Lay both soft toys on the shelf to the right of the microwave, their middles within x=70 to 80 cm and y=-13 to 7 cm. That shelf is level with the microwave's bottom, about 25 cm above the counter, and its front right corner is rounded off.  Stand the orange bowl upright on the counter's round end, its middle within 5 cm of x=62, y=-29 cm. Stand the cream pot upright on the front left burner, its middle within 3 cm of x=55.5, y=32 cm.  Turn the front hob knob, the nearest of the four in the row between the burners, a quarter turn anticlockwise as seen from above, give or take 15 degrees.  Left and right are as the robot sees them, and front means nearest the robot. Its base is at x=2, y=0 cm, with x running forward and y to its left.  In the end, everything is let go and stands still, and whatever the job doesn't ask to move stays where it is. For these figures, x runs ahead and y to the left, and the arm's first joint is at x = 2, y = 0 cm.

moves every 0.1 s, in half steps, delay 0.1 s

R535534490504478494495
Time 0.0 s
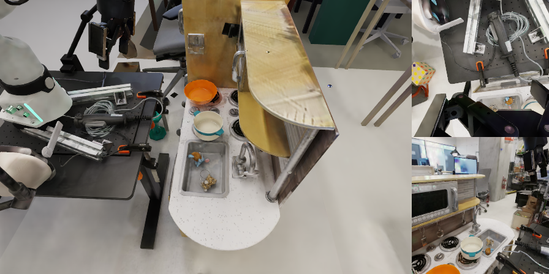C552 R440578373469594489520517596088e351468393

R569566478508456485495
R596596468511436481490
R605612461511428481495
R610620457511426481491
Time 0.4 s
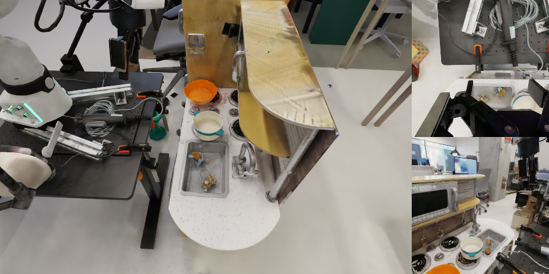C552 R450586371480597488501512599080e357468392

R615624457512424479500
R613630458510426480492
R610636457509430482500
R604646457508438485494
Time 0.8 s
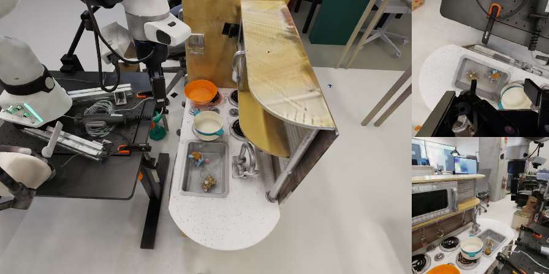C552 R466605366496599490466508594071e375469388

R606652458507446486500
R601660456507456488500
R598666454506464490500
R590672457506472493500
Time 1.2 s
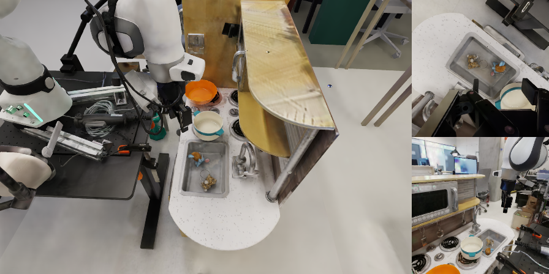C552 R478626361506600494443509581067e398477383

R588676461506478493500
R585678464506482493500
R584680467506484493500
R580678469504486494500
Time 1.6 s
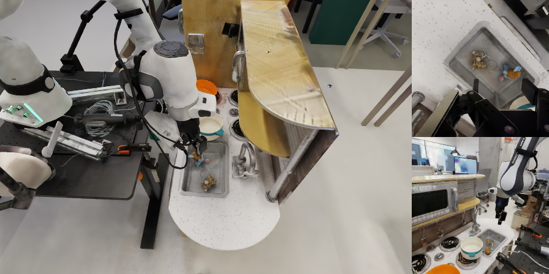C552 R487651356509600496434509574067e419494375

R577676470504488494500
R567666477504490494500
R558656483502494495500
R545608488502494495500
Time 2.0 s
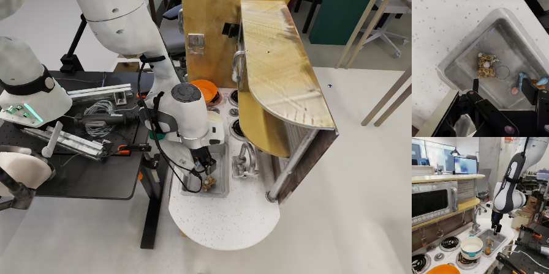C552 R494675352510600498431508571067e432514369

R538564491502496495500
R531526492500496496500
R527502492500496496500
R522494494
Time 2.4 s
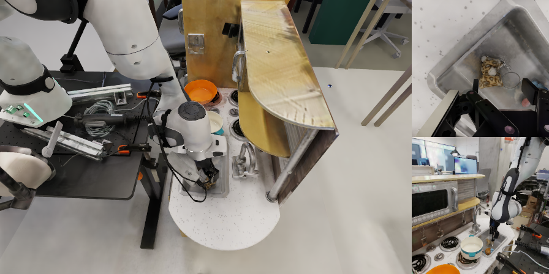C552 R497686352510599498430508571067e436526367

R514496496
R508498498
hold
hold
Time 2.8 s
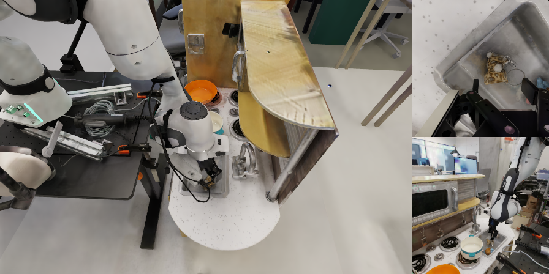C552 R499686351512599498429510570067e436527366

hold
hold
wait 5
R503536492489500501508
R507572486477500502508
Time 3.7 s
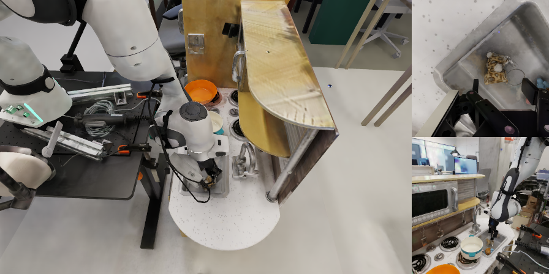C552 R499686351512599499429509570068e436528367

R510586484477500502506
R517588490482502500500
R517558494489504496500
R512530488493506494500
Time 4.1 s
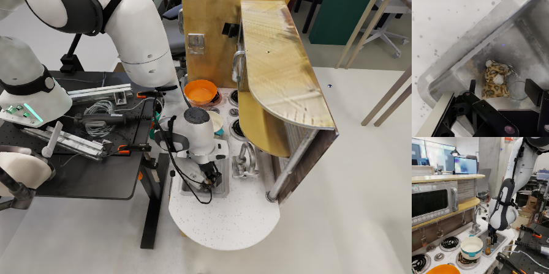C552 R498697351509599492427512567075e440536373

R508506480493506494500
R508494483494506496500
R507492488496506495460
R507492492496506495460
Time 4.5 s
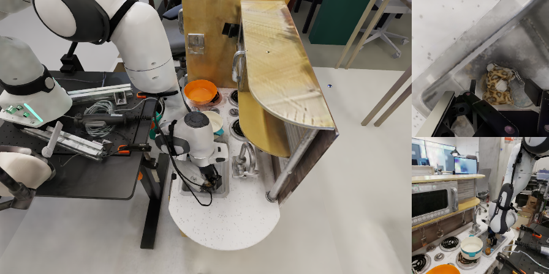C552 R499700350510599491427514567073e441540373

R506494493496506497460
R504494494496506497460
R502494495496504497460
R503496496497502499460
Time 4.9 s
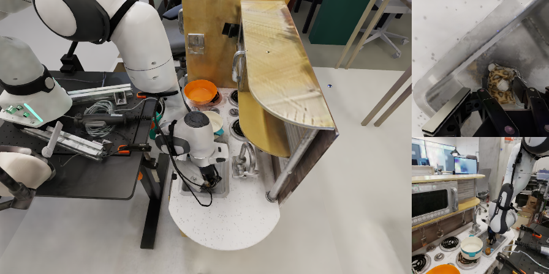C552 R500700350511599490428515568040e441540374

R500498500497502499465
R498498501500502500471
R496500500500500500471
R496500500500500500471
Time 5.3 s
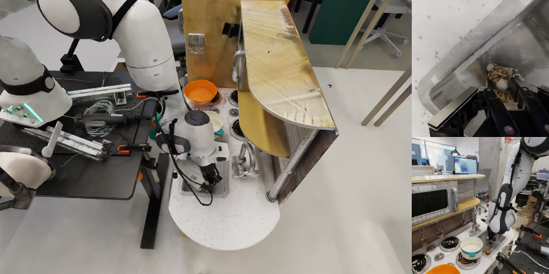C552 R500699349511599489429516569029e441540375

R495500498
R496500500
hold
hold
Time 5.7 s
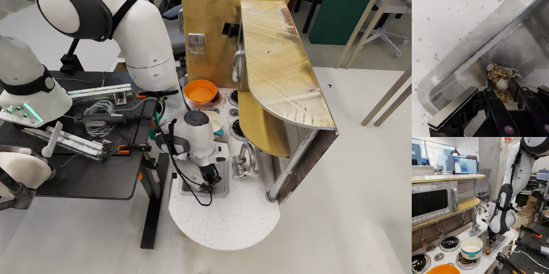C552 R500699349511599488429516569029e441540375

R495470504
R493440508
R490412511
R484390514
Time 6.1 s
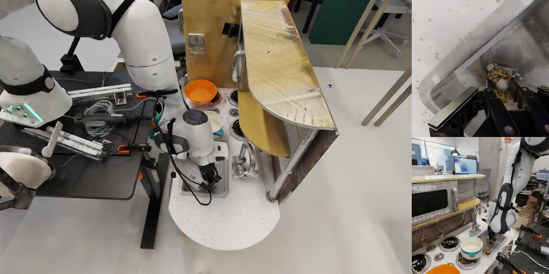C552 R500697349512599488429517569029e441538375

R476374516504510503490
R467366515505518502490
R453354513510534502490
R442346514512546503490
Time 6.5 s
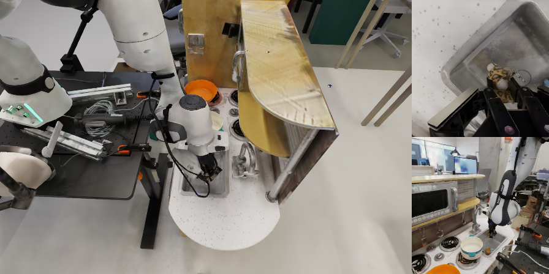C552 R500682350514598488434518573029e438525376

R449382513511536504490
R459420515509522505490
R469456515507510506490
R477480513505504506490
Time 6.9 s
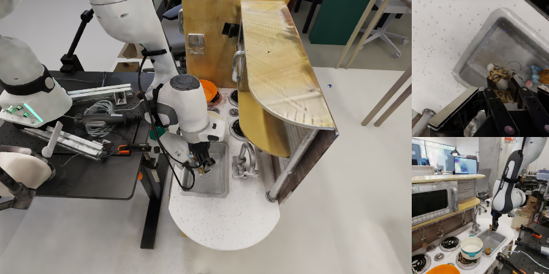C552 R496667350514599489447516583029e432510377

R484490512505502506490
R490490511504502505490
R495488509
R499488507
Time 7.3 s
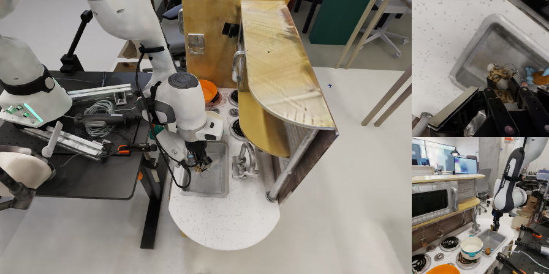C552 R493667351511599490448514584028e431509378

R501492502
R500496500
hold
hold
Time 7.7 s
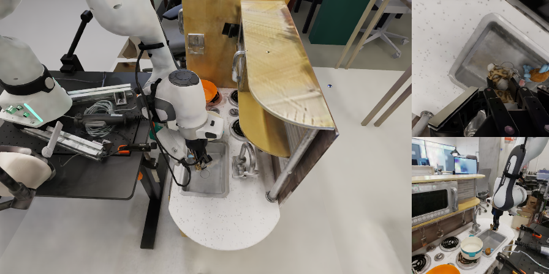C552 R493665352511599491448513585028e430507377

hold
hold
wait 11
R503450507508510483490
R503396516513524467490
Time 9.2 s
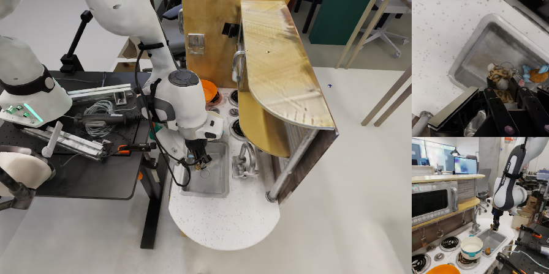C552 R493665352512599492448513585028e429506376

R497346521515534453490
R484312523514542449490
R479296526512544450490
R478296533513544452490
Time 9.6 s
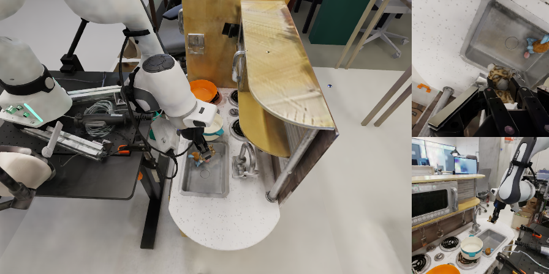C552 R498647354534594494465518592028e421497371

R498304532515544453490
R516314525519544456490
R551336514521542459490
R578354505522542463490
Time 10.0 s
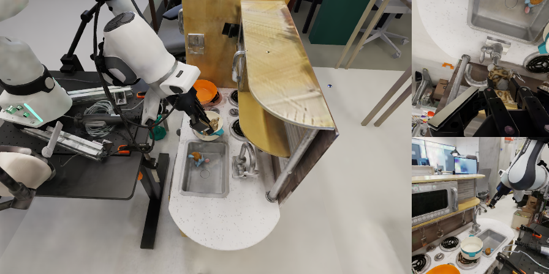C552 R502620358555583492488517598028e407484372

R601412499523532469490
R620464496523524474490
R626516491521516479490
R633552486522510481490
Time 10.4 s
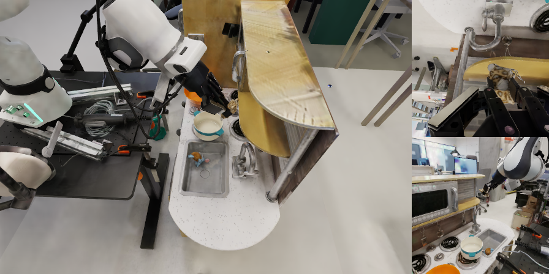C552 R515605359566575491504509600028e404482373

R622568486516506483490
R612570489513504485490
R598562491509504487490
R590554495505502487490
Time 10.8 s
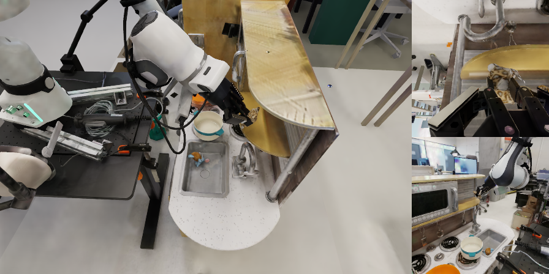C552 R529613357570571493507502600028e415492366

R569534501504502489490
R548520504501500493490
R530510503
R519504502
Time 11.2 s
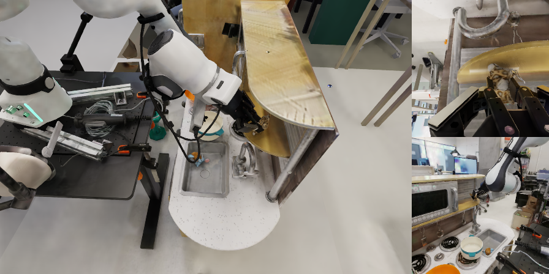C552 R537618356572569494509500600028e421500363

R512504501499498498535
R510504502499498498535
R509506500499500498535
R506504499499500498527
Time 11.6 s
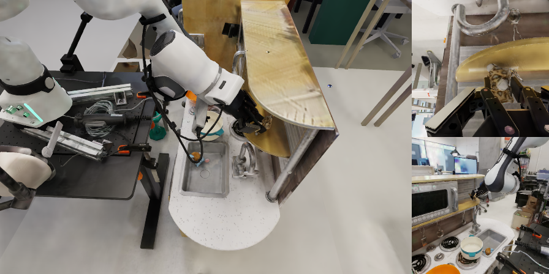C552 R539618356573568494508500600040e422501363

R504502500499500498518
R501500502502502499509
hold
hold
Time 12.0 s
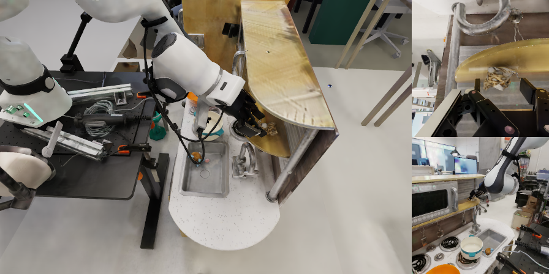C552 R539618356573568494508500600063e423502364

hold
hold
hold
hold
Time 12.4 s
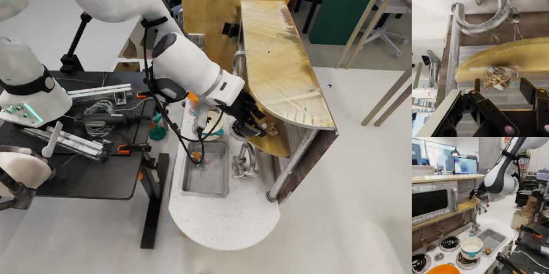C552 R539618356573568494508500600063e422501364

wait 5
R461482503500500509500
R423464506501500515500
R383454511500498524500
R356450513501498530500
R339482519503494534500
R330518525504490536500
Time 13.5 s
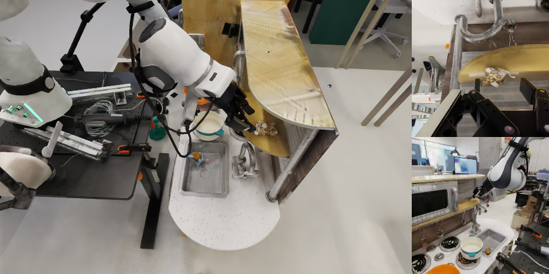C552 R529614357568573494508500600063e416493366

R333564535506486535500
R344596539506484532500
R361616544507482534495
R376624546509478533495
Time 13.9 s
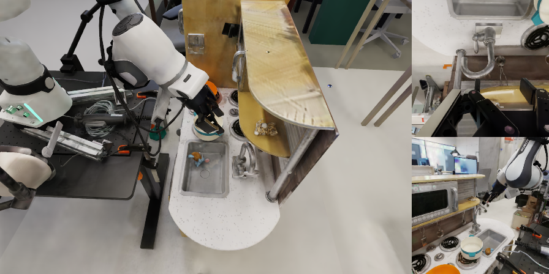C552 R506622361555583499503499600062e408487366

R402636546510474540495
R420646540510468544500
R448656536511462550500
R476662533512460554500
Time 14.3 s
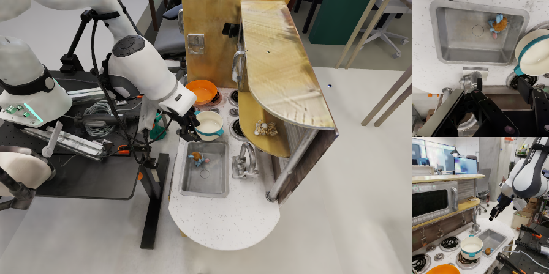C552 R489642368536593509492494599057e412492362

R499666531512460549500
R513668532512464545500
R518664533510472531500
R520658533508482516500
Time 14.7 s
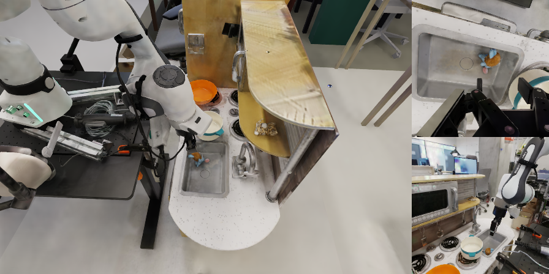C552 R485663372508598518479484596057e421504357

R516616525506488508500
R512574516504490505500
R514534507503492501500
R513512500500494500500
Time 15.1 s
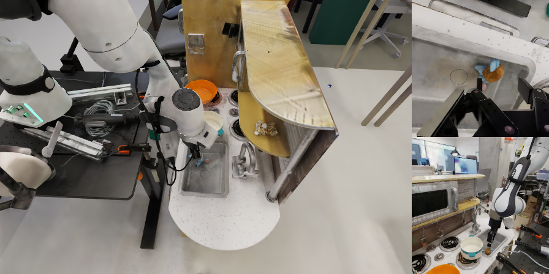C552 R486680376502598520476481595057e429518356

R511502499500494500500
R506502504500494500500
R503504505
R498504505
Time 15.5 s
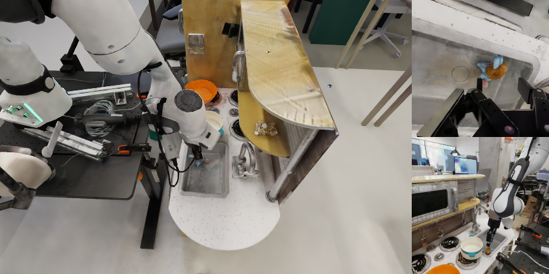C552 R488680375502598520474481595057e429520356

R497504504
R499504503
hold
hold
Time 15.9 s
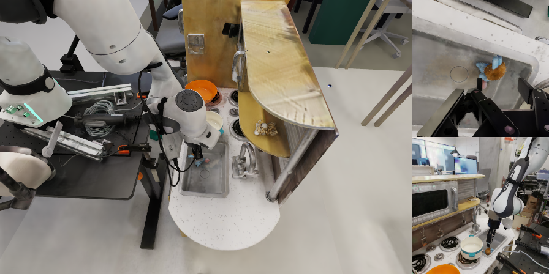C552 R487681376501598520473481594057e430520357

hold
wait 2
R502520504500500500505
R505542506500500500505
R507562510500500500509
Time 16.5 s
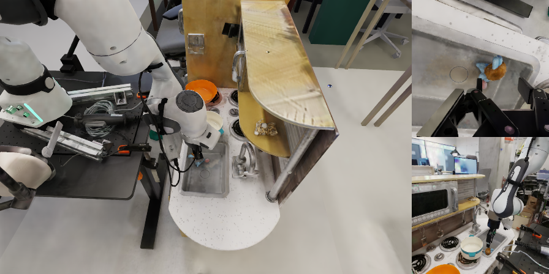C552 R487682376501598520473481594060e430521357

R509574509
R510576511
R511574510
R509550505
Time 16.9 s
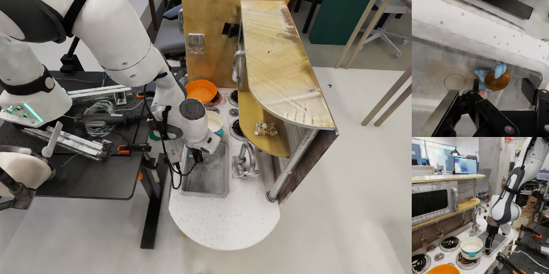C552 R487691378499598521473480594067e433528357

R504528500
R505510497
R506502495
R506498495500502496460
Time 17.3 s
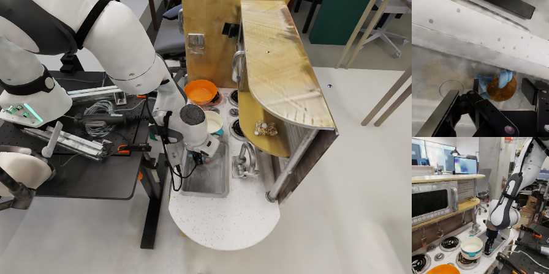C552 R487696379499598521473480594067e434533358

R507498497500502496460
R505498497500502496460
R504498498500502496460
R501500497498502496460
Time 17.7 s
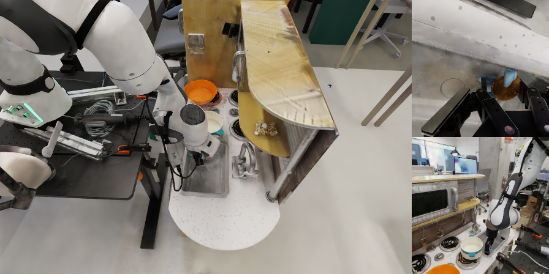C552 R487696379500598521473480594045e434533358

R499500498499500498460
R497500499500500500460
R496500502500500500460
hold
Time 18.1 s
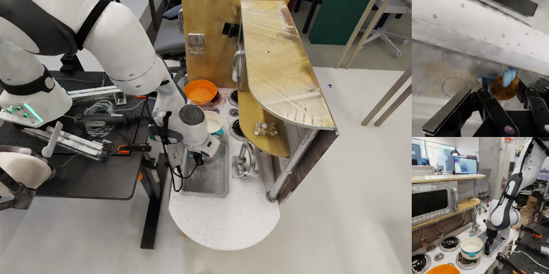C552 R488696378501598521473481594043e434534358

hold
hold
hold
R498462492
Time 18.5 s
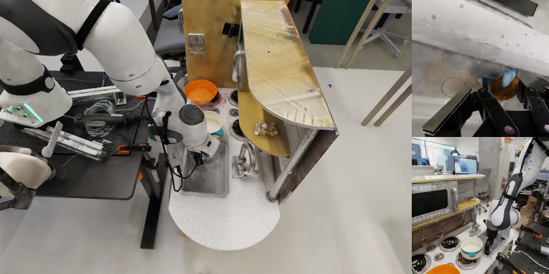C552 R488696379502598521473481594041e434533358

R497428484500500500460
R500392480497506499467
R500364478496510500469
R513340485488530497470
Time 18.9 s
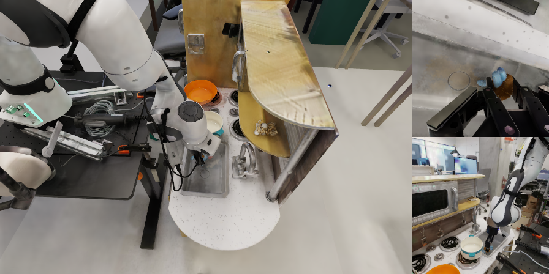C552 R489690376503598519473482595031e433528358

R523326493480546494469
R512364503482540495490
R500410509487526500490
R489452510494514501490
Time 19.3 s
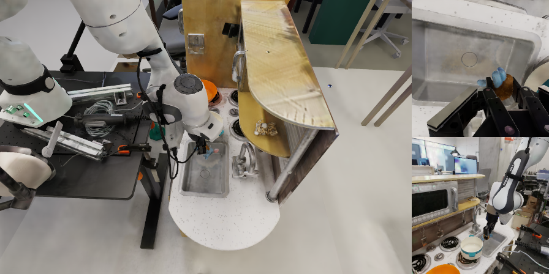C552 R494670374510599511488490599031e429512365

R485478501498510501490
R488490493499508503490
R492492493501508502490
R499488498
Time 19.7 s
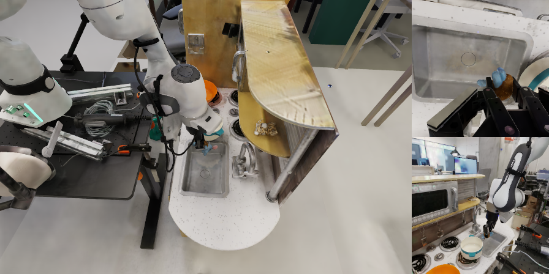C552 R493667374510599509492492599031e428508369

R502488504
R501490506
R499494507
R499498507
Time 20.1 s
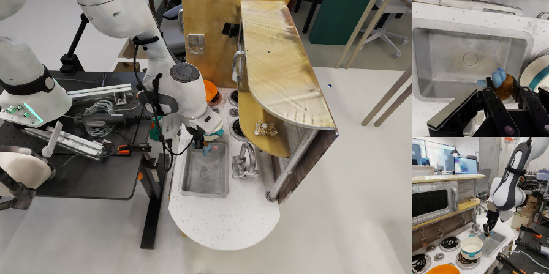C552 R493666374510599508494492600031e428507369

R498500505
hold
hold
hold
hold
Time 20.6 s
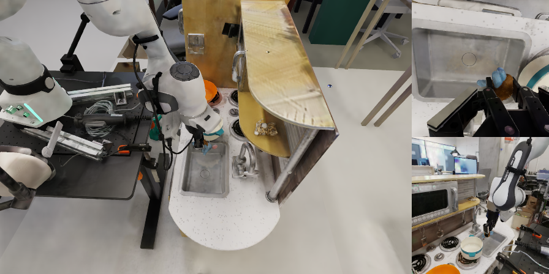C552 R492666374510599509494492599030e428506369

hold
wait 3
R512448503497502484490
R520396510495506467490
R524350517494510454490
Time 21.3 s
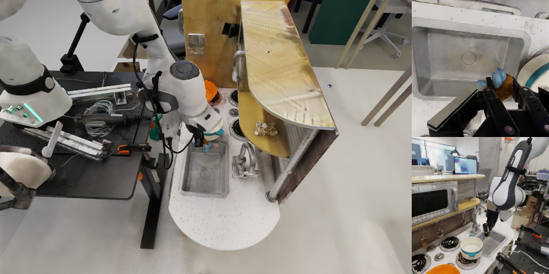C552 R494663375513599508493493600030e426504370

R516322524494514450490
R510312526496516449490
R509312529495516447490
R519316526495516452490
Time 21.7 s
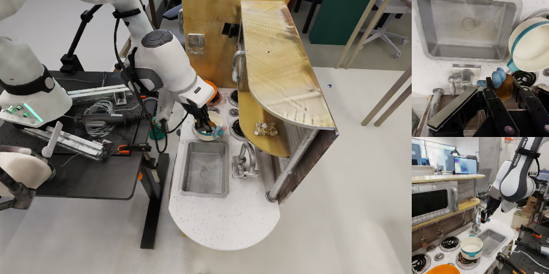C552 R501640377538592504497497600030e417492375

R529322524496516453490
R556336515496516458490
R579348509495516461490
R602406500498512468490
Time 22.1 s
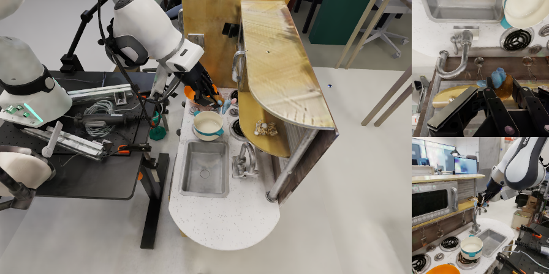C552 R507614380558581498504500600030e407482383

R621460498499508474490
R632512488497504479490
R642546481498504481490
R632566484497502484490
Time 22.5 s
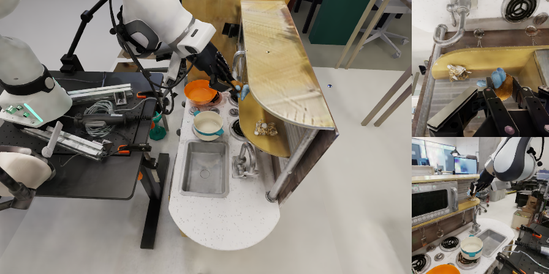C552 R521604380567574496508499600030e408482386

R620572487497500484490
R606568490495500485490
R597562494495498485490
R573544496496498486490
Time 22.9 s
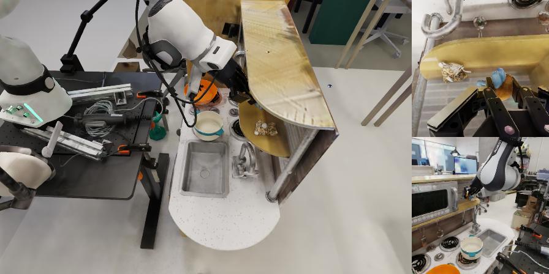C552 R535612378570571495509498600030e420492384

R552528498495498489490
R535516499496498491490
R525508501495498494490
R521506501495498494527
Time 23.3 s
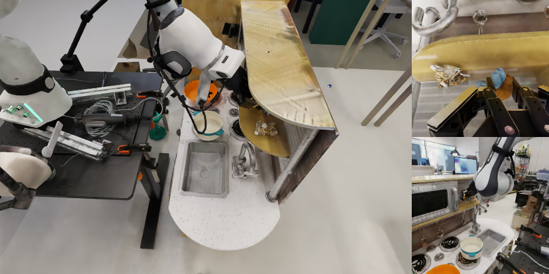C552 R540616378571570495509498600030e425498384

R518506500495498494527
R513508500497498495527
R509510500498498496519
R506506499499498498511
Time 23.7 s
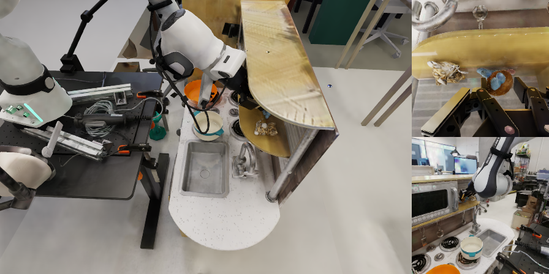C552 R542616378573568494509500600050e426499385

R504502498
hold
R499496503
R496496502
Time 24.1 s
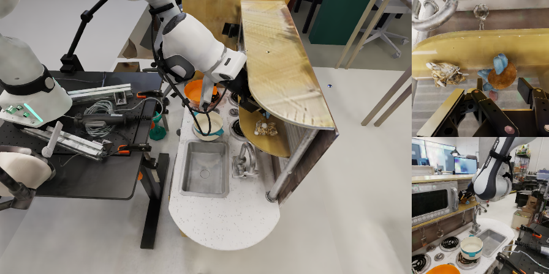C552 R543617378573568494508500600057e427501385

R496498502
R496498500
R496498500
R496498500
R496498500
R496498500
R496498500
R496498500
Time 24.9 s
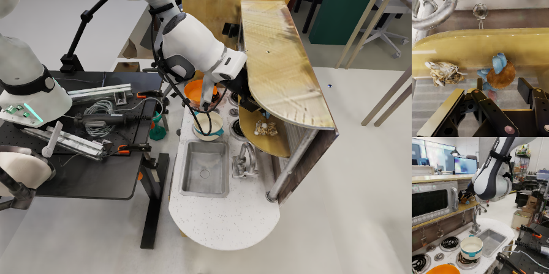C552 R543617378574567494508500600057e427501385

R496498500
R496498500
R496498500
R496498502
R496498502
R496498502
hold
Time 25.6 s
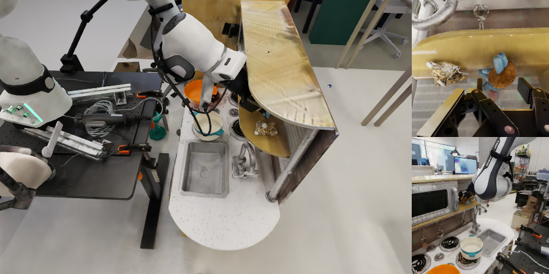C552 R543617378574568494508500600057e427500385

hold
hold
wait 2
R464484504502500508500
R428468507501500515500
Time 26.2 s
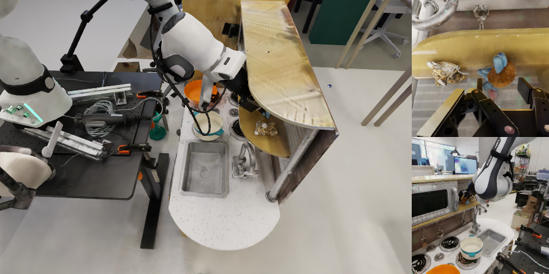C552 R542617378573568494508500600057e426499385

R393456513510502522500
R372444519519504526500
R360462536531514532500
R354484547536522538500
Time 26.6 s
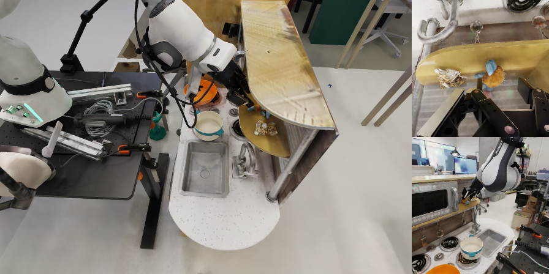C552 R530612380566575498509494599057e417490384

R359516567538534544494
R369538584540540547494
R381550594538546548492
R389554597537550549500
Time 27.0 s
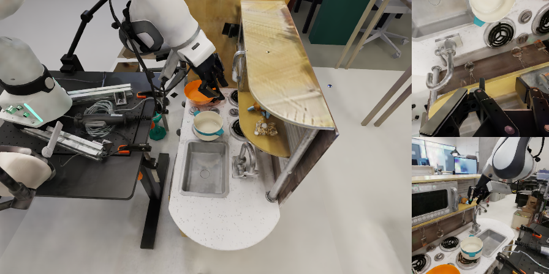C552 R509615390547588505527479594050e405480384

R398558602531550547495
R405560607526550545500
R415564611518548542495
R422568610512546539500
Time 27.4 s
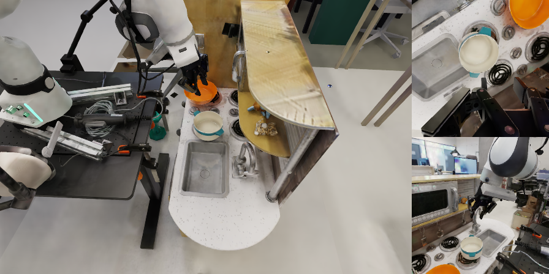C552 R492625406525596511554476581045e403479390

R437576614503540530500
R450586619498536523500
R465598623492528515500
R477604624487524510500
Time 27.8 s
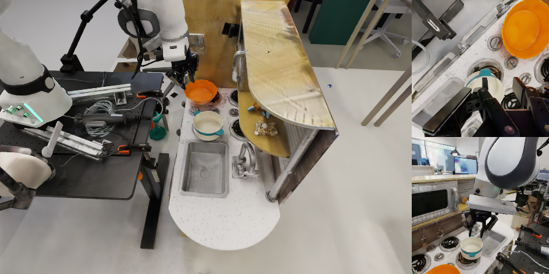C552 R478635424511599510571485569042e406481400

R497614614489518505500
R510624606495516503500
R527634571497512499500
R539644539499508498500
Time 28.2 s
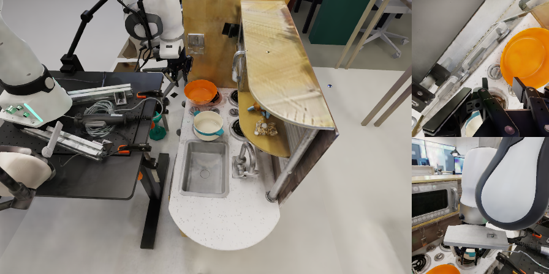C552 R471648442505600506577492563042e411489414

R543612517500506496500
R541578512500506496500
R536544511503506496500
R533522513503504496500
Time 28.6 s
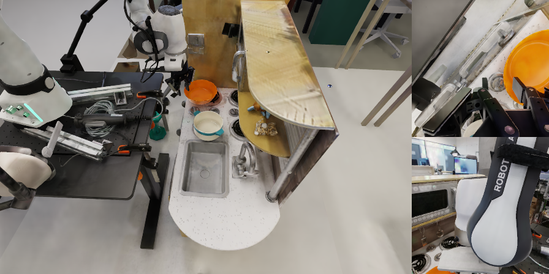C552 R472662444505600504578494562042e420499420

R530512512502504495500
R526512512
R518514509
R510514506
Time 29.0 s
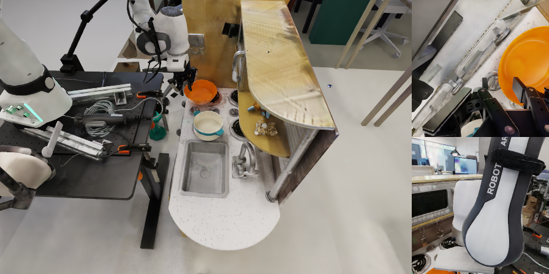C552 R475663445506600505579492561042e421501420

R504512505
R502506504
hold
R500496500
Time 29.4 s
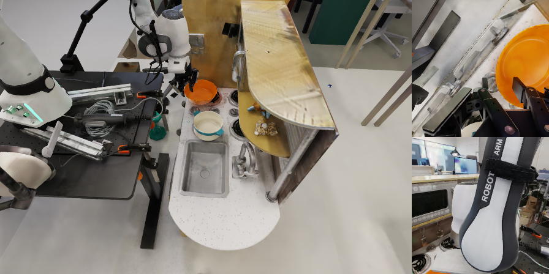C552 R476665446507600505580491560042e422503421

R500494496
R499494494
R499494494
R499494494
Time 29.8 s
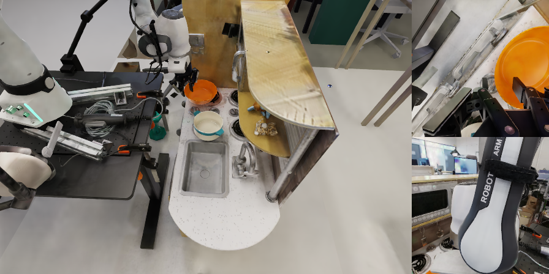C552 R476665446507600505579491560042e422503421

R499494494
R498496496
R496496497
R497496499
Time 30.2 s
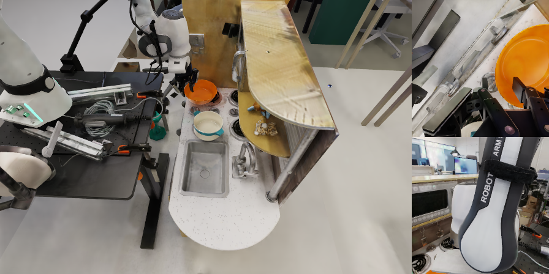C552 R476665445507600505579491561042e422503421

R497496499
R497496499
R497496499
R496496500
R495498498
R495498498
R496500497
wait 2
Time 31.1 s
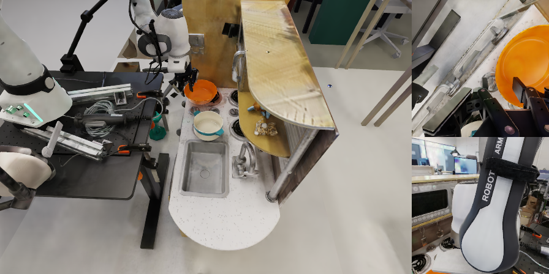C552 R476664445507600505579491561042e422503421

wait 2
R504532509513500498500
R509564518526502494500
R511582519524502495500
R513592514519502498500
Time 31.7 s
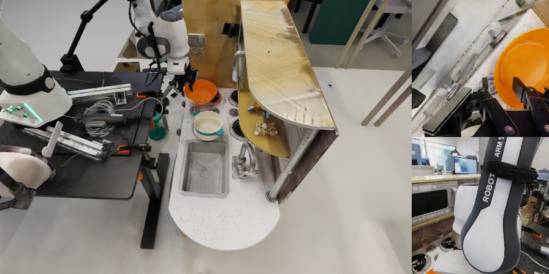C552 R475666447508599510579488561042e424505418

R512572512510502498500
R510546522507500497500
R510526526507500497500
R511516523507500497500
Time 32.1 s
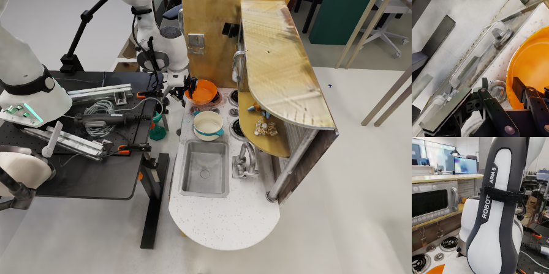C552 R475675445508599513579486559042e431512414

R514514520505500497460
R514514516505500497460
R514514516505500497460
R511516515506500499469
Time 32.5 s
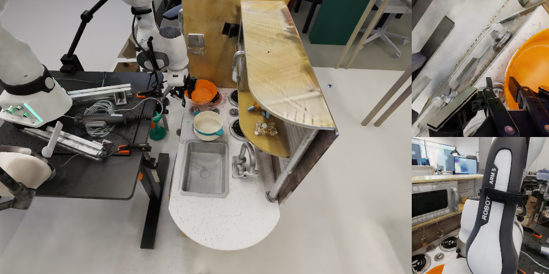C552 R475675446509599514579485560026e431513414

R510516513504500500479
R508514507504500500488
R504512503502500499493
R498512501500500500493
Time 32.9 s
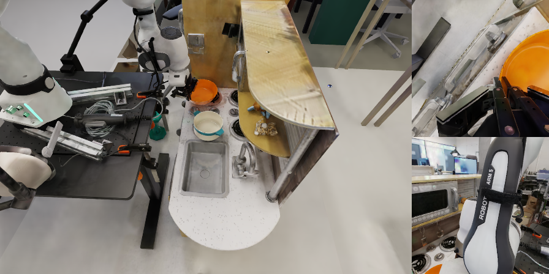C552 R477675448510598516579483559007e432514413

R496512500499500503493
R495512498
R495512498
R493512499
R493512499
R493488499
R493464499
R493438499
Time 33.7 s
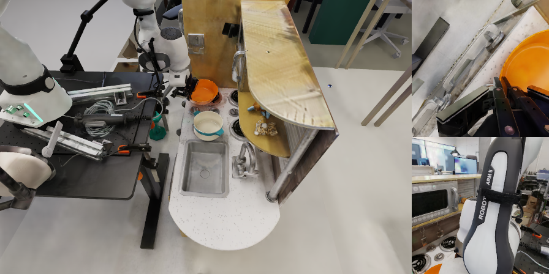C552 R477675448510598516579482559007e432513412

R492414497
R484388494
R476372491498500505495
R471394490
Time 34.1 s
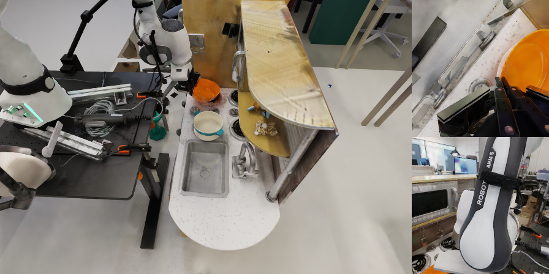C552 R480667449511598517578481559004e429508411

R468424489498502505500
R467454487498504505496
R468474489498506505496
R472482491498506505496
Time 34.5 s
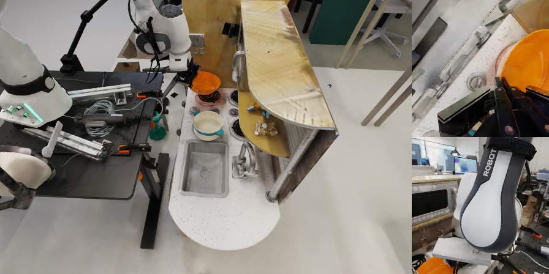C552 R480658449511598517577481561004e424500410

R477480493498506505496
R482480495498504505496
R488480499
R494486501
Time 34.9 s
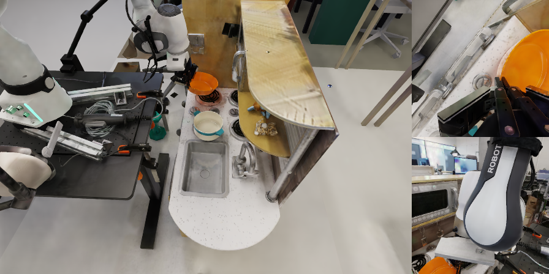C552 R477657448509598516579483559004e423498410

R496494502
hold
R500506500
R504508498
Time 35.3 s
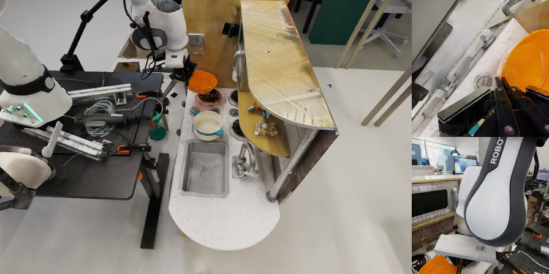C552 R476654448509598516579483559004e421496410

R505506497
R505506497
R505506497
R504506500
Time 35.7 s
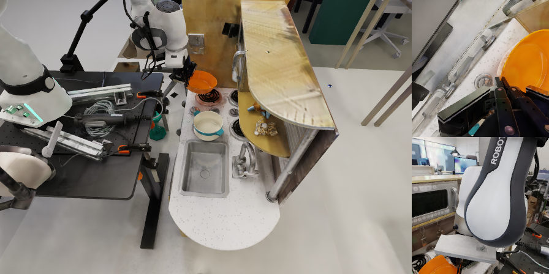C552 R476655448509598516579484559004e421496410

R504506500
R504506503
R504506503
R504504503
R505504502
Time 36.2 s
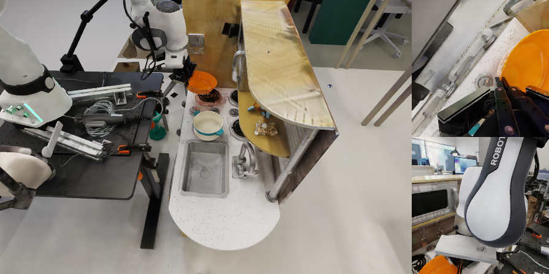C552 R476655448509598516579484559004e421496410

R505502502
R505502502
hold
hold
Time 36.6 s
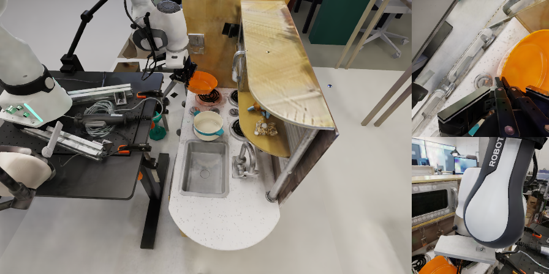C552 R476655448509598516579484559004e421497410

hold
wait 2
R527476463507506488496
R554454428516512477496
R562442384518522474496
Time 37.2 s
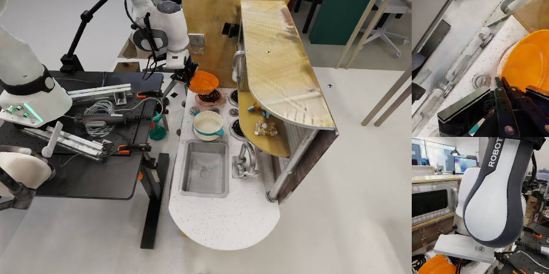C552 R479654447512598517580480557004e422497407

R554440353518528474496
R527450337513532481496
R503460339510534484496
R480472346506536488496
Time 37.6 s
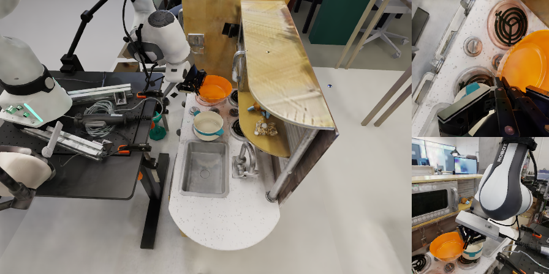C552 R489649424527594521585467541004e424496388

R469478351503538492496
R465482355502540495496
R465484355503542496496
R468484354503544496496
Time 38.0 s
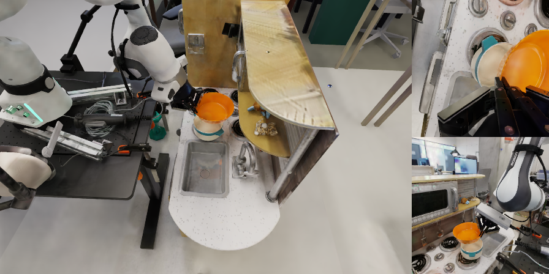C552 R487649398533593514591464522004e421496373

R470486353503544496496
R475490350503542496496
R477496349503542496496
R483502347503538496496
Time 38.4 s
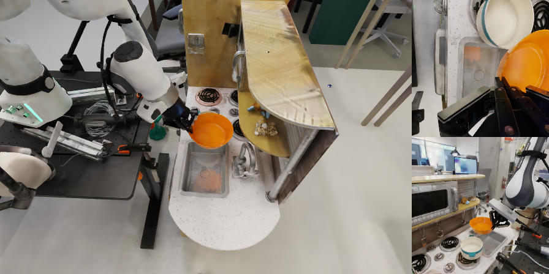C552 R483649374536593507593464501004e416496362

R489510346503538496496
R498518346503534496496
R505526347503532496496
R510532349503530496496
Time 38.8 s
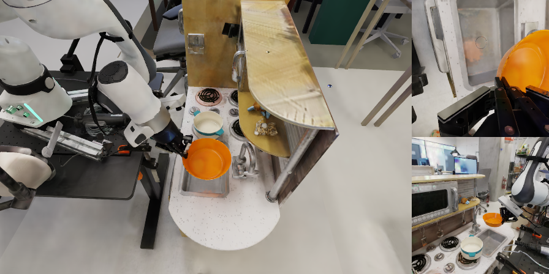C552 R480651349537593498591464483003e412498352

R513538350505530497496
R523554363505526497496
R533570374505524497496
R546588410505516496496
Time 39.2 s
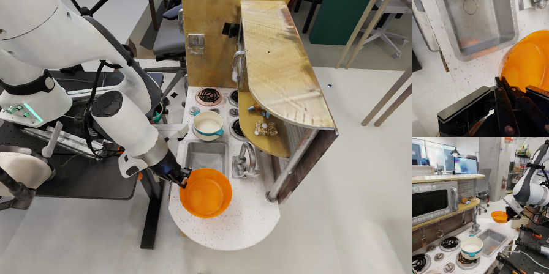C552 R481656325536593493588463469003e410504343

R555600443505510496496
R557604471503504496496
R554604483
R542588491
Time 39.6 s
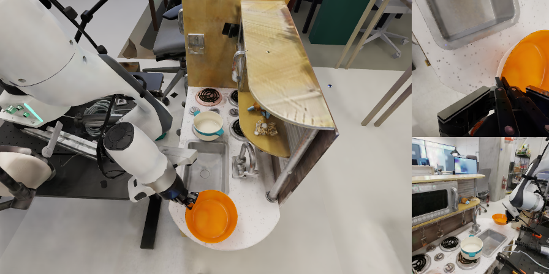C552 R486669316536593492585463463003e414517338

R531572494
R522542494
R514518493
R507510497
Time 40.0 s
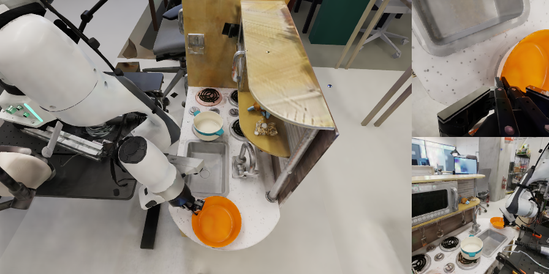C552 R490678315537593491585463463004e418527336

R503512501
R501512502502498499529
R499512503503498501529
R499510503503498501527
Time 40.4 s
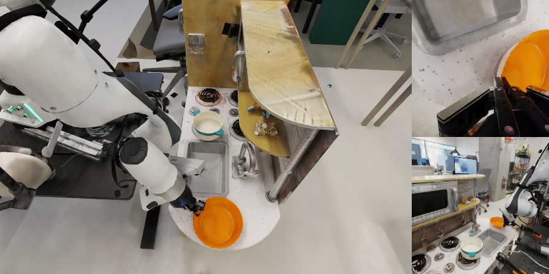C552 R491679314537592491585463463009e418528336

R501504502502500499518
R504496498502502499509
R504490498
R502490499
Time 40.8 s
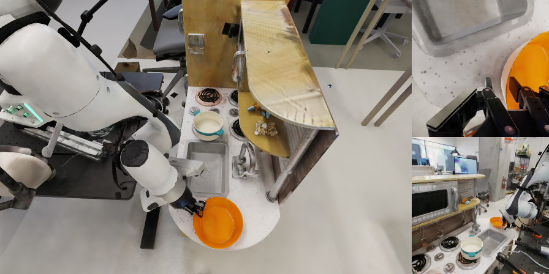C552 R490681315537593492585463464032e419530336

R498492501
R496492502
R497492504
R497492504
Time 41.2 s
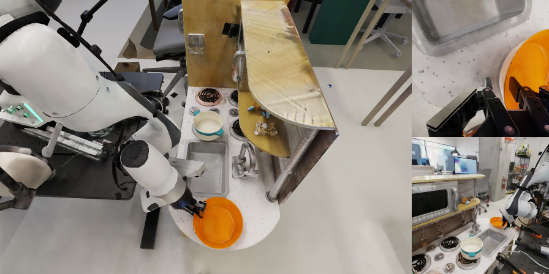C552 R491681314537593492585463463032e418529336

R500492504
R500492504
R498494505
R496496506
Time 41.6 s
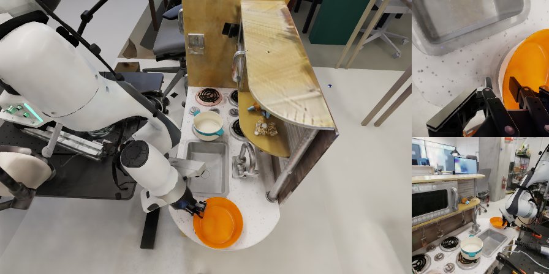C552 R491680314537593492585463463032e418529336

R495498504
R495500503
hold
hold
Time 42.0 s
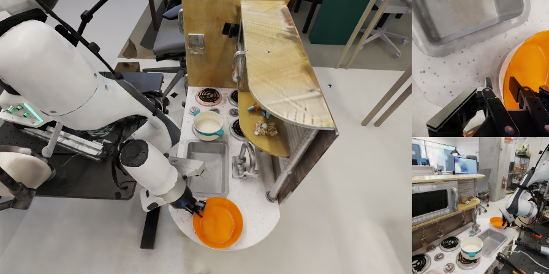C552 R490680315537593493585463463032e418529336

hold
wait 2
R492458502
R480418505
R481384529498494501500
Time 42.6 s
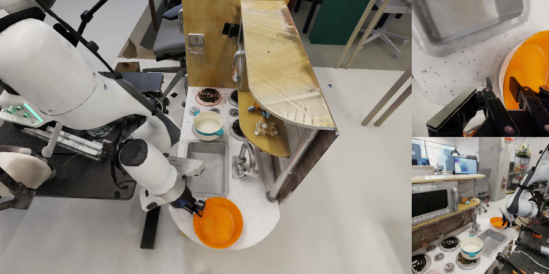C552 R490678315537593493585463463032e417526336

R482368555498488505500
R495378597498480510500
R507394632498472514500
R517412652496468515507
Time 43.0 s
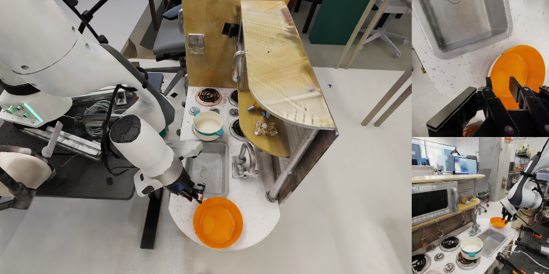C552 R490662322537593495588464470032e415511342

R522422658494466516507
R514434655492462520508
R506440652490460520500
R494452651490454520500
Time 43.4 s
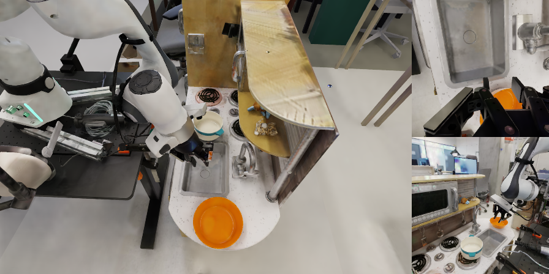C552 R494651348529596501595471490040e417499360

R488462652490450520500
R476476651491442522500
R468486648489436523500
R465506641488434521500
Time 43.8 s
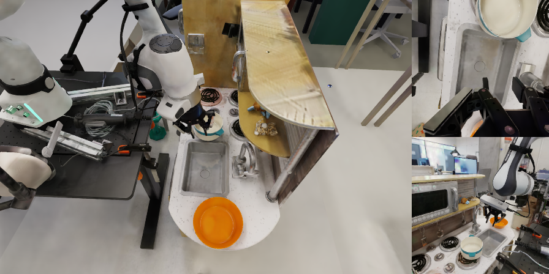C552 R491647375517598505597482516041e418492378

R467520635488434521500
R482558593491450513500
R500590551493466508500
R512582512495482503500
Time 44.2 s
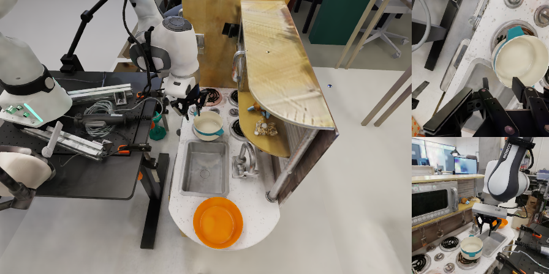C552 R484650396505600505590493543041e419491389

R526566490496488500500
R535540486496492495500
R540522490497492493500
R539514495497494493500
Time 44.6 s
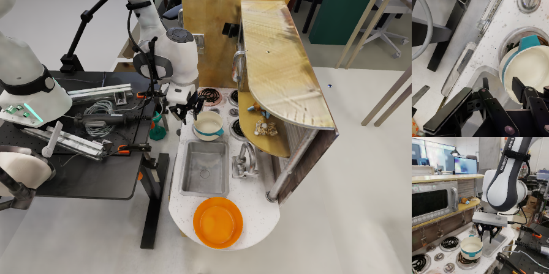C552 R482658397502600504588497547041e423496390

R536512496497494495500
R528514498497494495500
R518512500
R509510500
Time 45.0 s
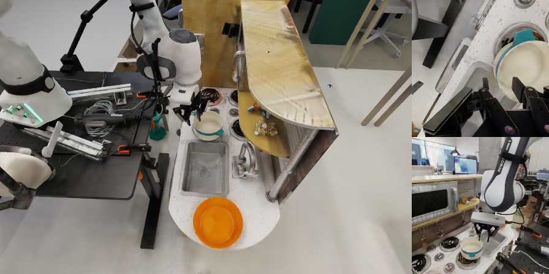C552 R486658396504600503587495549041e425497391

R502504499
hold
R499496498
R497494499
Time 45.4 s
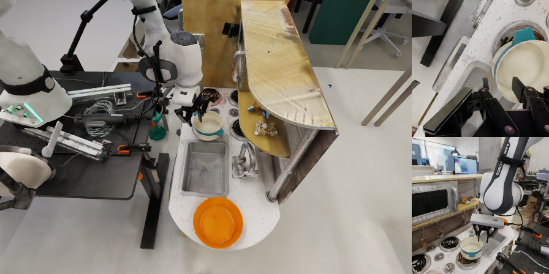C552 R487660396505600503587494550041e426499391

R498494501
R498496501
R498496501
R498496501
R498496501
R498496501
R498496501
R498496501
R498496501
R496496502
R496496502
R496498500
R494498501
R494498501
R494498501
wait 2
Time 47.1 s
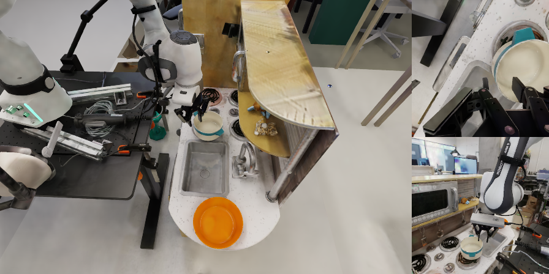C552 R486659396505600503587495550041e426498391

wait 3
R508534503
R513568505
R516586506
R520596506
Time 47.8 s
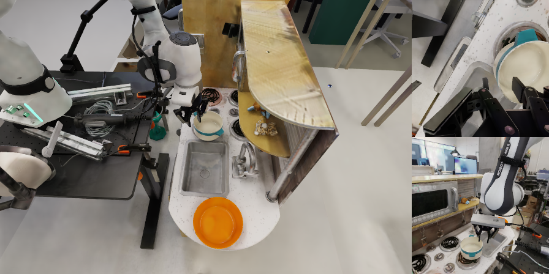C552 R485661396504600503587495550041e426499391

R518578505
R515556504
R515534504
R515522504
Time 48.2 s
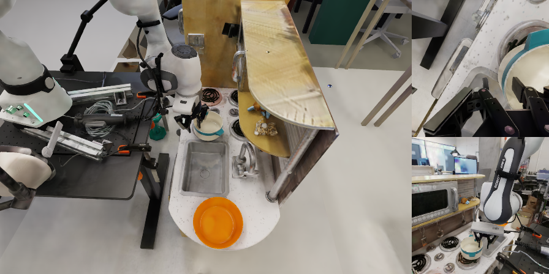C552 R485669396503600503587496549041e431506391

R518518505499500498460
R517518503499500498460
R515518504499500498461
R514518502499500498471
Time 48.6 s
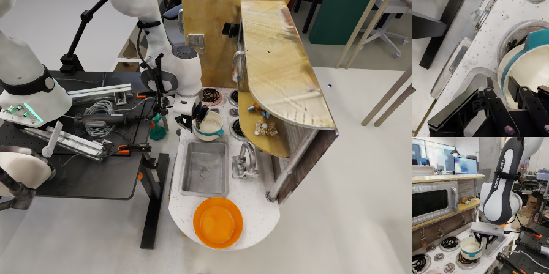C552 R485670396504600503587495549025e431506392

R512518501500502500480
R509516500500502500489
R504512500
R502512499
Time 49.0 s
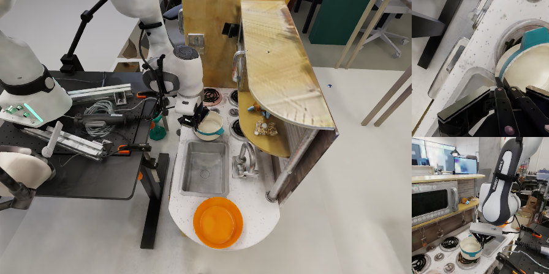C552 R487670397504600503587495550004e432507392

R502512499
R502512499
R502512499
R502512499
R502512499
R502492499
R502472499
R500448500
R499422498
R495426498
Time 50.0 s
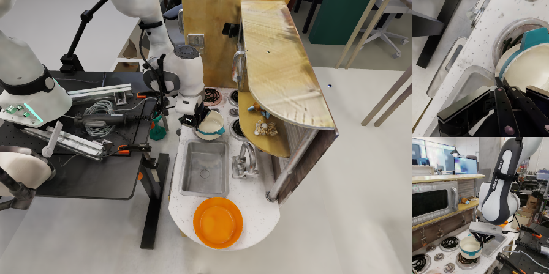C552 R488669397505600503587494550004e431506392

R487438500
R479456499
R475470499
R475476499
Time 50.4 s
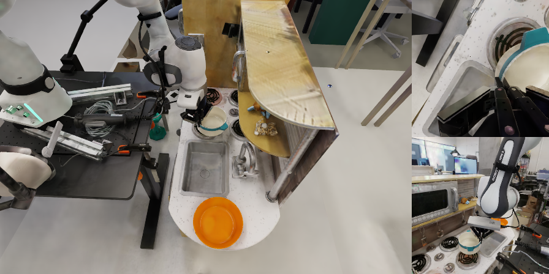C552 R490663397506600503586494550004e429502392

R478478500
R484478499
R488480499
R496488500
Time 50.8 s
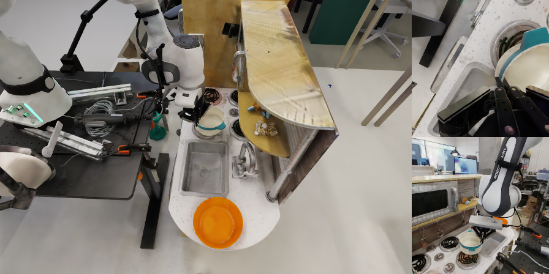C552 R487662397504600503587495549004e427501392

R497494499
hold
R502506499
R504506498
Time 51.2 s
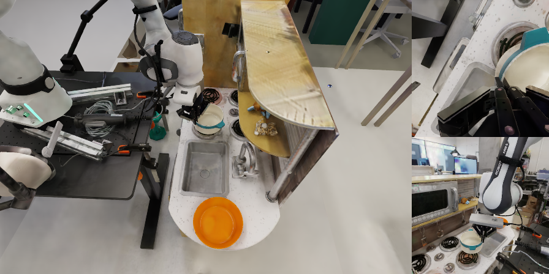C552 R486660397504600503587495549004e426499392

R504506498
R504506498
R504506500
R504506500
R504506500
R504506500
R504506500
R504506500
R506504499
R506504499
R504502500
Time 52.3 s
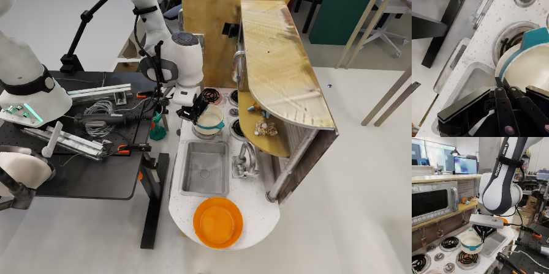C552 R486660397504600503587496549004e426499392

hold
hold
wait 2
R500496547499476498496
R498492594496454497496
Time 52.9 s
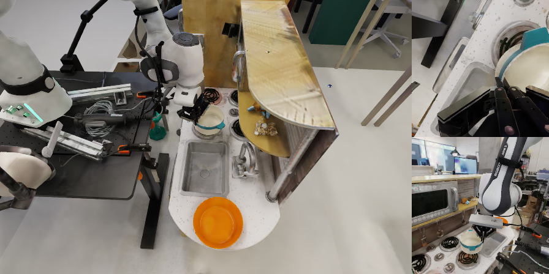C552 R487661397504600503587495550004e426500393

R503490633496436497496
R507490654496426497496
R522494653496424497496
R536500647497422499496
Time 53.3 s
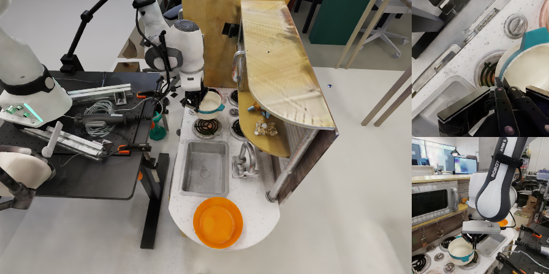C552 R488659416505600503568494573004e426500401

R557508639496424502496
R572518634497424504496
R565540609499440503496
R554562585498456501496
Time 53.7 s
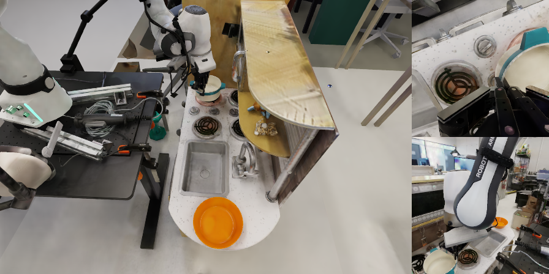C552 R494659439504600504536495593004e427504409

R533572546498474501496
R518574520498486501496
R512550506498492501496
R513524498498494501496
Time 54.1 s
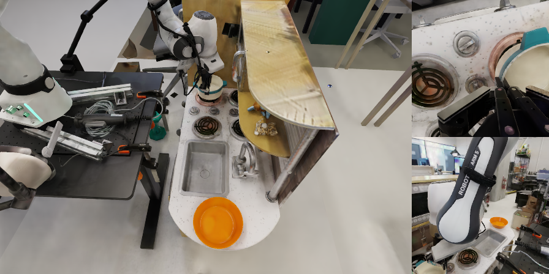C552 R498668448503600504524495597004e432513412

R513506498
R510498498
R505498496498496501529
R502500495498496501529
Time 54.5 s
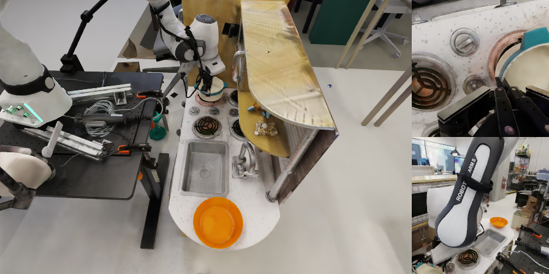C552 R500670448503600504523495597004e433516413

R501500493498498501527
R499500494498500501518
R498502496501502502509
hold
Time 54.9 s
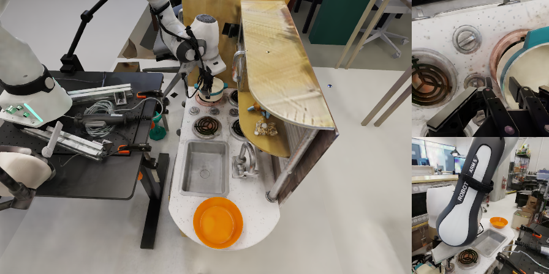C552 R500670447504600503521496598032e433516412

R497500504
R498500505
R498500505
hold
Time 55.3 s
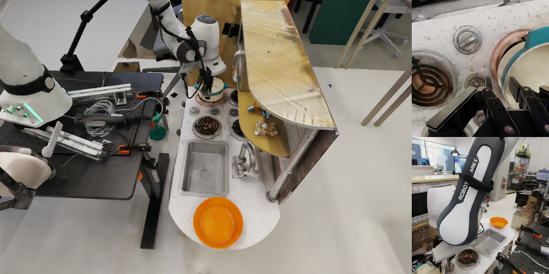C552 R500670447503600504522496598032e433516411

hold
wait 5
R499456498
R496414497
R461396488498488501507
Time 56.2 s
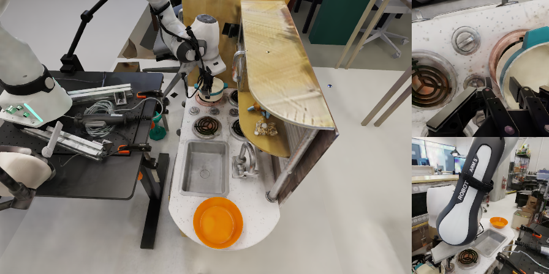C552 R500669448503600504522495597032e433515411

R421390473495476504507
R393428456494456510512
R380468444492440515508
R407516440493434514505
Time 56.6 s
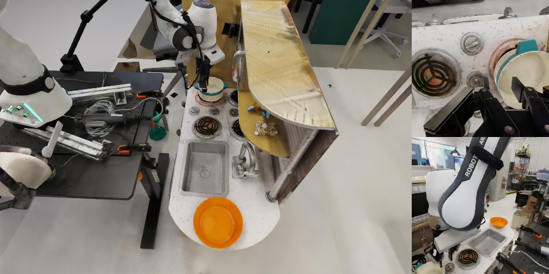C552 R494658446500600503510497599042e429506408

R438548443493434514500
R462574463496452511500
R478596482501470506500
R489604496502484504500
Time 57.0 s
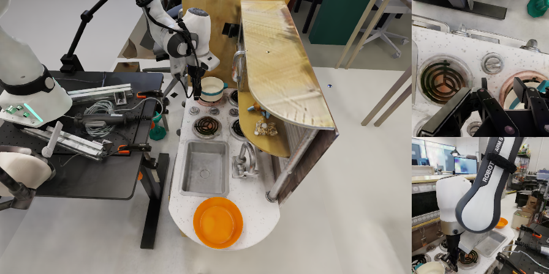C552 R485665438493600498483501599044e430507405

R501604502502490499500
R506588499501494497500
R508572498500494496500
R510544498499494494500
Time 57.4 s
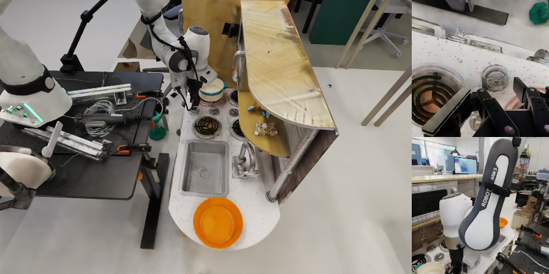C552 R482679438490599499480499598044e435517405

R513522498499494494500
R513508498499494494500
R513500498499494494500
R510500498499494494500
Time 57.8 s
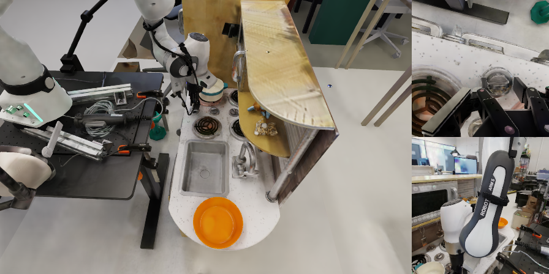C552 R482683438490600499480499598044e437521406

R507500497499494494500
R505500496498494496500
R499500498
hold
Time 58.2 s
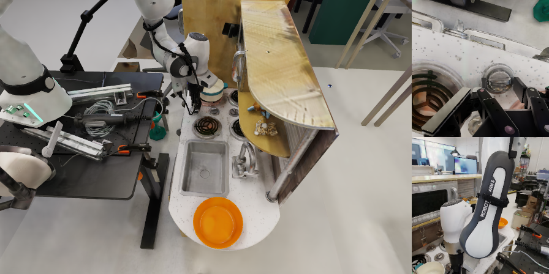C552 R483683438493600498478500597044e436521407

hold
hold
hold
hold
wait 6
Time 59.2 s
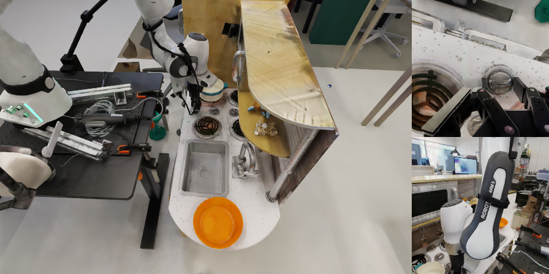C552 R483683438493600498477501597044e436521408

R500498500502502499460
R500498500502502499460
R500498500500490500460
R499498498500478500467
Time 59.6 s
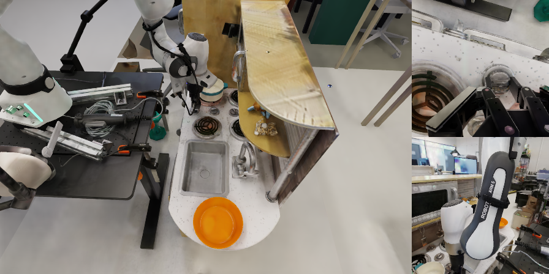C552 R483683438493600498477500597033e436521408

R499498498501456497467
R501500497501440497467
R501500497501428497490
R501500497501424497490
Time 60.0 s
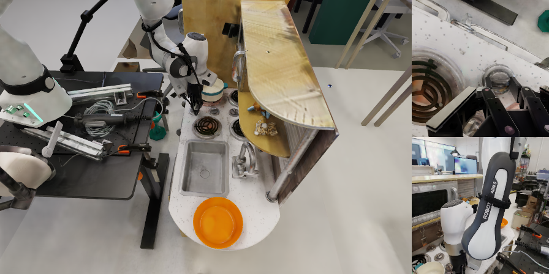C552 R483683438494600497457500590033e436521408

R501500497503424496490
R501500497503422496490
R501500497504422498490
R501500497504422498490
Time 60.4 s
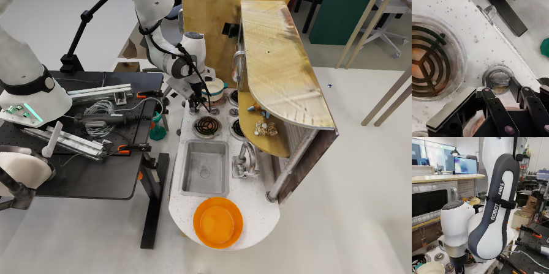C552 R483683438497600496426500567033e437521407

R501500497504422498490
R501500497504422498490
R501500497506422499490
R503500496506424499490
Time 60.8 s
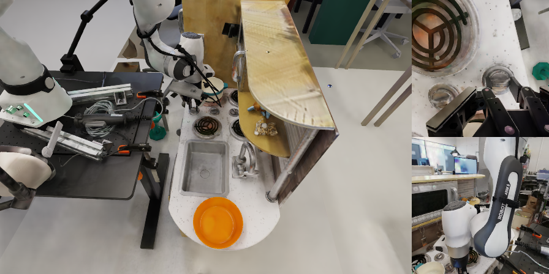C552 R483683438499600496405500532033e437522404

R504500498506424499490
R504500498504424500490
R504500498504434500490
R504500498503444501490
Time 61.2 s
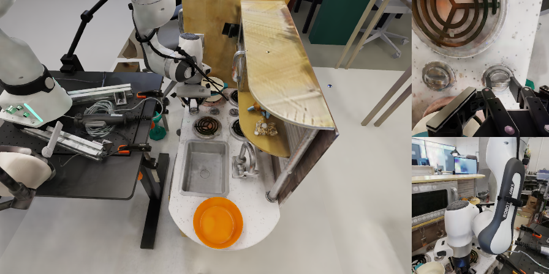C552 R483683438500600499400500494033e438522399

R504500498502464499490
R504502498500480500490
R504502498500490500490
hold
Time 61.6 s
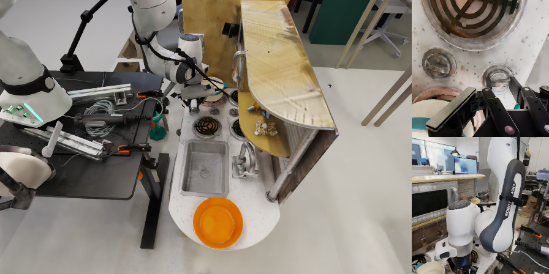C552 R483683438500600500403500477033e439523397

hold
hold
hold
hold
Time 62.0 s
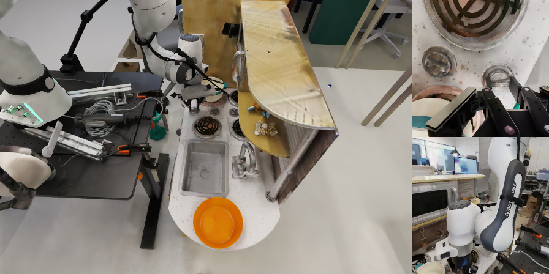C552 R483683438500600501403500474033e439523396

hold
hold
hold
hold
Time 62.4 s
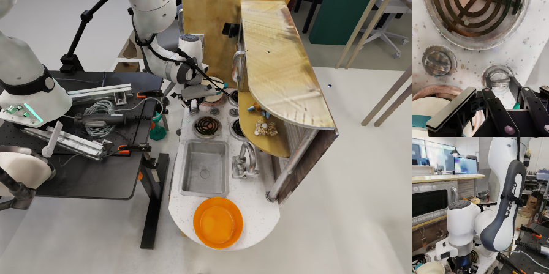C552 R483683438500600501404500474033e439523394

hold
hold
hold
R504502498499500498514
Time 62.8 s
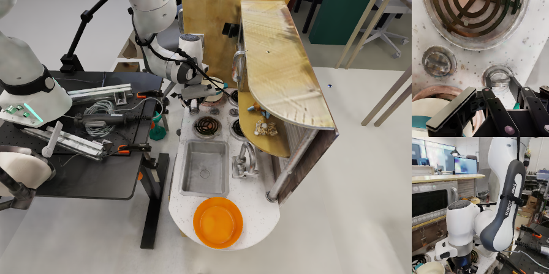C552 R483683438499600501403500475033e439523395

R504502498499500498511
R504502498499500498511
R503500501499500498505
hold
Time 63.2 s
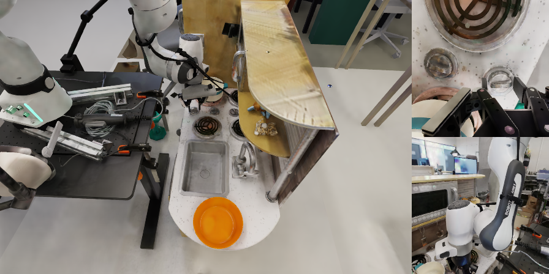C552 R484683438500600500403500475044e439523395

R495502504
R495502504
R495502504
R497500504
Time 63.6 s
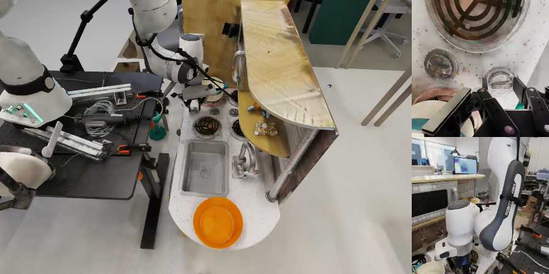C552 R483683437500600499403500475044e439524395

hold
hold
R501464502
R500428500
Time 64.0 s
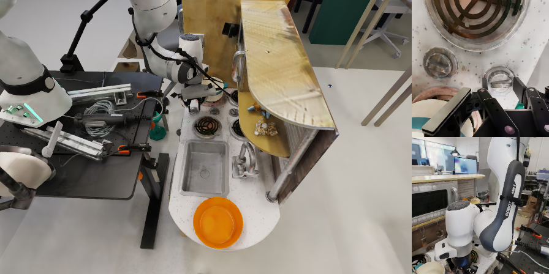C552 R483683438500600499403500475044e439523395

R497394499
R492366497
R484354485498500505506
R478350473497498508506
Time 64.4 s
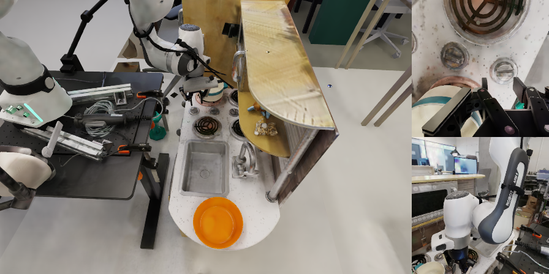C552 R486673440503600501403503476044e436516393

R472354456497498508519
R470358441497498508514
R469366430497496508529
R469372426498496505519
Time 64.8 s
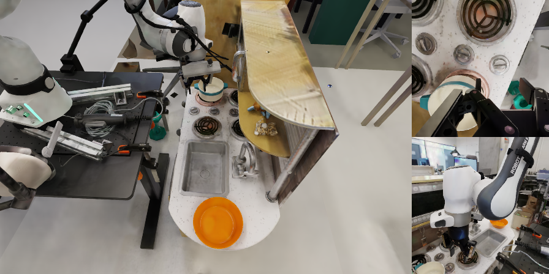C552 R488654436503600501403503477062e428502387

R468408442498496505516
R466442461496496506510
R465470481497496508500
R466482494499496507500
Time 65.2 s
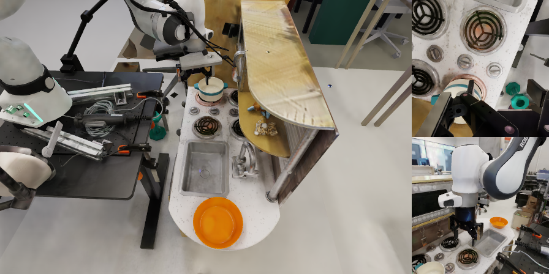C552 R488642428503600500403503477080e421493383

R472486498499496507500
R478484495499496507500
R485484492500496504500
R492486493
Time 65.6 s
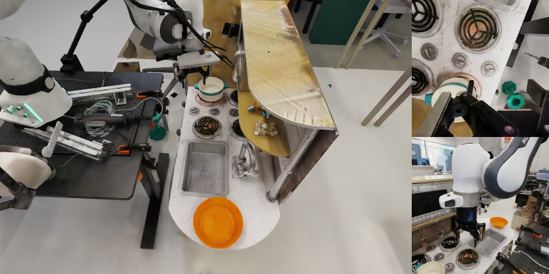C552 R485641429501600500403501476080e419492383

R495492494
R496498497
hold
R502502504
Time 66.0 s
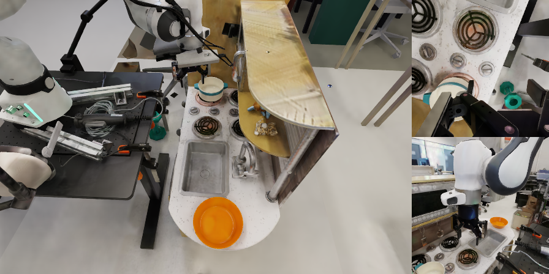C552 R484640428500600500403500474080e418490382

R504502503
R504502503
R504502503
R504502503
R504502503
R504502503
R504502503
R504502503
R504502503
R504502503
R504502503
R504502503
R504502503
R503502501
hold
R501504502
R501504502
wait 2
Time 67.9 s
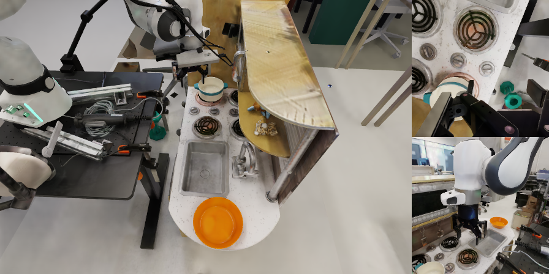C552 R484640428500600500403500475080e418491382

hold
hold
hold
hold
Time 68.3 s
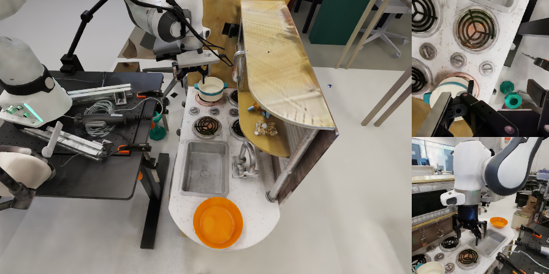C552 R484640428500600500403500475080e418491382

hold
hold
hold
hold
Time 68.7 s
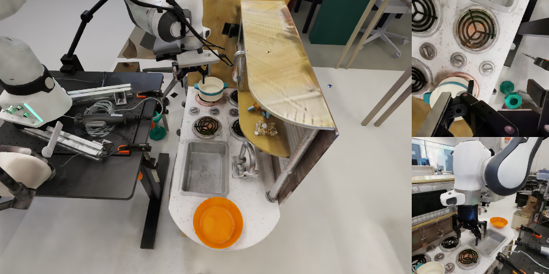C552 R484640428500600500403500475080e418491382

done
